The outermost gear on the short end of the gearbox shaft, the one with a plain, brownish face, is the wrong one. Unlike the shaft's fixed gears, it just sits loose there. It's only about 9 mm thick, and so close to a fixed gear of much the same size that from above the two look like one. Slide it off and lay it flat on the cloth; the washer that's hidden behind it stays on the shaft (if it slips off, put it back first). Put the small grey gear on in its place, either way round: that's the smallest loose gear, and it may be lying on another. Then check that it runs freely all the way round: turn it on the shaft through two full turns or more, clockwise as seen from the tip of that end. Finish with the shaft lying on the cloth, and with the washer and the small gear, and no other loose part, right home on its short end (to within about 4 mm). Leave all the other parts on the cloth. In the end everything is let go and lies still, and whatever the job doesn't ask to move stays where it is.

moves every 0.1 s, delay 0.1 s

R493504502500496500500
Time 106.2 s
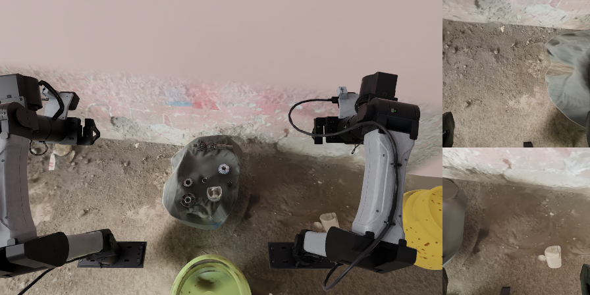C560 R578643345500589545600500501098 L401641343501587549600500498098

R486509505500493500500
R470520511500484500492
R455527516501476500492
R444531520503470501488
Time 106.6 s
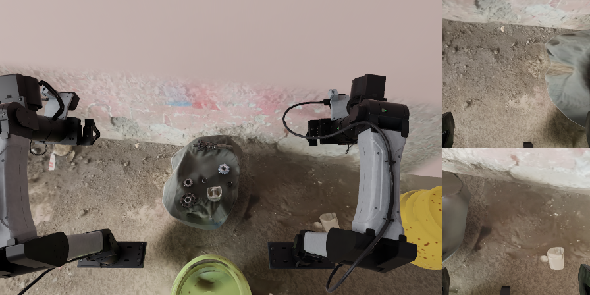C560 R571650347494591541599500513091 L401641343501587549600500498098

R440531523505467502492
R438530526506466502489
R437532529506465502493
R436535530505465503491
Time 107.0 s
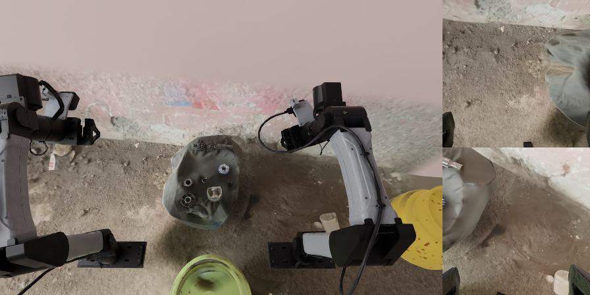C560 R552662353480591537589501545077 L401641343501587549600500498098

R436536529505464503494
R435535527505464503495
R434534526505463504500
R434534525504463504500
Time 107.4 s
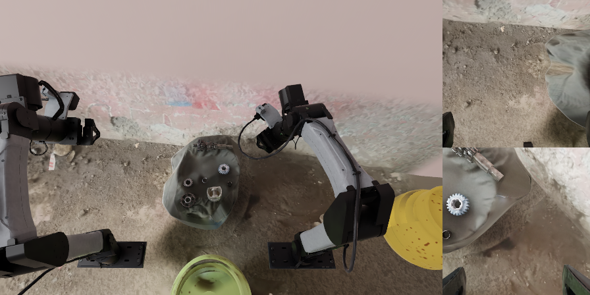C560 R532676361467590528568502574071 L401641343501587549600500498098

R434533525504463504500
R432529526505463505500
R431527526506462506500
R434526523505463506500
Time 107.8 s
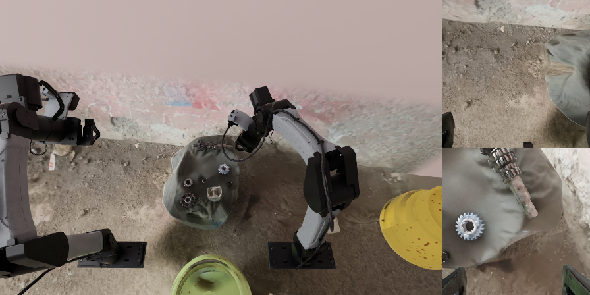C560 R513690369459590514538503593071 L401641343501587549600500498098

R437527520503464505500
R451521512502470504500
R464515504500476504500
R481505495499485503500
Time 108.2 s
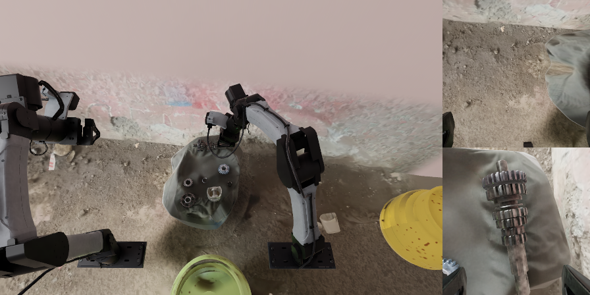C560 R496700377453588505508499600071 L401641343501587549600500498098

R490499493498491503500
R495498492497495502500
R495498493497496502500
R495498493497497502500
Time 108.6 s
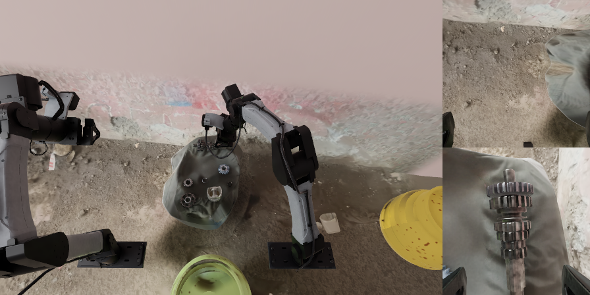C560 R495700377453588503503498600071 L401641343501587549600500498098

R495498493497497502500
R495499494497498501500
R496500495498498501500
R498501497
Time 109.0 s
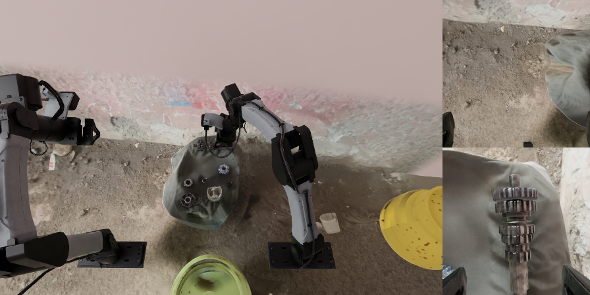C560 R494699376451587501501499600071 L401641343501587549600500498098

R500502498
R501503500
R501502501
R501501501
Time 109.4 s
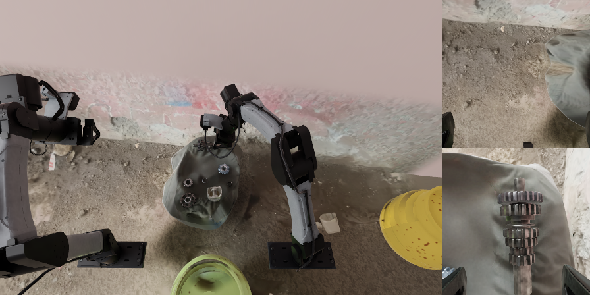C560 R493699375451587500500501600071 L401641343501587549600500498098

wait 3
R497508503
R493516504
R487529505500499500500
R481537506
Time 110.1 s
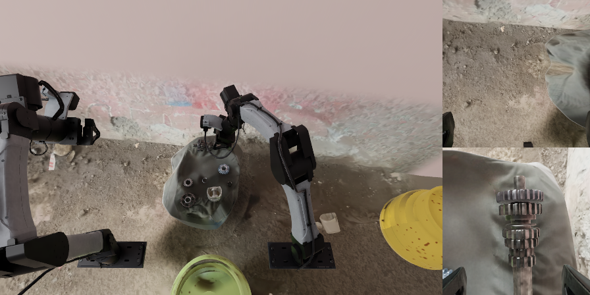C560 R492703376451587499500501600071 L401641343501587549600500498098

R479537505
R480532504
R483521505
R487515506502502501500
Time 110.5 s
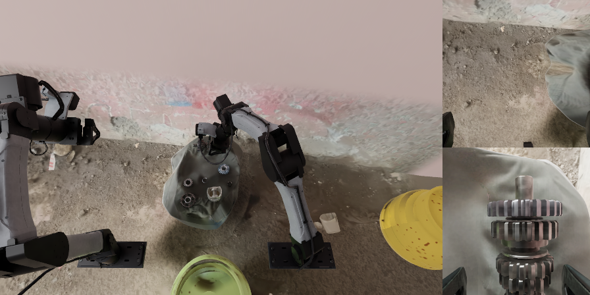C560 R487714376451587497497502600071 L401641343501587549600500498098

R493511504
R497508503
R498503503
R498501502
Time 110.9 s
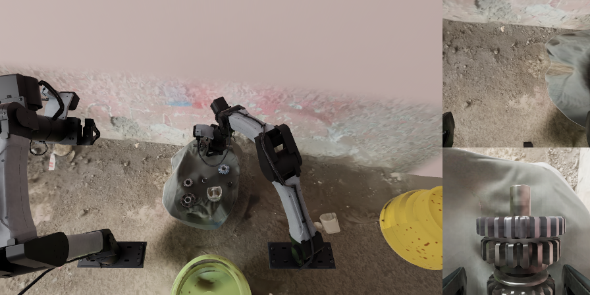C560 R485717376451587497498502600071 L401641343501587549600500498098

R499502502
R499502501
R500502501
R501502500
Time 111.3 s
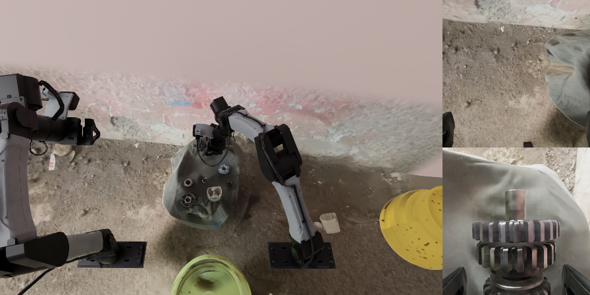C560 R484716377450587498499501600071 L401641343501587549600500498098

R501502500
R501502499
R501502499
R501502499
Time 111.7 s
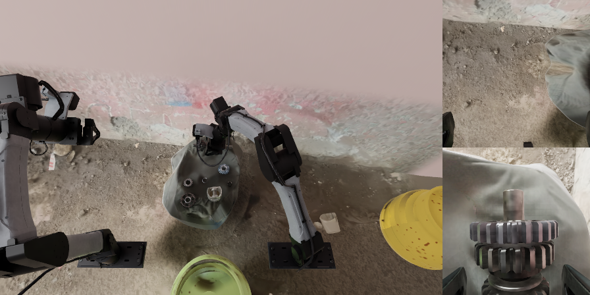C560 R484716377451587499499501600071 L401641343501587549600500498098

R501502499
R501502499
R501502499
hold
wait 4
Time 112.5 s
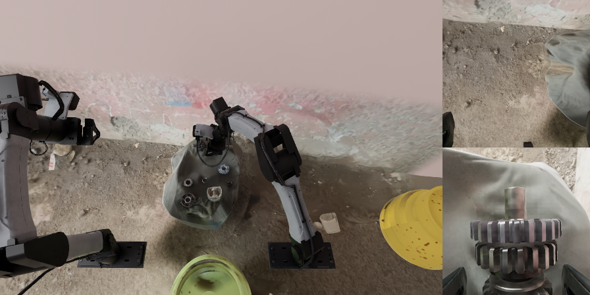C560 R485717377451587498499501600071 L401641343501587549600500498098

hold
R500499500500500500460
R500499500500500500460
R500499500500500500460
R500499499500500500462
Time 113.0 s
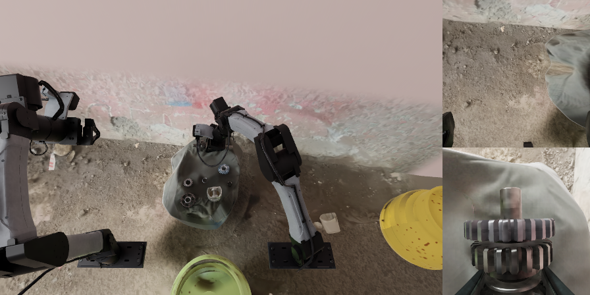C560 R485717377451587499499501600039 L401641343501587549600500498098

R500500499500500500462
R500500499500500500462
R500496499 L508503501501504499500
R500492499 L516506501501508499500
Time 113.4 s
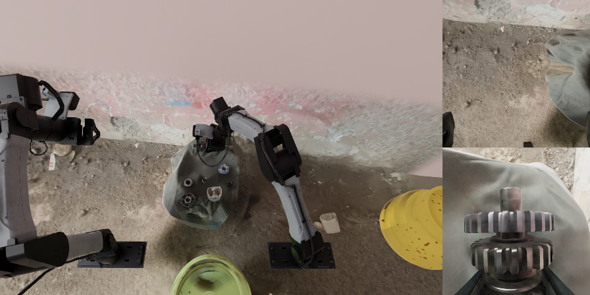C560 R485717377451587499499501600039 L401642343501587549600500498098

R501484497 L537514502503517498492
R501474497500499502490 L555517503505525496492
R506466490500499507490 L568520504507532495489
R511459483499498512490 L571519507509534494493
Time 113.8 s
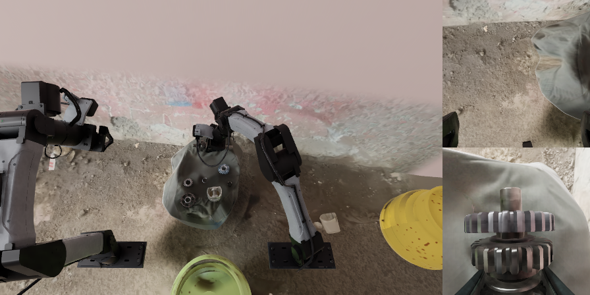C560 R485717377451587499499501600039 L415649343513588546597498476088

R515453473499497520490 L573519509509535493491
R516447471501497527490 L575519510510536492494
R513440475504497533490 L576518511510536492493
R509435478507496537490 L577519511510536491500
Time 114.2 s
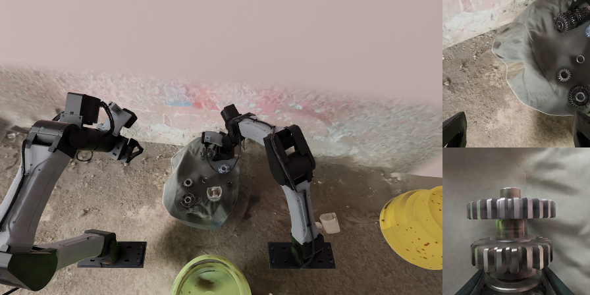C560 R496716362444582491500512599039 L438658343534584541581495442078

R502430482509495541490 L577520511509536491500
R499425483511494544490 L577521511509537491500
R497421484512493545490 L578520510509537491500
R497419485513493545490 L578520508509538491500
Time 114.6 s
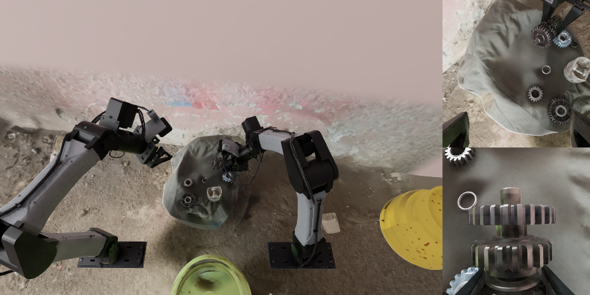C560 R504713352427568490501516599039 L461668346553580529555494417076

R493423491514493540490 L576519506509537490500
R491427496514493536490 L574517505509536490500
R487434503515493530490 L560507506509530490500
R487439506514493525490 L548498506508524490500
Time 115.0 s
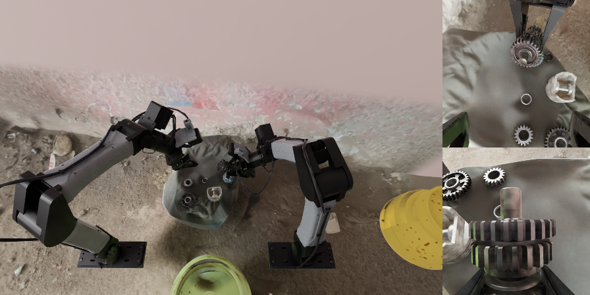C560 R506707347416553491498515599039 L482679347563577511523495403076

R488443507513494522490 L529491503507515492500
R489444507512494520490 L517489501504509494500
R489445507512495520490 L510490498502506495500
R489446507512495519490 L508491498501504496500
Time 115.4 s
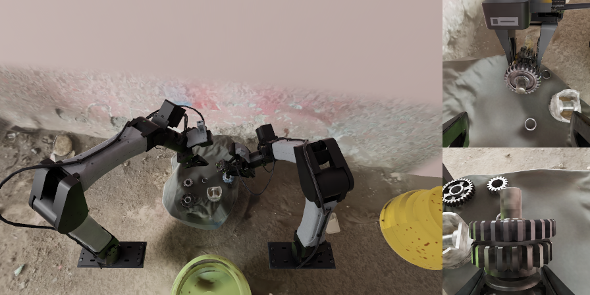C560 R505706347414551491497512599039 L487678348567574508513499401076

R489448506511495519490 L507493498500504496500
R490457503508495516490 L507493499500503497500
R491469500504495513490 L506494499500503497500
R493481498501496510490 L504497499
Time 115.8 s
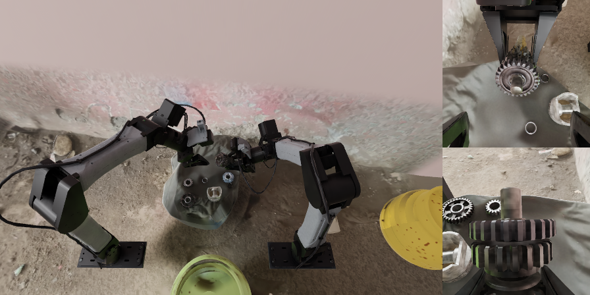C560 R504696349410543494494502600039 L488676348569572507511500401076

R496488498499497507490 L502501498
R497493498499498504490 L501502499
R498496499499499502490
hold
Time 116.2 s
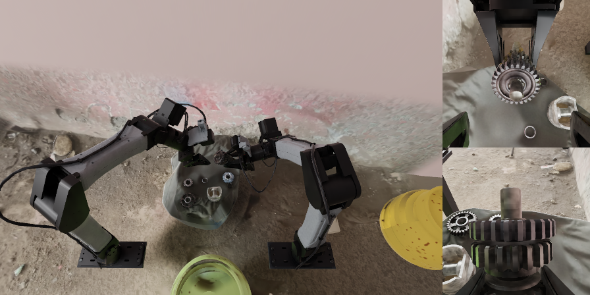C560 R502693349408537492492501600039 L489677348570571506509499400076

hold
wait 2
L503504501
L507509502
L515517503
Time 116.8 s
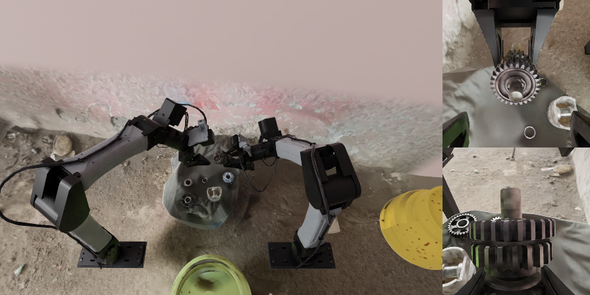C560 R502692349407537492492501600039 L490677348570571505508499400076

L520523505
L519524505
L516523506500496501500
L510518506501496501500
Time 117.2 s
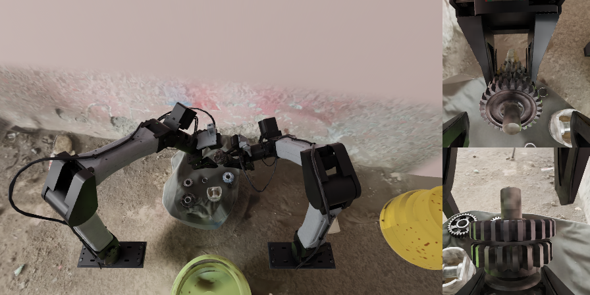C560 R502692349407537492492501600039 L497683348571571503506499400076

L506516506501496502500
L501514504500496502500
L498512503500496502500
L496510502499496502500
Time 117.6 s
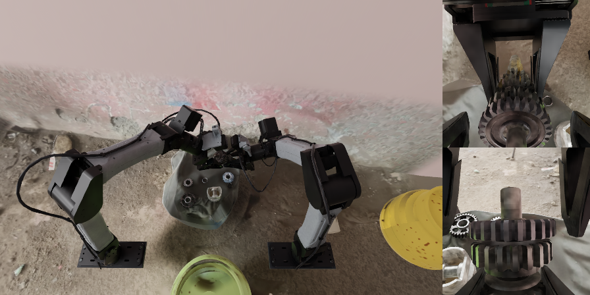C560 R502692349407537492492502600039 L500684349571570504506500400076

L496510502499496503500
L495510501499496503500
L495509501499497503500
L496509501499497502500
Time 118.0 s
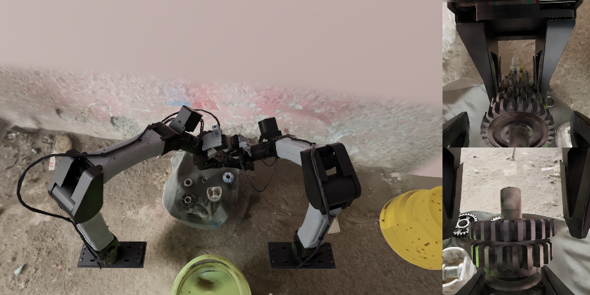C560 R502692349407537492492502600039 L499686349571571505508500400076

L497505501
L498503501
hold
hold
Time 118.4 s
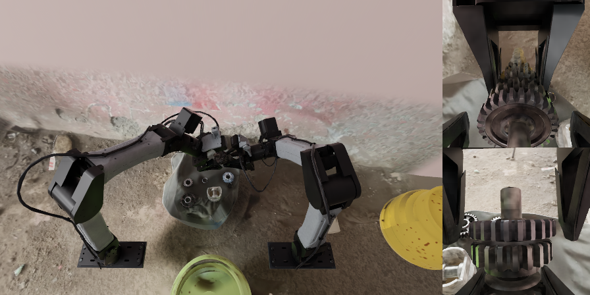C560 R502692349407537492492502600039 L499687349570572506510499400076

hold
hold
L500499500500501500460
L500499500501501500460
L500499499500501500474
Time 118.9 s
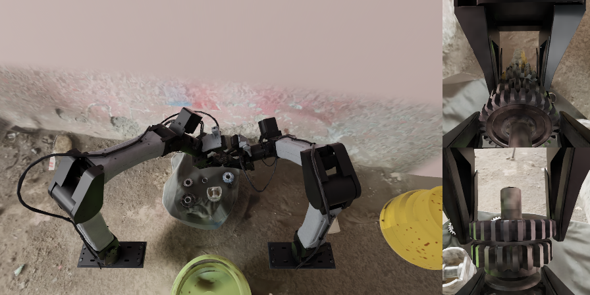C560 R502692349407537492492502600039 L499687349570571506510499400051

L500500499500500500480
L498498499500500500480
L497496499500500500480
L492492499
L488487497
L481480495
L473473494499499501490
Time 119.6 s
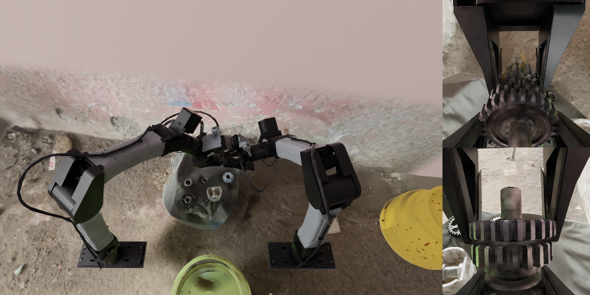C560 R502692349407537492492502600039 L498686349570572506509499400051

L462475488497489504490
L455481482494479508490
L448494476490466513490
L445503475487457516490
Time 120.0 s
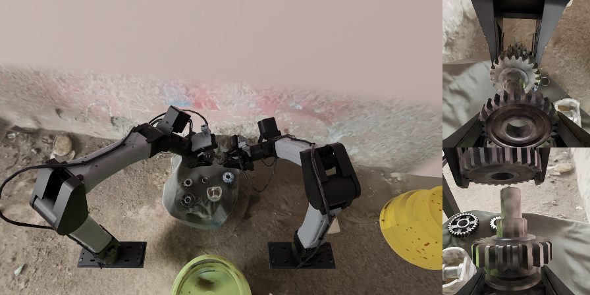C560 R502692349408537492492502600039 L486682344563576513524496403051

L456517492485453520490
L467527506482453523490
L481542526478454527490
L489551539476455529490
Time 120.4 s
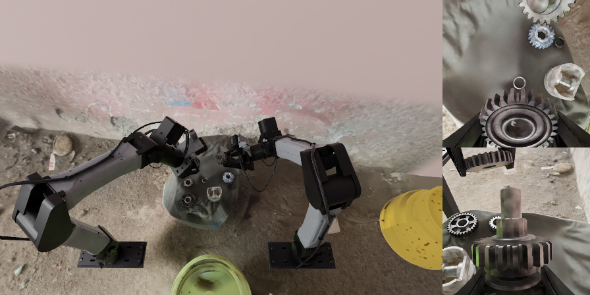C560 R502692349408537492492502600039 L475691343536591518563490423051

L493552542477458528490
L492550535478461527490
L489542520484471520490
L487536508489480515490
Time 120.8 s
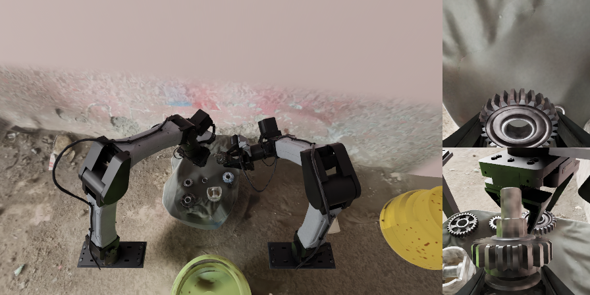C560 R502692349408537492492502600039 L479711358508600504588495452051

L483524497493488510490
L487515499497492506490
L491507501500495504490
L492505501500496503490
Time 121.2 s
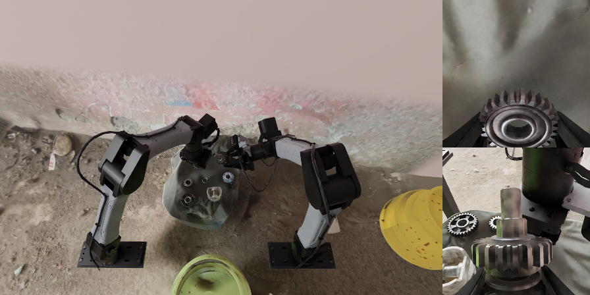C560 R502692349408537492492502600039 L477718357502600499592498460051

L492504500500497503490
L492503500499498503490
L492503500499498504490
L492502500499498504490
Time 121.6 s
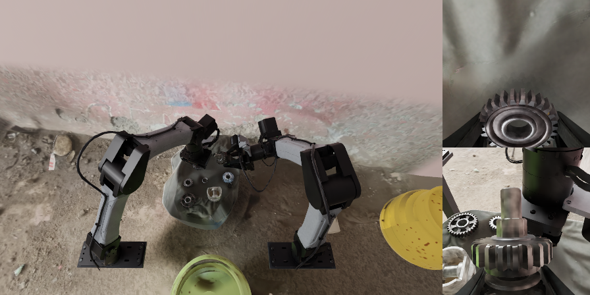C560 R502692349408537492492502600039 L477718357502600500592498460051

L492502500499498503490
L493500500500498503490
L494499500
L496499499
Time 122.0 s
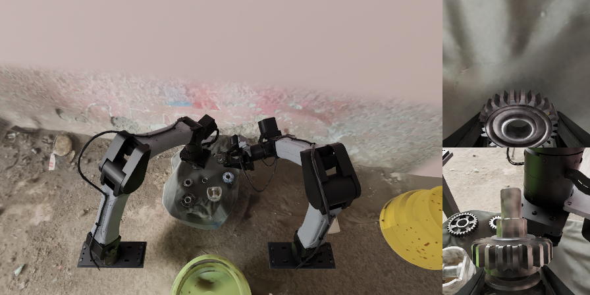C560 R502692349408537492492502600039 L476719357500600500592500462051

L497499498
L499499499
hold
hold
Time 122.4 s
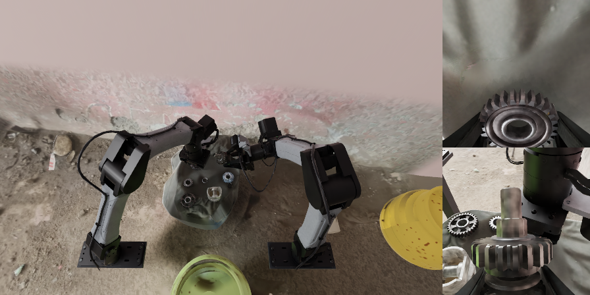C560 R502692349408537492492502600039 L475719357499600499593501462051

hold
hold
L501499500500501499516
L501499500500502500516
L501492500500501500514
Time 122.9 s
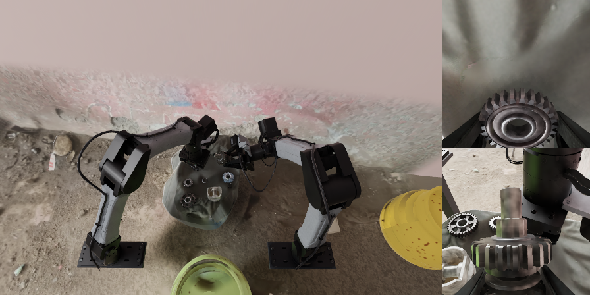C560 R502692349408537492492502600039 L475719357499600499593501462065

L501485500
L498473492500499499500
L496464484501498499500
L489463463501495499495
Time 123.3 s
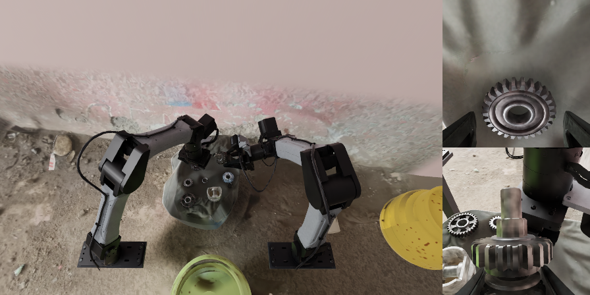C560 R502692349408537492492502600039 L474716355498600498593501463065

L484466447501493499495
L485477448501493499492
L493486460501494498495
L499494481502495498500
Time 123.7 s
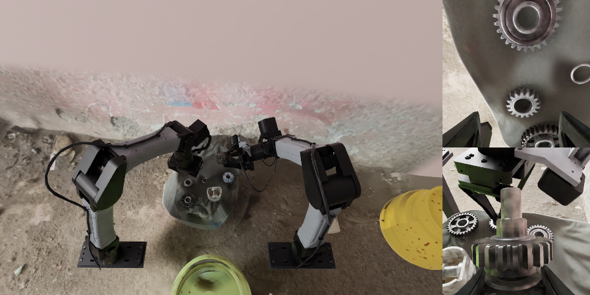C560 R502692349408537492492502600039 L467707340497600498595502469057

L502498492502497498500
L505497499502498497500
L506496500502500497500
L506496499502500497500
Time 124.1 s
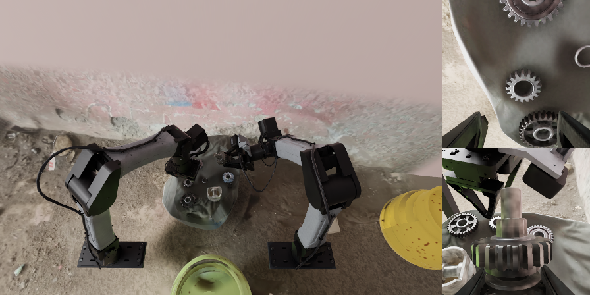C560 R502692349408537492492502600039 L467707338497600497596502472057

L505496499502500498500
L505496499502500498500
L504496499
L502498499
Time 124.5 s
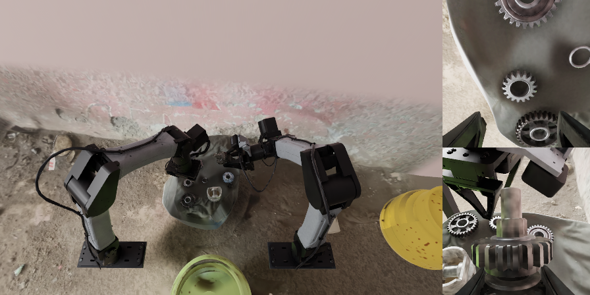C560 R502692349408537492492502600039 L468706338499600499596501472057

hold
hold
hold
hold
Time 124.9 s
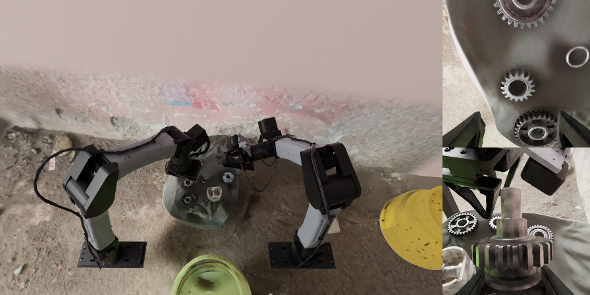C560 R502692349408537492492502600039 L468706338499600499596501472057

hold
L499508499
L499515499
L499523498
L500527500
L501528502
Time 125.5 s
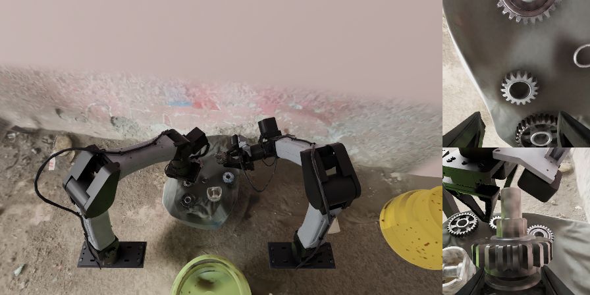C560 R502692349408537492492502600039 L467711337499600499596501472057

L502527503
L502524503
L501522502
L500517501
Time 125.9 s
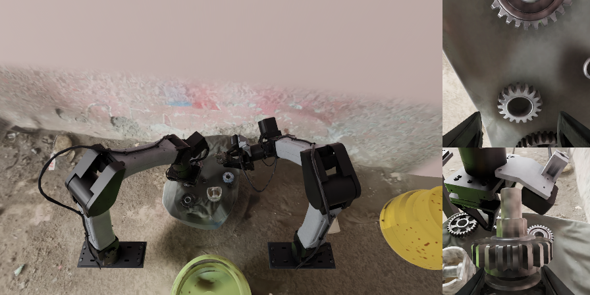C560 R502692349408537492492502600039 L467715337500600501596500472057

L500513500
L499511499
L499511499
L498511498497500502500
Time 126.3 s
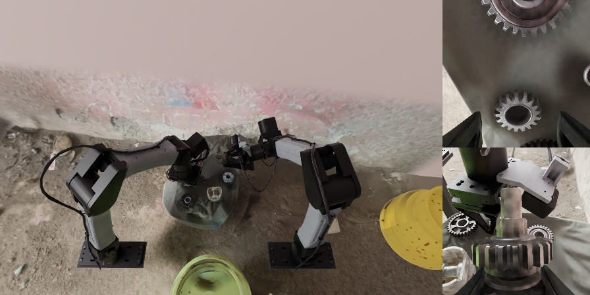C560 R502692349408537492492502600039 L468716338501600502596500472057

L498511498497500502500
L498509498
L499504500
hold
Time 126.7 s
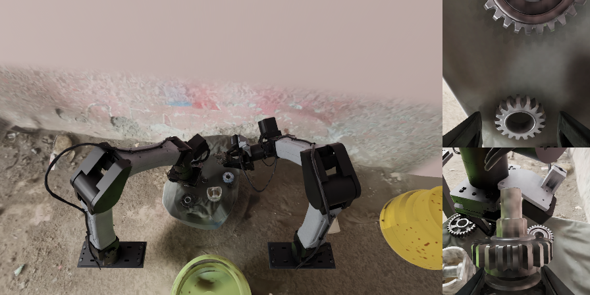C560 R502692349408537492492502600039 L467719337499600499596501472057

hold
hold
L500500501500501500460
L501500501500502500460
L501500500500501500473
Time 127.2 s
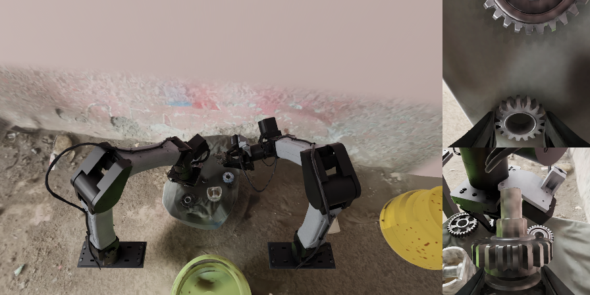C560 R502692349408537492492502600039 L467719337499600499596500472034

L500499501501500500477
L500495501501500500477
L500490501501500500477
L501478502500498499490
L501466503500496499490
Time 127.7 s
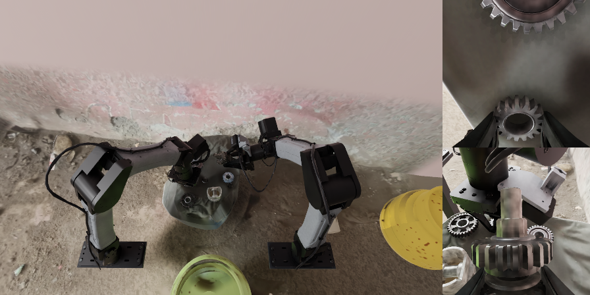C560 R502692349408537492492502600039 L467718337499600498596501472034

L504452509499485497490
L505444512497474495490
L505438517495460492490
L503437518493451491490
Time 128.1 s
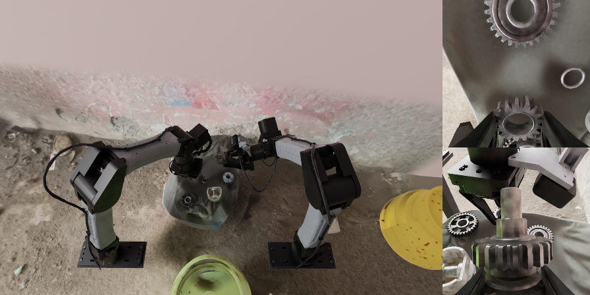C560 R502692349408537492492502600039 L472705343504600498599495489022

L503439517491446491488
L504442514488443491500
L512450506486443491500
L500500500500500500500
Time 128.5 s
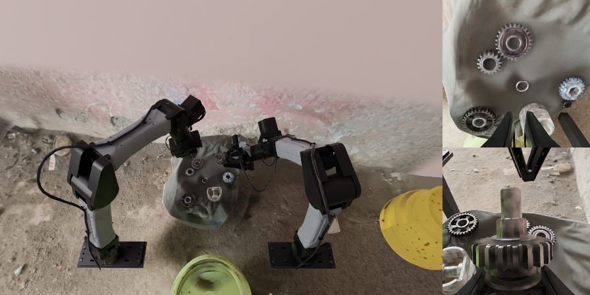C560 R502692349408537492492502600039 L476685353518598502590482539011

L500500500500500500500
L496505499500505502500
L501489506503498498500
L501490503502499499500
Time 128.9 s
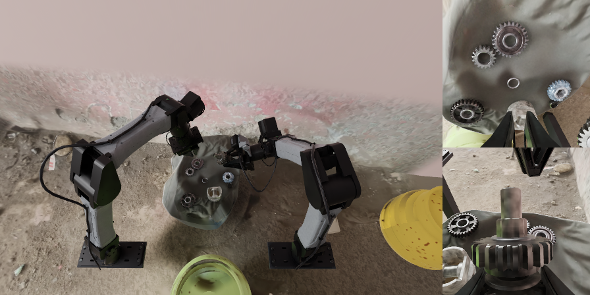C560 R502692349408537492492502600039 L476686353519598500591483539011

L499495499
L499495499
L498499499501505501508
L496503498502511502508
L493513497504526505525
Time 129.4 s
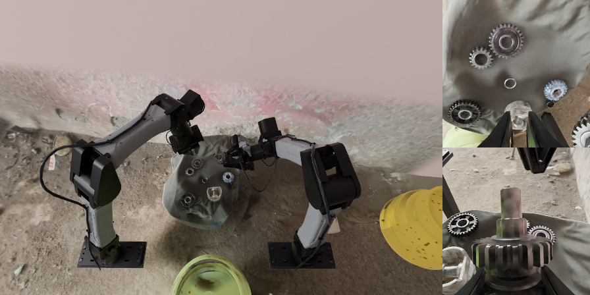C560 R502692349408537492492502600039 L476686353518598500592483536018

L490523495505538507521
L486533494506549510523
L485537496507555511512
L486537499508558511507
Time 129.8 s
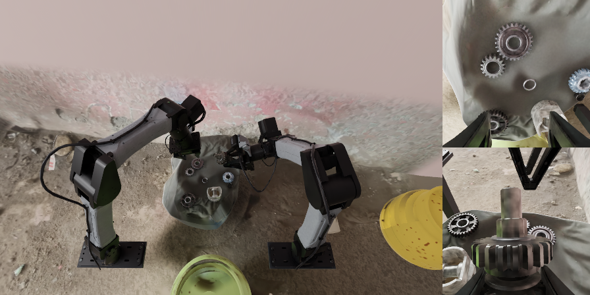C560 R502692349408537492492502600039 L472693351512599497599488499050

L488537500508558510500
L492531500507549508500
L494524501506539507500
L497514504505525504500
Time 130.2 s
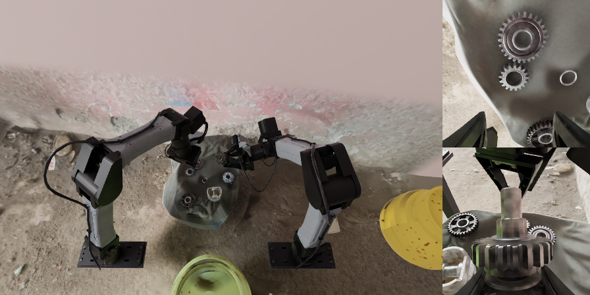C560 R502692349408537492492502600039 L469702349503600499588497452050

L498509504504515503500
L499507503502509502500
L498507501501505502500
L498507499500503502500
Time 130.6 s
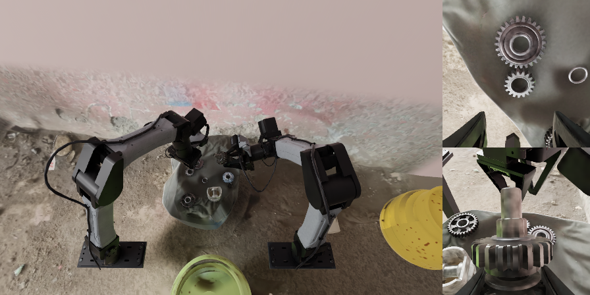C560 R502692349408537492492502600039 L469703351502600501582499443050

L498506499
L499506499
L500504499
L500502499
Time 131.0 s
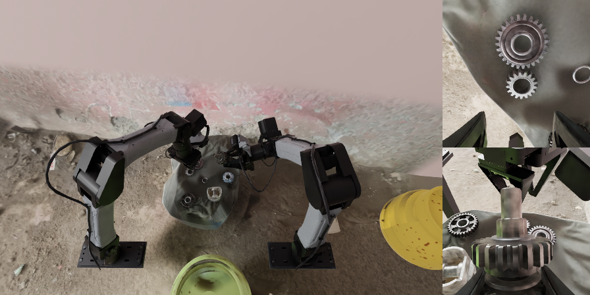C560 R502692349408537492492502600039 L468704351501600501581500441050

hold
hold
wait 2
L500507499
L500515498499501500500
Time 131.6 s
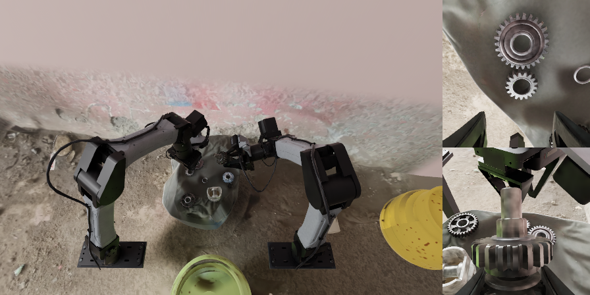C560 R502692349408537492492502600039 L468705350500600501581500441050

L500525497
L502531498499502500500
L503530499
L504525502
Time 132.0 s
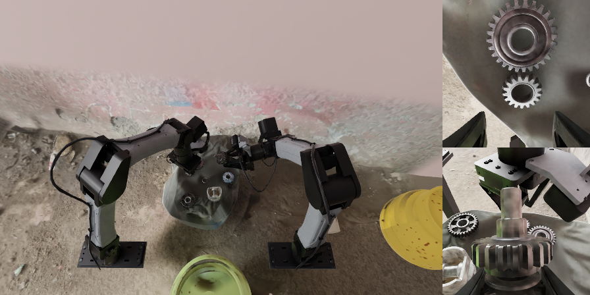C560 R502692349408537492492502600039 L467714348498600498580500440050

L505517504
L505512505
L504507504
L503504502
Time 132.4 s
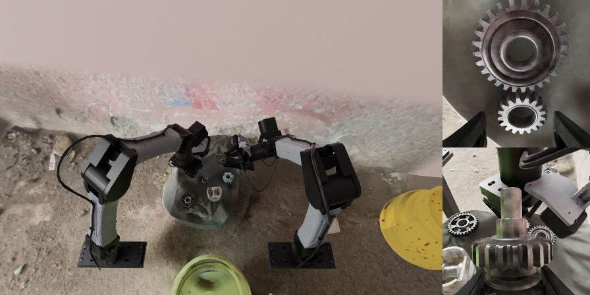C560 R502692349408537492492502600039 L468718349499600500580500440050

L502502501
hold
hold
hold
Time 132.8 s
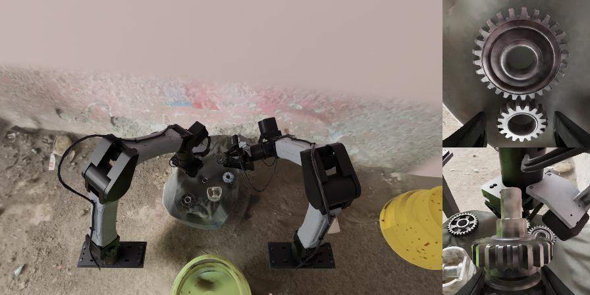C560 R502692349408537492492502600039 L468719349500600500580500440050

hold
hold
hold
L500500499499501500460
L500500499500501500460
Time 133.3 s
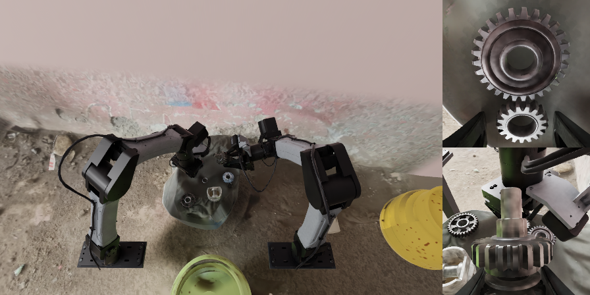C560 R502692349408537492492502600039 L468719349500600500580500439033

L499500499500500501478
L499500499500499501478
L500494499500499500478
L500489499
L501476498499497499490
L502462496499494498490
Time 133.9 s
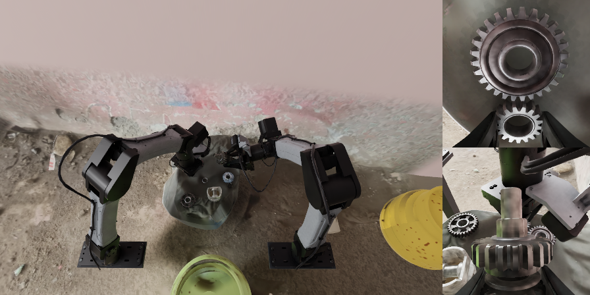C560 R502692349408537492492502600039 L468719349499600499579500439034

L507450491499481491490
L512440487500468485490
L516435480499456479490
L517437475498448476490
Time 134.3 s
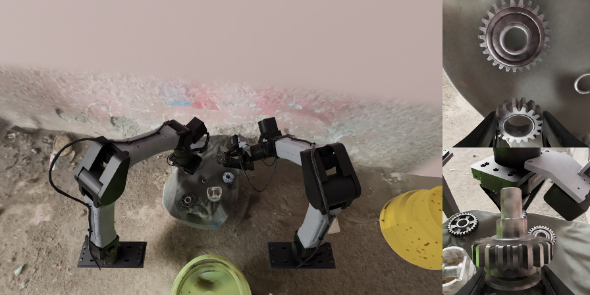C560 R502692349408537492492502600039 L470706346509600500590492458034

L518443471495444475490
L521446473495442473490
L524446480495441473490
L525445485495440473490
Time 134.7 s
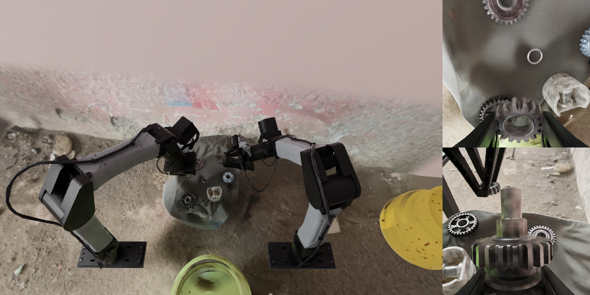C560 R502692349408537492492502600039 L473693335527596505596473508034

L528450504490440481490
L530456519485440488490
L532464537478443496490
L531472544473445503490
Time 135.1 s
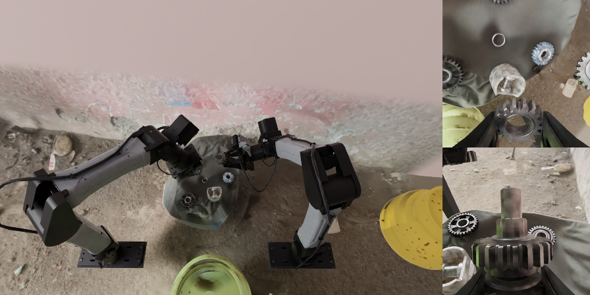C560 R502692349408537492492502600039 L484679338536593511573465559034

L522485534475456506490
L513495520478465507490
L499501502484476506490
L496500497490485504490
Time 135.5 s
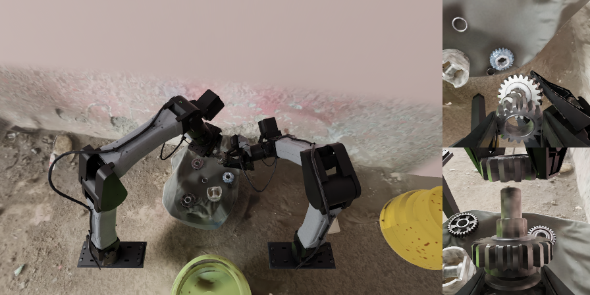C560 R502692349408537492492502600039 L495678350529596504549482585034

L494497495494491502490
L496494498498494500490
L498493501499495499490
L498493502500496499490
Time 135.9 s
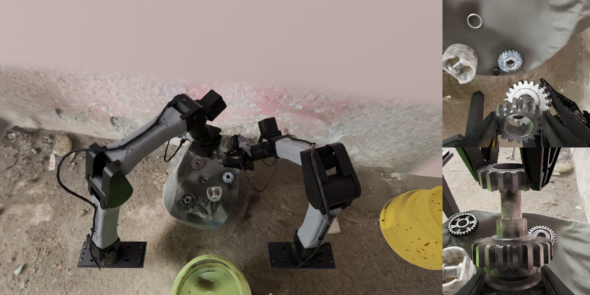C560 R502692349408537492492502600039 L494679348526597501544487589034

L498493502500497499490
L498492502
L499493501
L499493502
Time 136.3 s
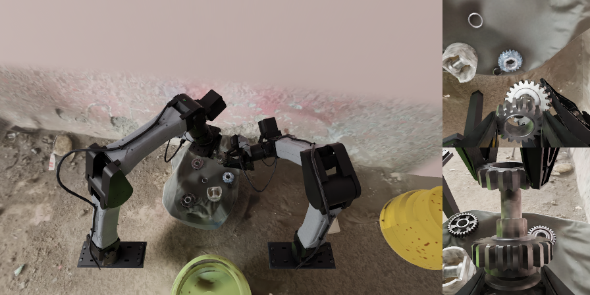C560 R502692349408537492492502600039 L494679348526597501543487589034

L499495501
L499496501
L499498501
L499498501
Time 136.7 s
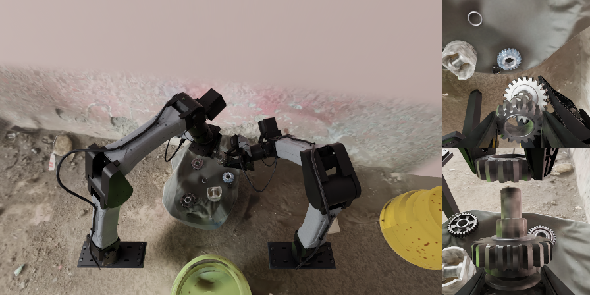C560 R502692349408537492492502600039 L493678349526596501542487590034

L499498501
L499498501
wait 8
L502500499
L504501499
L506503499
L509506499
L509508499
L508511500
L507514499
L506517498
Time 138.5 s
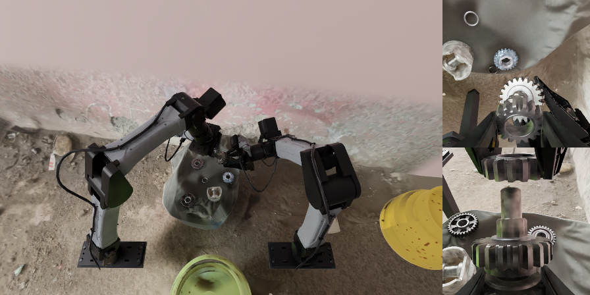C560 R502692349408537492492502600039 L494678349527596502541486590034

L506518497500501499490
L507516498500501496490
L507514498501501490490
R500497500 L507512499501501485490
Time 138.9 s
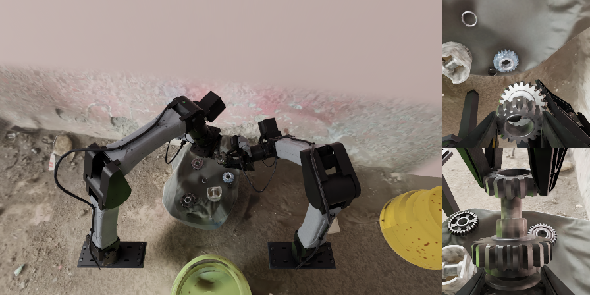C560 R503693349408538492492502600039 L494682348530596502541486590034

R500496500 L509507501503501481490
R499495500 L509506501502501479490
R499495500 L510507501502501479490
R499495500 L511507501502501479490
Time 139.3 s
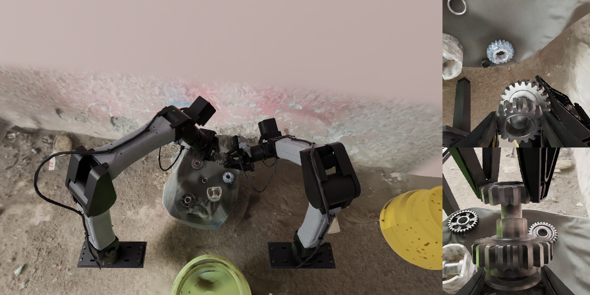C560 R503694349408538492492503600039 L495683348547588504537476590034

R499495501 L512508502502501480490
R499496501 L514509502502501481490
R499496501 L513509501501501484490
R499496501 L513509501501501486490
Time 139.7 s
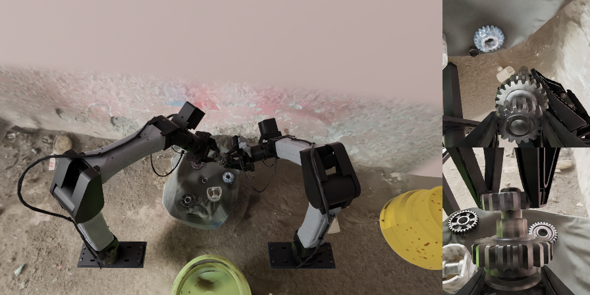C560 R503694349408538492492503600039 L497685348562578506532468589034

R499496501 L509506501500501490490
R499497501 L505503501500500494490
R500497501 L503501501500500497490
R500498501 L502502500
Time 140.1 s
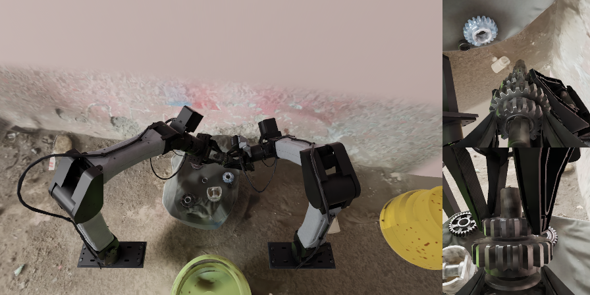C560 R502693349407537491492502600039 L498686348567574505531466589034

L502502500
L502502500
L502502500
L502502500
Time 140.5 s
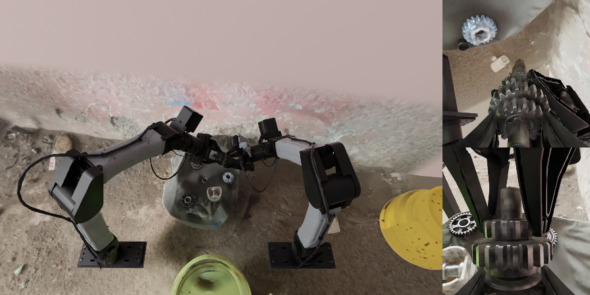C560 R502693349407537491492502600039 L498686348568574505530466589034

L502501500
hold
hold
hold
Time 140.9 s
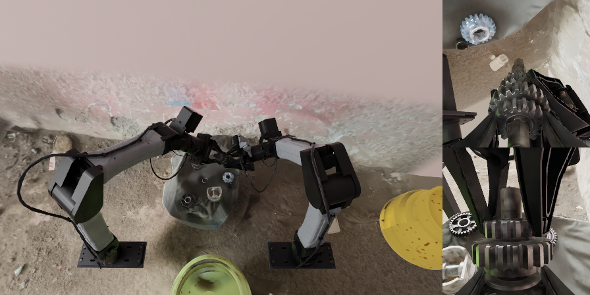C560 R503693349407537492492502600039 L499686349568573505530466589034

hold
L500502499
L499502500
L499502500
L499502499
L499502499
L499502499
L499502500
L499502500
L499502500
L499502499
L499502499
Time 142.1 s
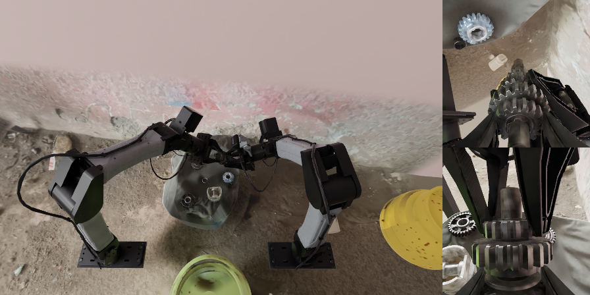C560 R503693349408537492492502600039 L499686349568573506530465589034

L499502499
L499502499517518502490
L500501499535536504490
L500500499550551505490
L500500499557559506490
L500499499561563507490
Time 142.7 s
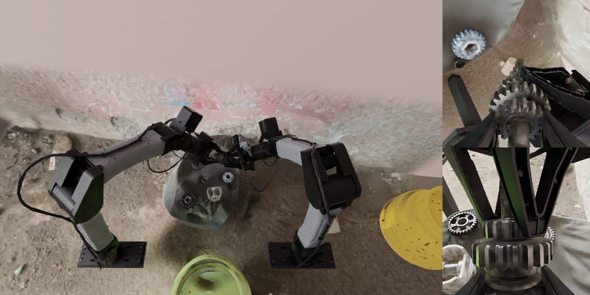C560 R503693349408538492493502600039 L499686349568573506559440555034

L501498499564565507490
L501497499565567507490
L502497499565567507490
L502497498566568507490
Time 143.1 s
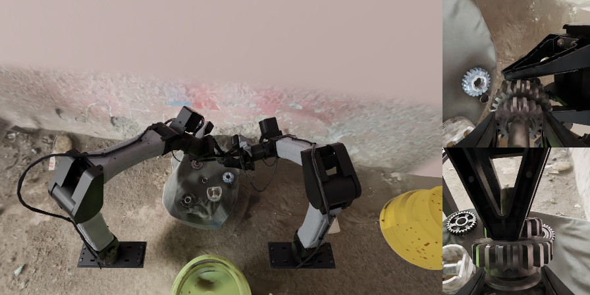C560 R503693349408538493493502600039 L499686349568573507571435473034

L502496499566568507490
L502496499566568507490
L502496499566569507490
L502496498567569507490
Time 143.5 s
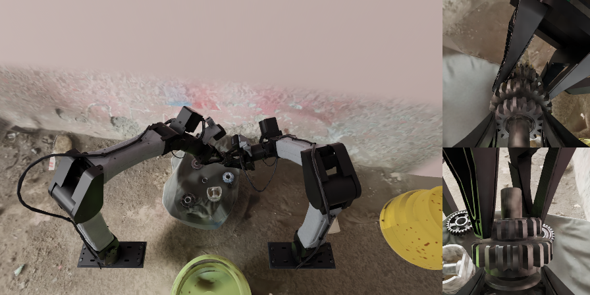C560 R503693349408538493493502600039 L499686349569572507535476409034

L502496498567570507490
L503496498567570507490
L503496498567570507490
L502496498567570507490
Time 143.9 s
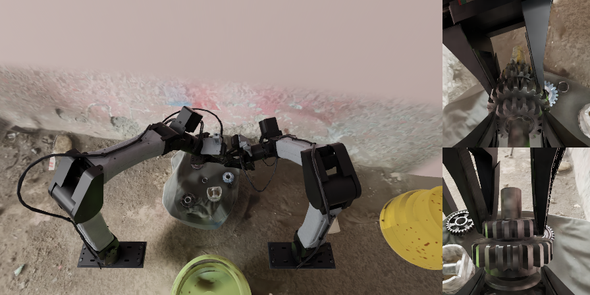C560 R503693350408538493493502600039 L499686350569572507473534410034

L502496498567570507490
L502497497548551505531
L502496497529532503531
L502496498514516501524
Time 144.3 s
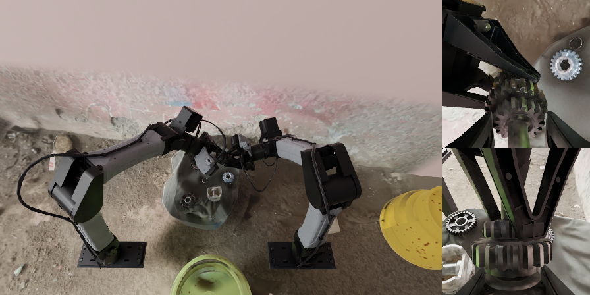C560 R503692350407537493492501600039 L499686349568573507435565461063

L503495498506507500500
R500503499 L504495499485486497492
R500503499 L504495499467466495492
R501503499 L504495499452451494495
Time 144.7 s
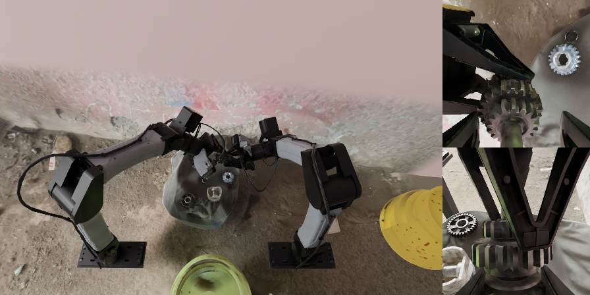C560 R503692349407537492492501600039 L498686349568573507438562452057

R501502500 L504495499444443493500
R501503499 L504495499440438492500
R500503499 L505494499438436492500
R500503499 L505494499437435492500
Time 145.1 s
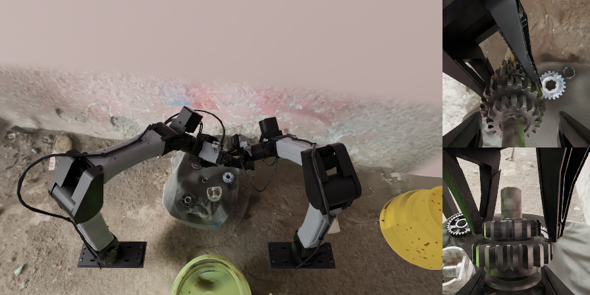C560 R503692349407537492492501600039 L498686349568573507484524404056

R501502500 L505494499437435492500
R501502499 L505494500437435492500
R501502499 L505494500438435492500
R500502499 L505493501438435491500
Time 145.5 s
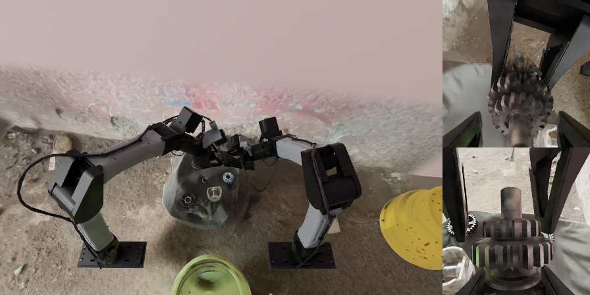C560 R503692349407537492492501600039 L498687349567574506545466417056

R501502499 L505493501438435491500
R501502499 L505493501438435491500
R501502500 L505493501438435491500
R501502500 L505493501438434491500
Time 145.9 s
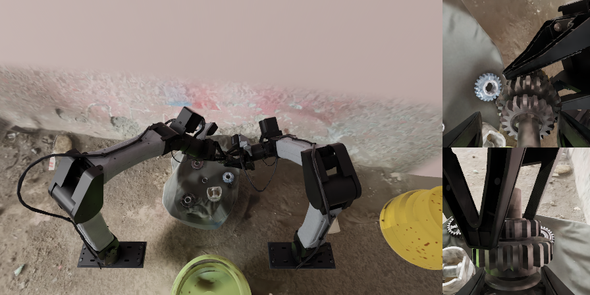C560 R503692349407537492492501600039 L498687349567574506574434490056

R500502500 L505493501438434491500
L505493501438435491500
L505493501438435491500
L505493501455453493500
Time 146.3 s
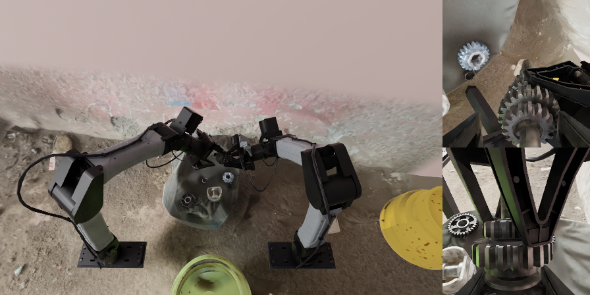C560 R503692349407537492492502600039 L498687348567574506550449570056

L506493501472471495500
L506493501486485496500
L505493501494493497500
L505493501497497497500
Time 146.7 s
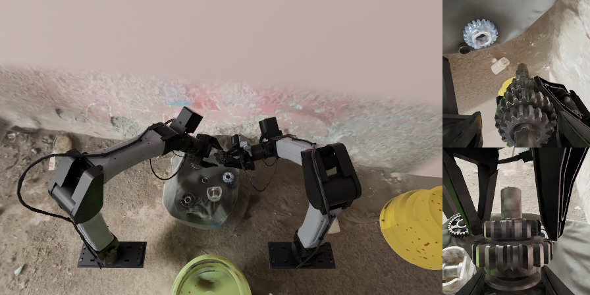C560 R503692349407537492492502600039 L498687348567574506529467590056

L505493501
L505493501
L505493501
L505493501502501498500
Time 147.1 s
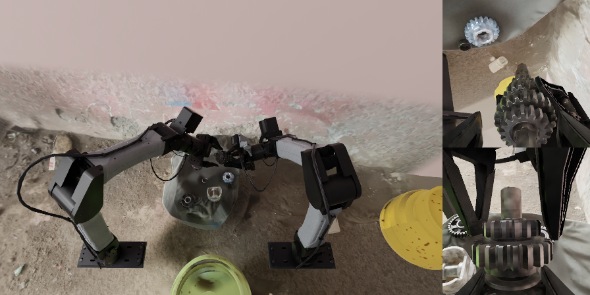C560 R503692349407537492492502600039 L498686348567574506527469591056

L504494501
L502497501
L501498501
hold
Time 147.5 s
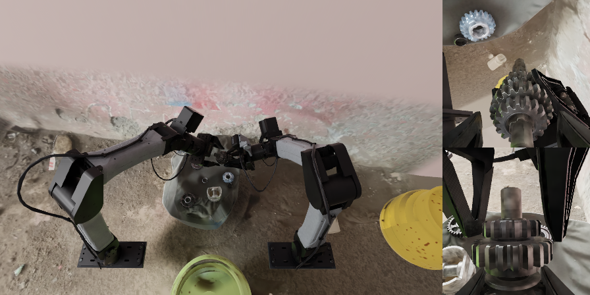C560 R503692349407537492492502600039 L499685348568573506527467591056

hold
hold
hold
hold
L499500500501502500460
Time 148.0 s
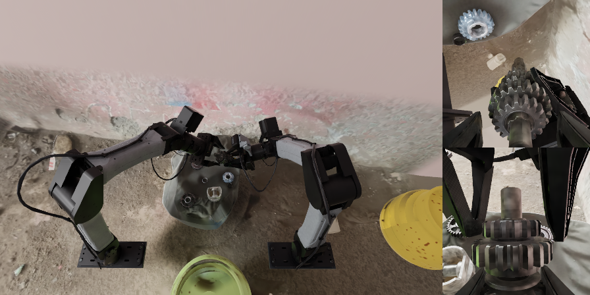C560 R503692349407537493493501600039 L499685349568573506527467590056

L499500500502503500460
L499500500520521502475
L499501499536538504479
L499501499550552506479
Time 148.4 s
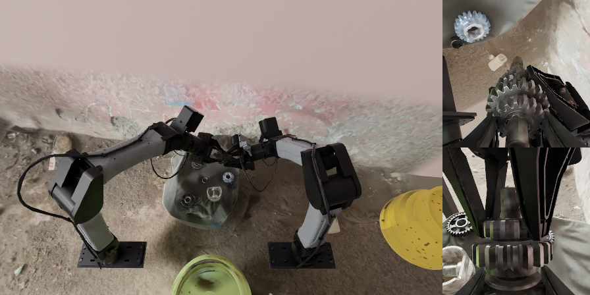C560 R503692350407537493492501600039 L500685349568573506539456581034

L499502499557559506479
L499501500561563507490
L500501500563565507490
L500501501565566506490
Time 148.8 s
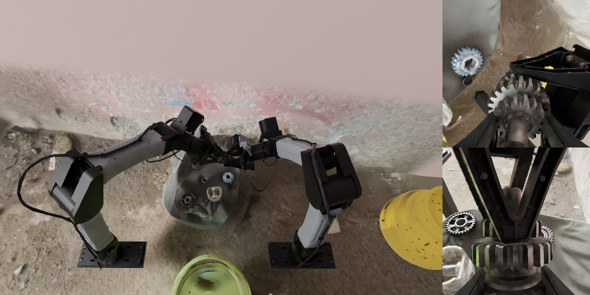C560 R503692350408538493493501600039 L499685348568573506572432515034

L501500501565567506490
L502500502566568506490
L502500502566568505490
L503499501566569505490
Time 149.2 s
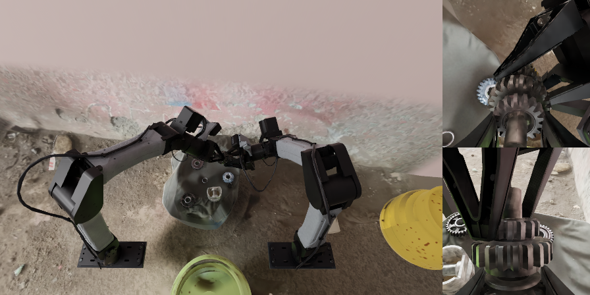C560 R503692350408538493493501600039 L498686349567574506559452435034

L503498501566569505490
L504498501566569505490
L505498500566570504490
L505498500565570505490
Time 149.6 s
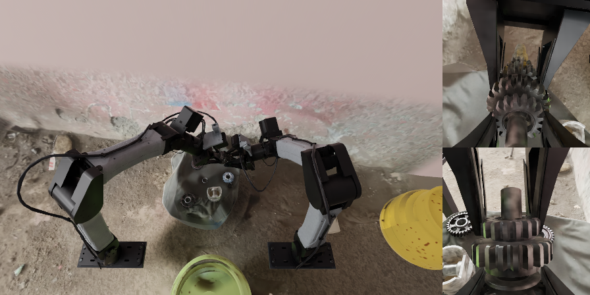C560 R503692349408537493493502600039 L498686349567574507503507400034

L505498499565570505490
L505498499565570505490
L505498498564570505490
L505499497545550503531
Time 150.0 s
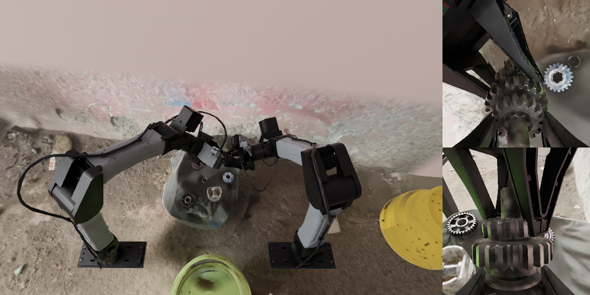C560 R503692349408537492493502600039 L498686350567574508444557440034

L504499497526531501531
L504499497495498497515
L503500497470472495493
L502500497453453493500
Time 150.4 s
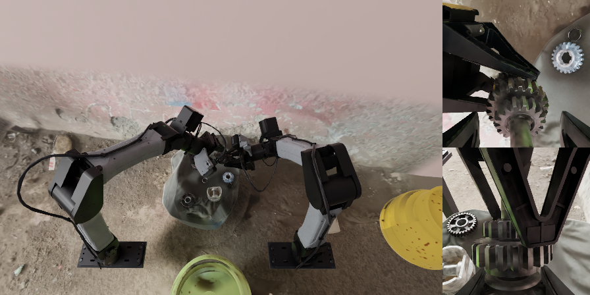C560 R503692349408537493493501600039 L499685350568573508437563455057

L502501497443443492500
L502501497438438492500
L501501496436436492500
L501501496434435492500
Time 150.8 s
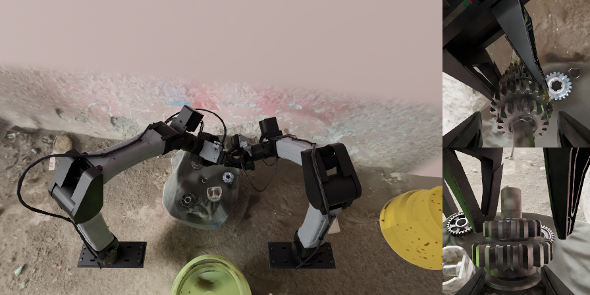C560 R503692349408537493493501600039 L499685350568573508482528406057

L501501496434435492500
L501501496434434492500
L501501497434434492500
L500501497433434492500
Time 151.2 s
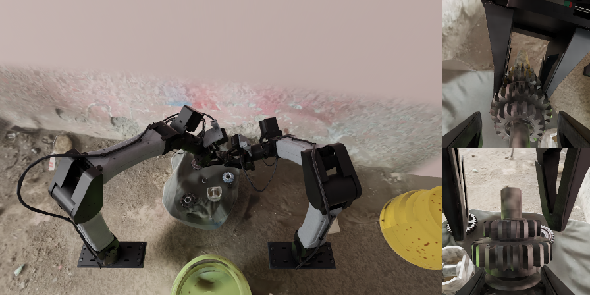C560 R503692349408537493492501600039 L499685350568573508542470415057

L500501497433434492500
L500501497434434493500
L500502498434433493500
L499502498434433493500
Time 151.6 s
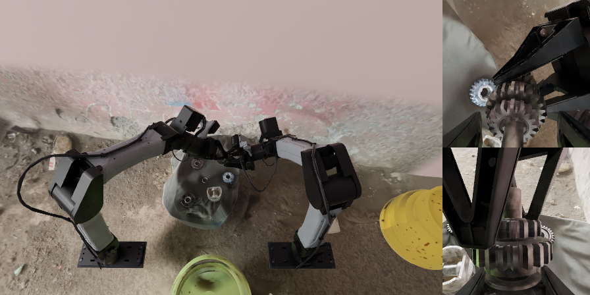C560 R503692349408537493493501600039 L499685349568573507573433486057

L499502498434433493500
L499502498434433493500
L499502498434433493500
L500502498451451495500
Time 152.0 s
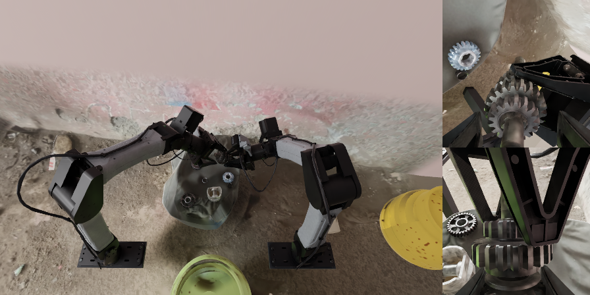C560 R503692349408537493493502600039 L499685349568573507551446567057

L499502498469469497500
L499502498483484499500
L499502498491492499500
L499502498495496500500
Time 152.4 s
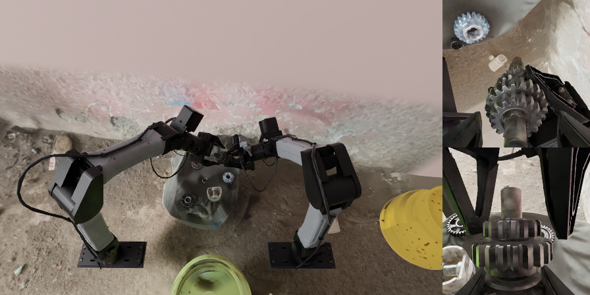C560 R503692349408537493493502600039 L499685349568573507530464588057

L499502498496497500500
L499502499
L499502499
L499502499
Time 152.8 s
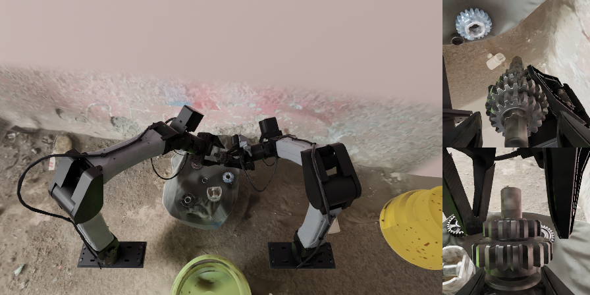C560 R503692349408537493493502600039 L500685349569573506527466590057

L499502499
L499502499
L499502499
L499502499
L499502499
L499502499
L499502499
L499502499
L499502499
L499502499
L499502499
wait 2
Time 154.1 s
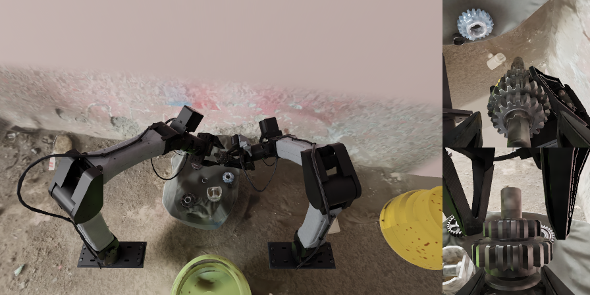C560 R503692349408537493493502600039 L499685349568573506527467590057

hold
hold
L500500500502502500460
L500500500503503500460
L500500500520520502475
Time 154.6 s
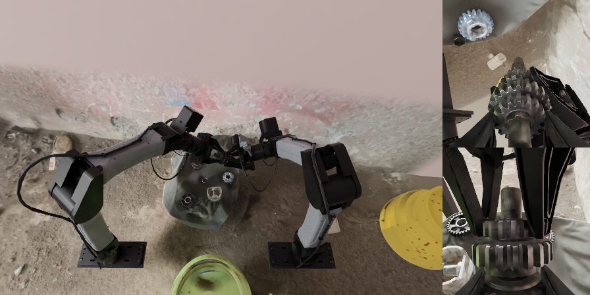C560 R503692349408537492493502600039 L499685349568573506529466589033

L500500500537537504479
L501500501550551505479
L501499501558559506479
L501499501561563506490
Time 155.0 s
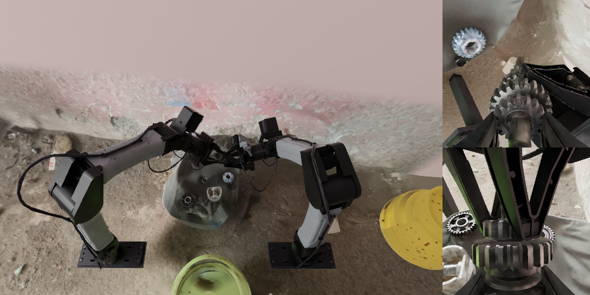C560 R503693349408537492493502600039 L499686348568573506560440553033

L502499501564565506490
L503499502565566505490
L503498502565566505490
L503498502565566505490
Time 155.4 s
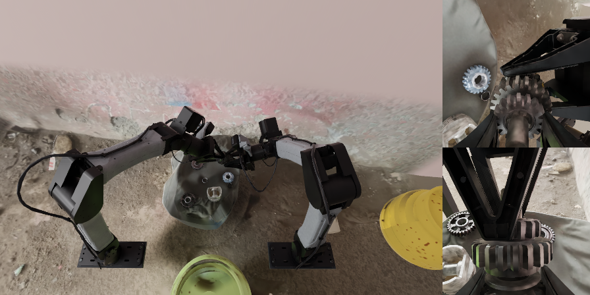C560 R503693349408538492493502600039 L499686348568573506571436471033

L503498502566567505490
L504498502566567505490
L504497502566568505490
L505497502566568505490
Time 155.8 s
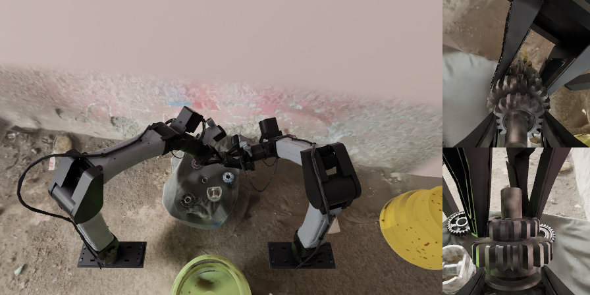C560 R503693349408538492493502600039 L498686349567574506533478408033

L505497502566568504490
L506497501565568504490
L506497500565568504490
L506497499565568505490
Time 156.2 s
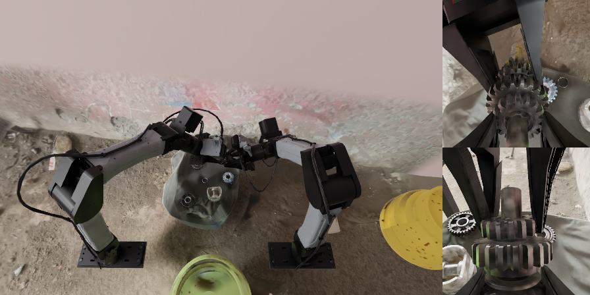C560 R503693349408537492493502600039 L498686349567574507470536412033

L506497499564568505490
L506497498546549503532
L505497498527530501532
L505498498495497498515
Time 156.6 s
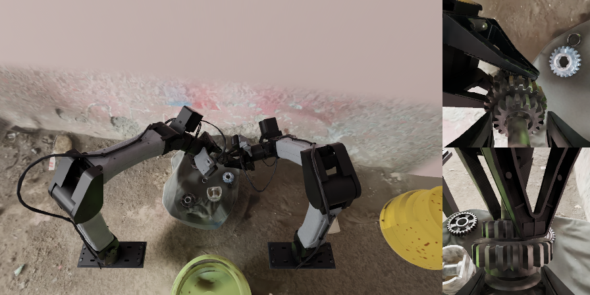C560 R503693349408537493492501600039 L499686349568573507433565464064

L504498498471471495493
L504498498453453493495
L504498498443443492500
L504497498439438492500
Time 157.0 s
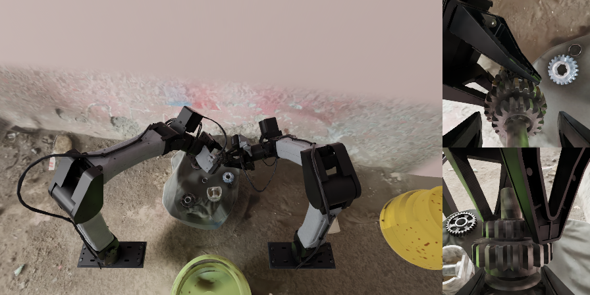C560 R503693350408537493492501600039 L498686349568573507453550427057

L504497499436435492500
L504497499435434492500
L504497499435433491500
L504496500434432491500
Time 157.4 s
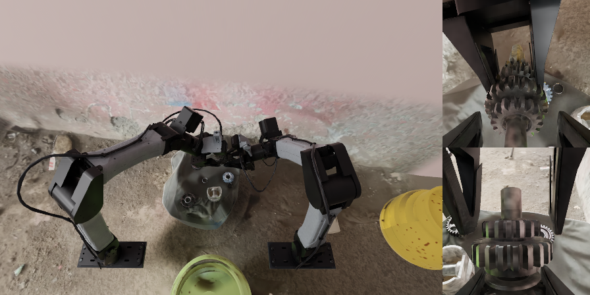C560 R503693350408537493492501600039 L498686349567574507511499401057

L505496500434431491500
L504496500433431491500
L504496501433430491500
L504496501433430491500
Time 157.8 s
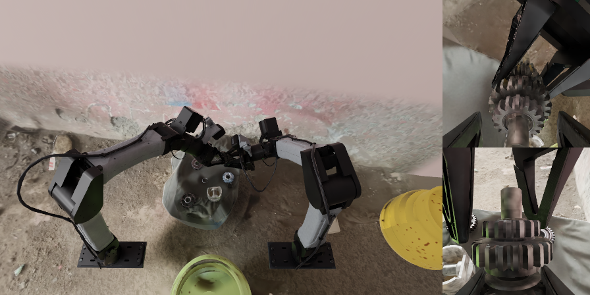C560 R503693349408537492493502600039 L498686349567574506562448442057

L504497501432429492500
L504497501432429492500
L504497501432428492500
L503497502431428492500
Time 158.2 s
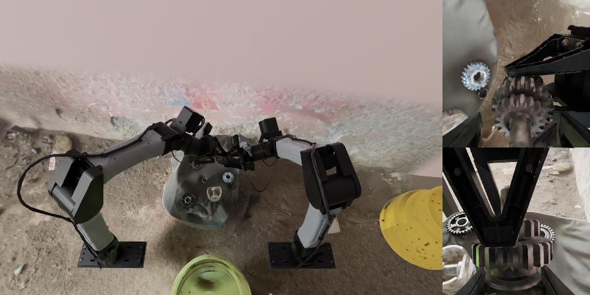C560 R503693349408537492493502600039 L498686348567574506571433524057

L503497502431427492500
L503497502448445494500
L503497502465463495500
L503497502480478497500
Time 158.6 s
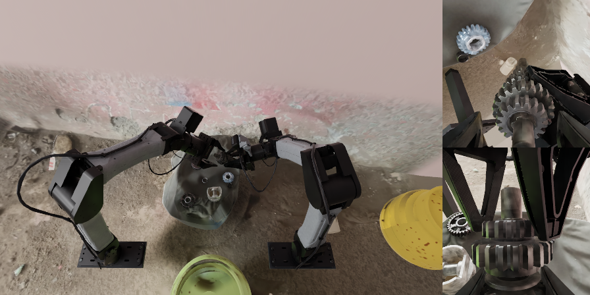C560 R503693349408537492493502600039 L499686348568574505538459583057

L503497502490488498500
L503497502495493498500
L503497502497496499500
L503497502499497499500
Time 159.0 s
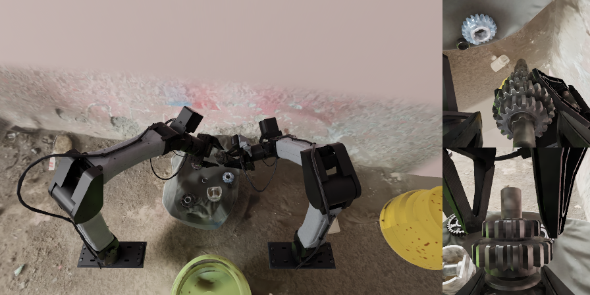C560 R503693349408537492493502600039 L499686348568574505530466589057

L503497502
L503497502
L502498502
L501498503
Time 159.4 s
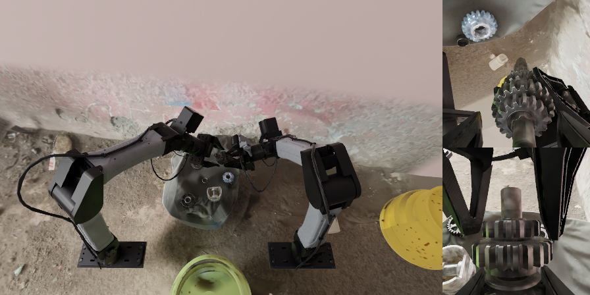C560 R503693349408537492493502600039 L499686348568573505528467590056

L501498502
L500499502
L500499502
hold
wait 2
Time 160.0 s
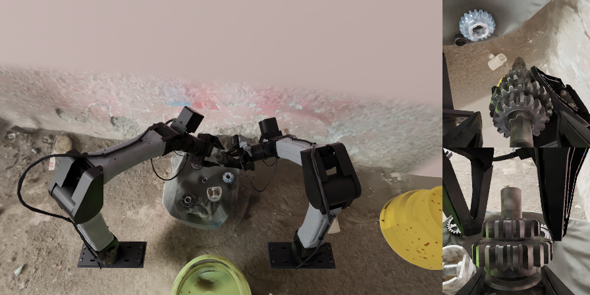C560 R503693349408537492493502600039 L499686348568573506528467590056

L497499502
L495500504
L495500504501502500460
L497500502502503500460
L497500501519521502475
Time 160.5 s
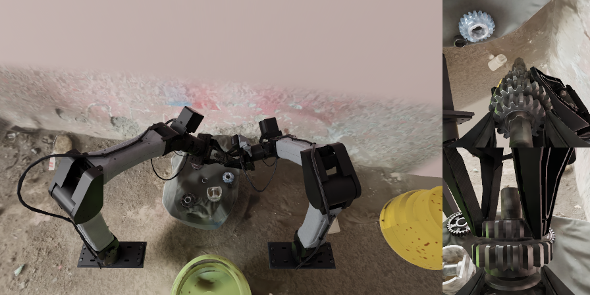C560 R503693349408537492493502600039 L499685349568573506529465589034

L497501500536538504479
L498501500549552505479
L498501500556559506479
L498501500560563506490
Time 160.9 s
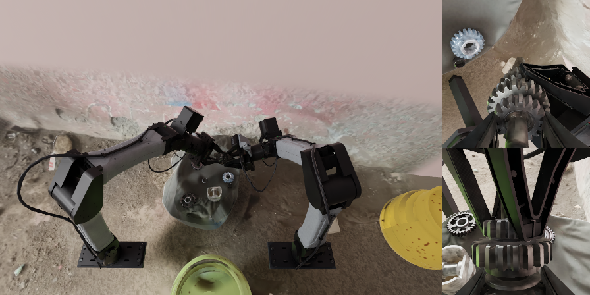C560 R503693349408537492493502600039 L499685349568573506560440553034

L499500500562565506490
L500500500564567506490
L500500500564567506490
L501500500565568506490
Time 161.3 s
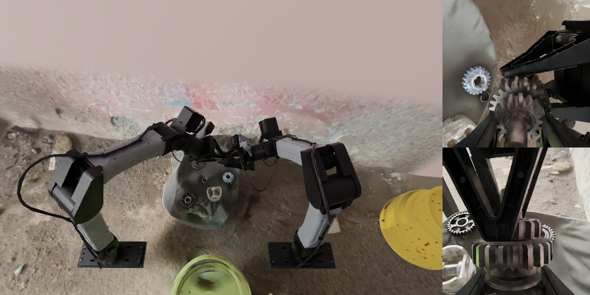C560 R503693349408537492493502600039 L499686348568573506572436471034

L501499500565568506490
L501499501565568505490
L501499501566568505490
L501498501566569505490
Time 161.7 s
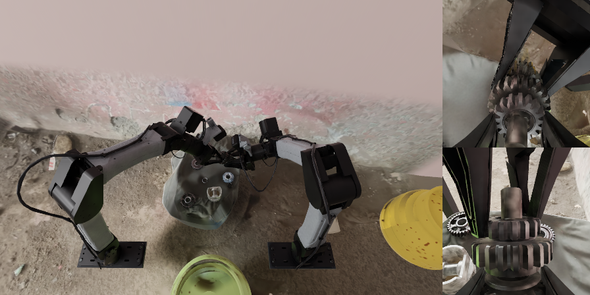C560 R503693349408537492493502600039 L498686349567574507534478408034

L502498501565569505490
L502498500565569505490
L502498499565570505490
L503498499565570505490
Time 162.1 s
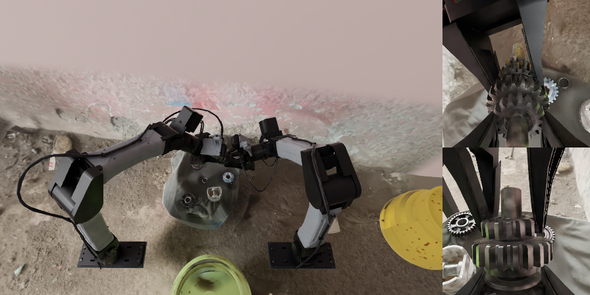C560 R503693349408537492493502600039 L498686350567574508471536411034

L503498498564570505490
L502499498545550503531
L502499497526531501531
L498495497510514499522
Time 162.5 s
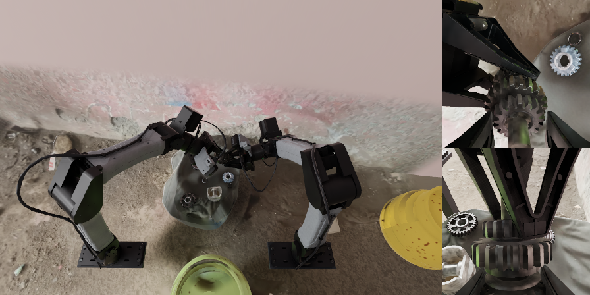C560 R503693349408537492492502600039 L498686350567573508433565464063

L494491496502505498500
L485482495495499497500
L476473492490494496500
L467465492485489495500
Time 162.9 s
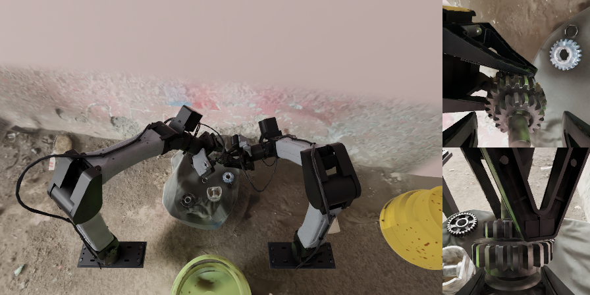C560 R503693349408537492492502600039 L496683350568573508433566466063

L463461490482486495500
L463463487478484495500
L463466485476483496500
L469474484477486496500
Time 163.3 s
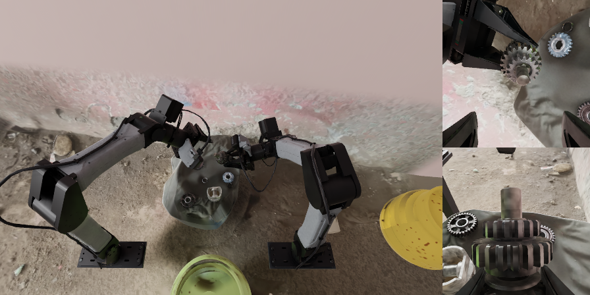C560 R503693349408537492492502600039 L484671351569572511443563448063

L476480484480489497500
L486489484484494497500
L493494486488497498500
L497496488491499497500
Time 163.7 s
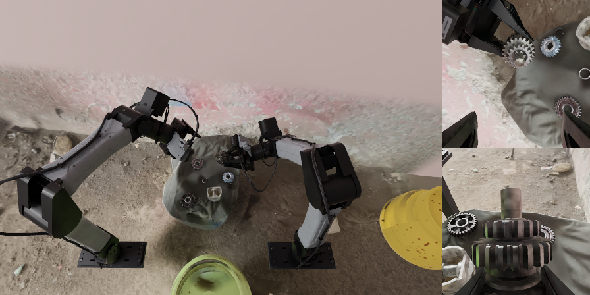C560 R503693349408537492492502600039 L479668349568573509448556435063

L498495491494499497500
L499494492495500497500
L499494493495500497500
L499495494496500497500
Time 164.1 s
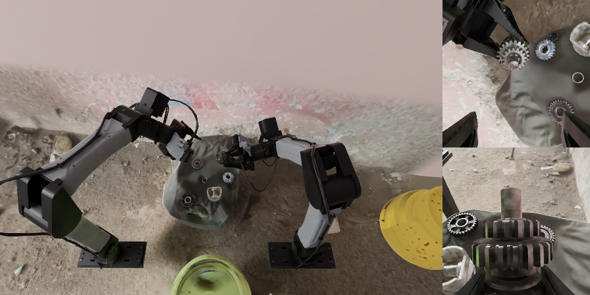C560 R503693349408537492492502600039 L479668348568573506449554433063

L499495496498500498500
L500497498
hold
hold
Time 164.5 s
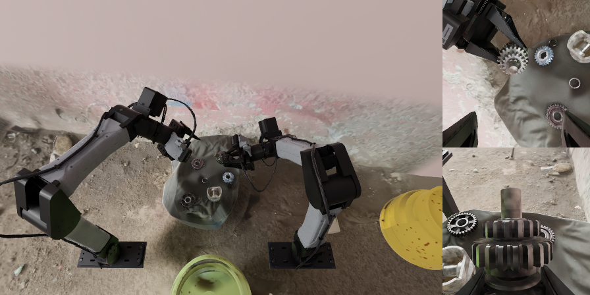C560 R503693349408537492492502600039 L478666347570571505450554432063

hold
hold
R498502503500500498490
R495505507500500495490
R489511518501501488490
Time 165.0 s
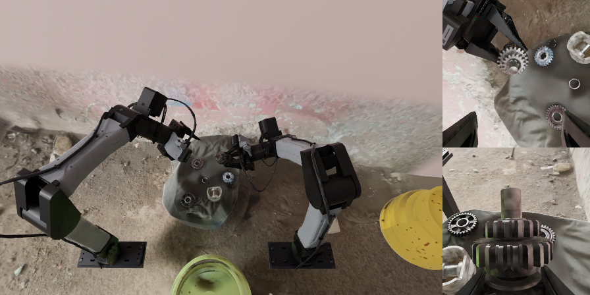C560 R502692350408537492492502600039 L478666347570571505450554432063

R482519527501502481490
R479530534500503474490
R480542536498505469490
R484549536497507466490
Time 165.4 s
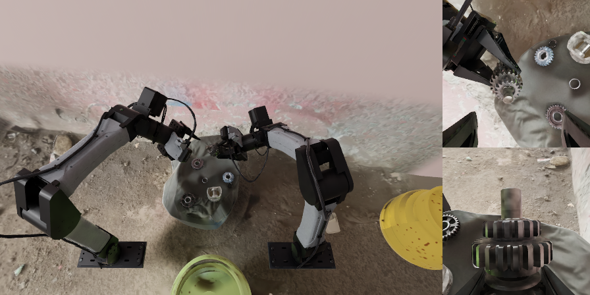C560 R494691359414551493490497599039 L478666347570571505450554432063

R486550535497508465490
R488549535498509464490
R489547536499509464490
R494547531499508467490
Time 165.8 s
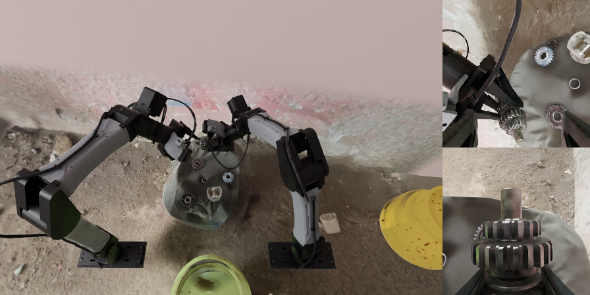C560 R485699370430572496493499600039 L478666347570571505450554432063

R499548526499507470490
R508550516498507476490
R513550509498506481490
R515544504499505485490
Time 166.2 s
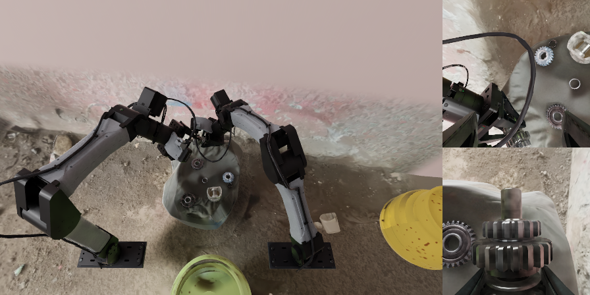C560 R482707376443582497496501600039 L478666347570571505450554432063

R513537504500504489490
R511531504501503490490
R510530504501503491490
R510530504500503491490
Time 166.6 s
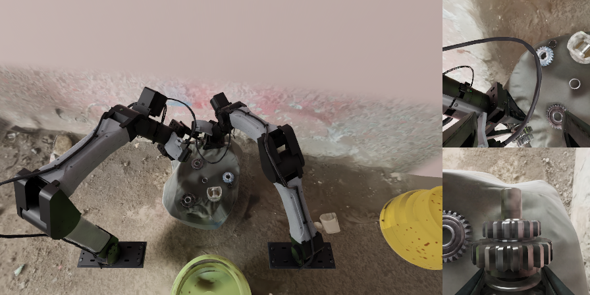C560 R482709376445584497497501600039 L478666347570571505450554432063

R509529503500503491490
R510529503500503491490
R510529503500503491490
R510528503500503491490
R509526502500502492490
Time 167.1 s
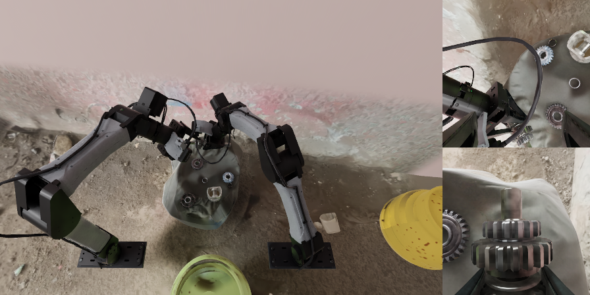C560 R483712376447585498498501600039 L478666347570572505450554432063

R508519501500502494490
R505509501501501496490
R502500502
R502500501
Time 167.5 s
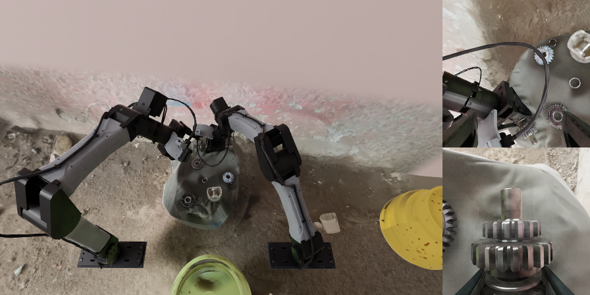C560 R484717376451587498499502600039 L478666347570572505450554432063

R502500501
R502500501
R502500501500501499528
R502500501500501499528
R502500500500501499526
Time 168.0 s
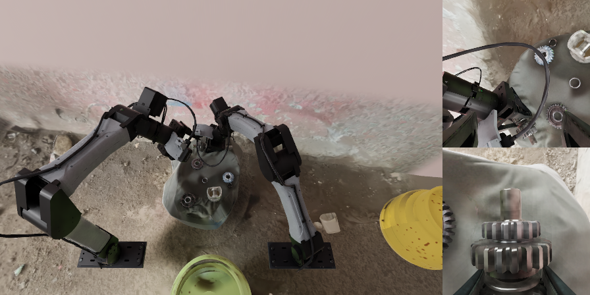C560 R484717377450587499499501600065 L478666347570572505450554432063

R503500498499500498500
R506496496
R508492496
R513480497
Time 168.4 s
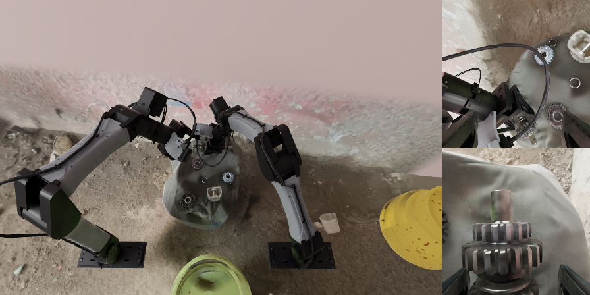C560 R484717377451587500499500600066 L478666347570572505450554432063

R518470498
R522461498
R527456501
R525462500
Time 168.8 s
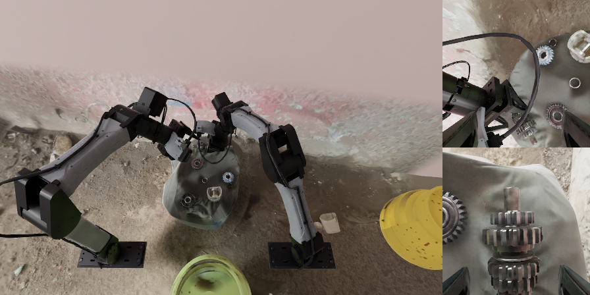C560 R489707377451587500500500600066 L478666347570572505450554432063

R521471498
R513486494497498499500
R508496492496498499500
R506500493497498500500
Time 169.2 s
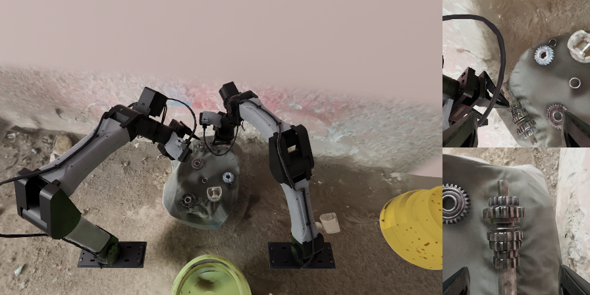C560 R493699378452588501500499600066 L478666347570572505450554432063

R504500496
R504499497
R504499497
R504499497
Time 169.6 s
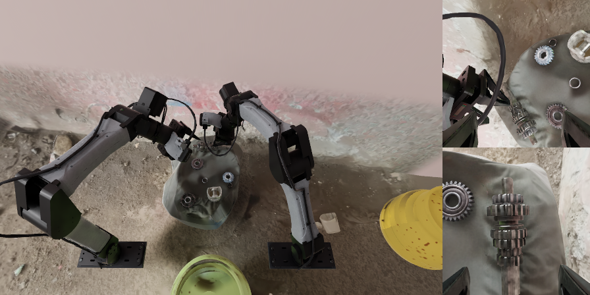C560 R493700377452588500499499600066 L478666347570572505450554432063

R502499497
R500499498
R499500498
hold
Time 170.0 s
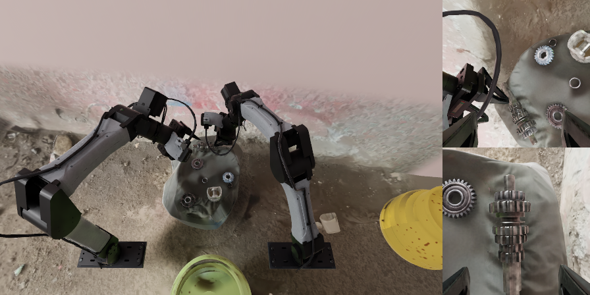C560 R494699377451587499498500600066 L478666347570572505450554432063

hold
hold
hold
hold
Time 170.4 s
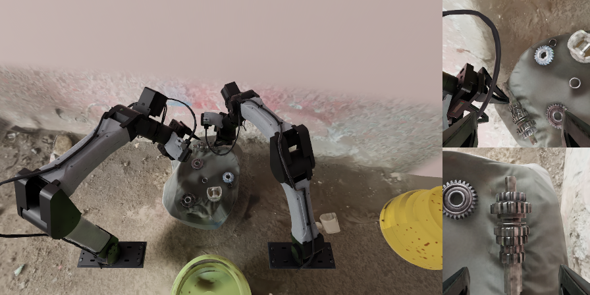C560 R494699377451587499498500600066 L478666347570572505450554432063

hold
hold
hold
hold
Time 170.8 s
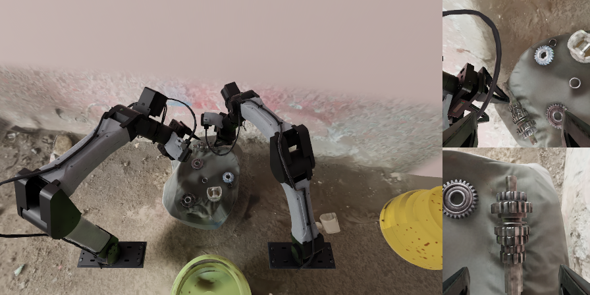C560 R494699377451587499498501600066 L478666347570572505450554432063

hold
hold
hold
hold
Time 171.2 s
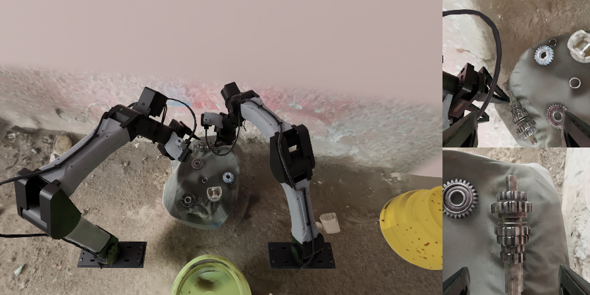C560 R494699377451587499498501600066 L478666347570572505450554432063

done
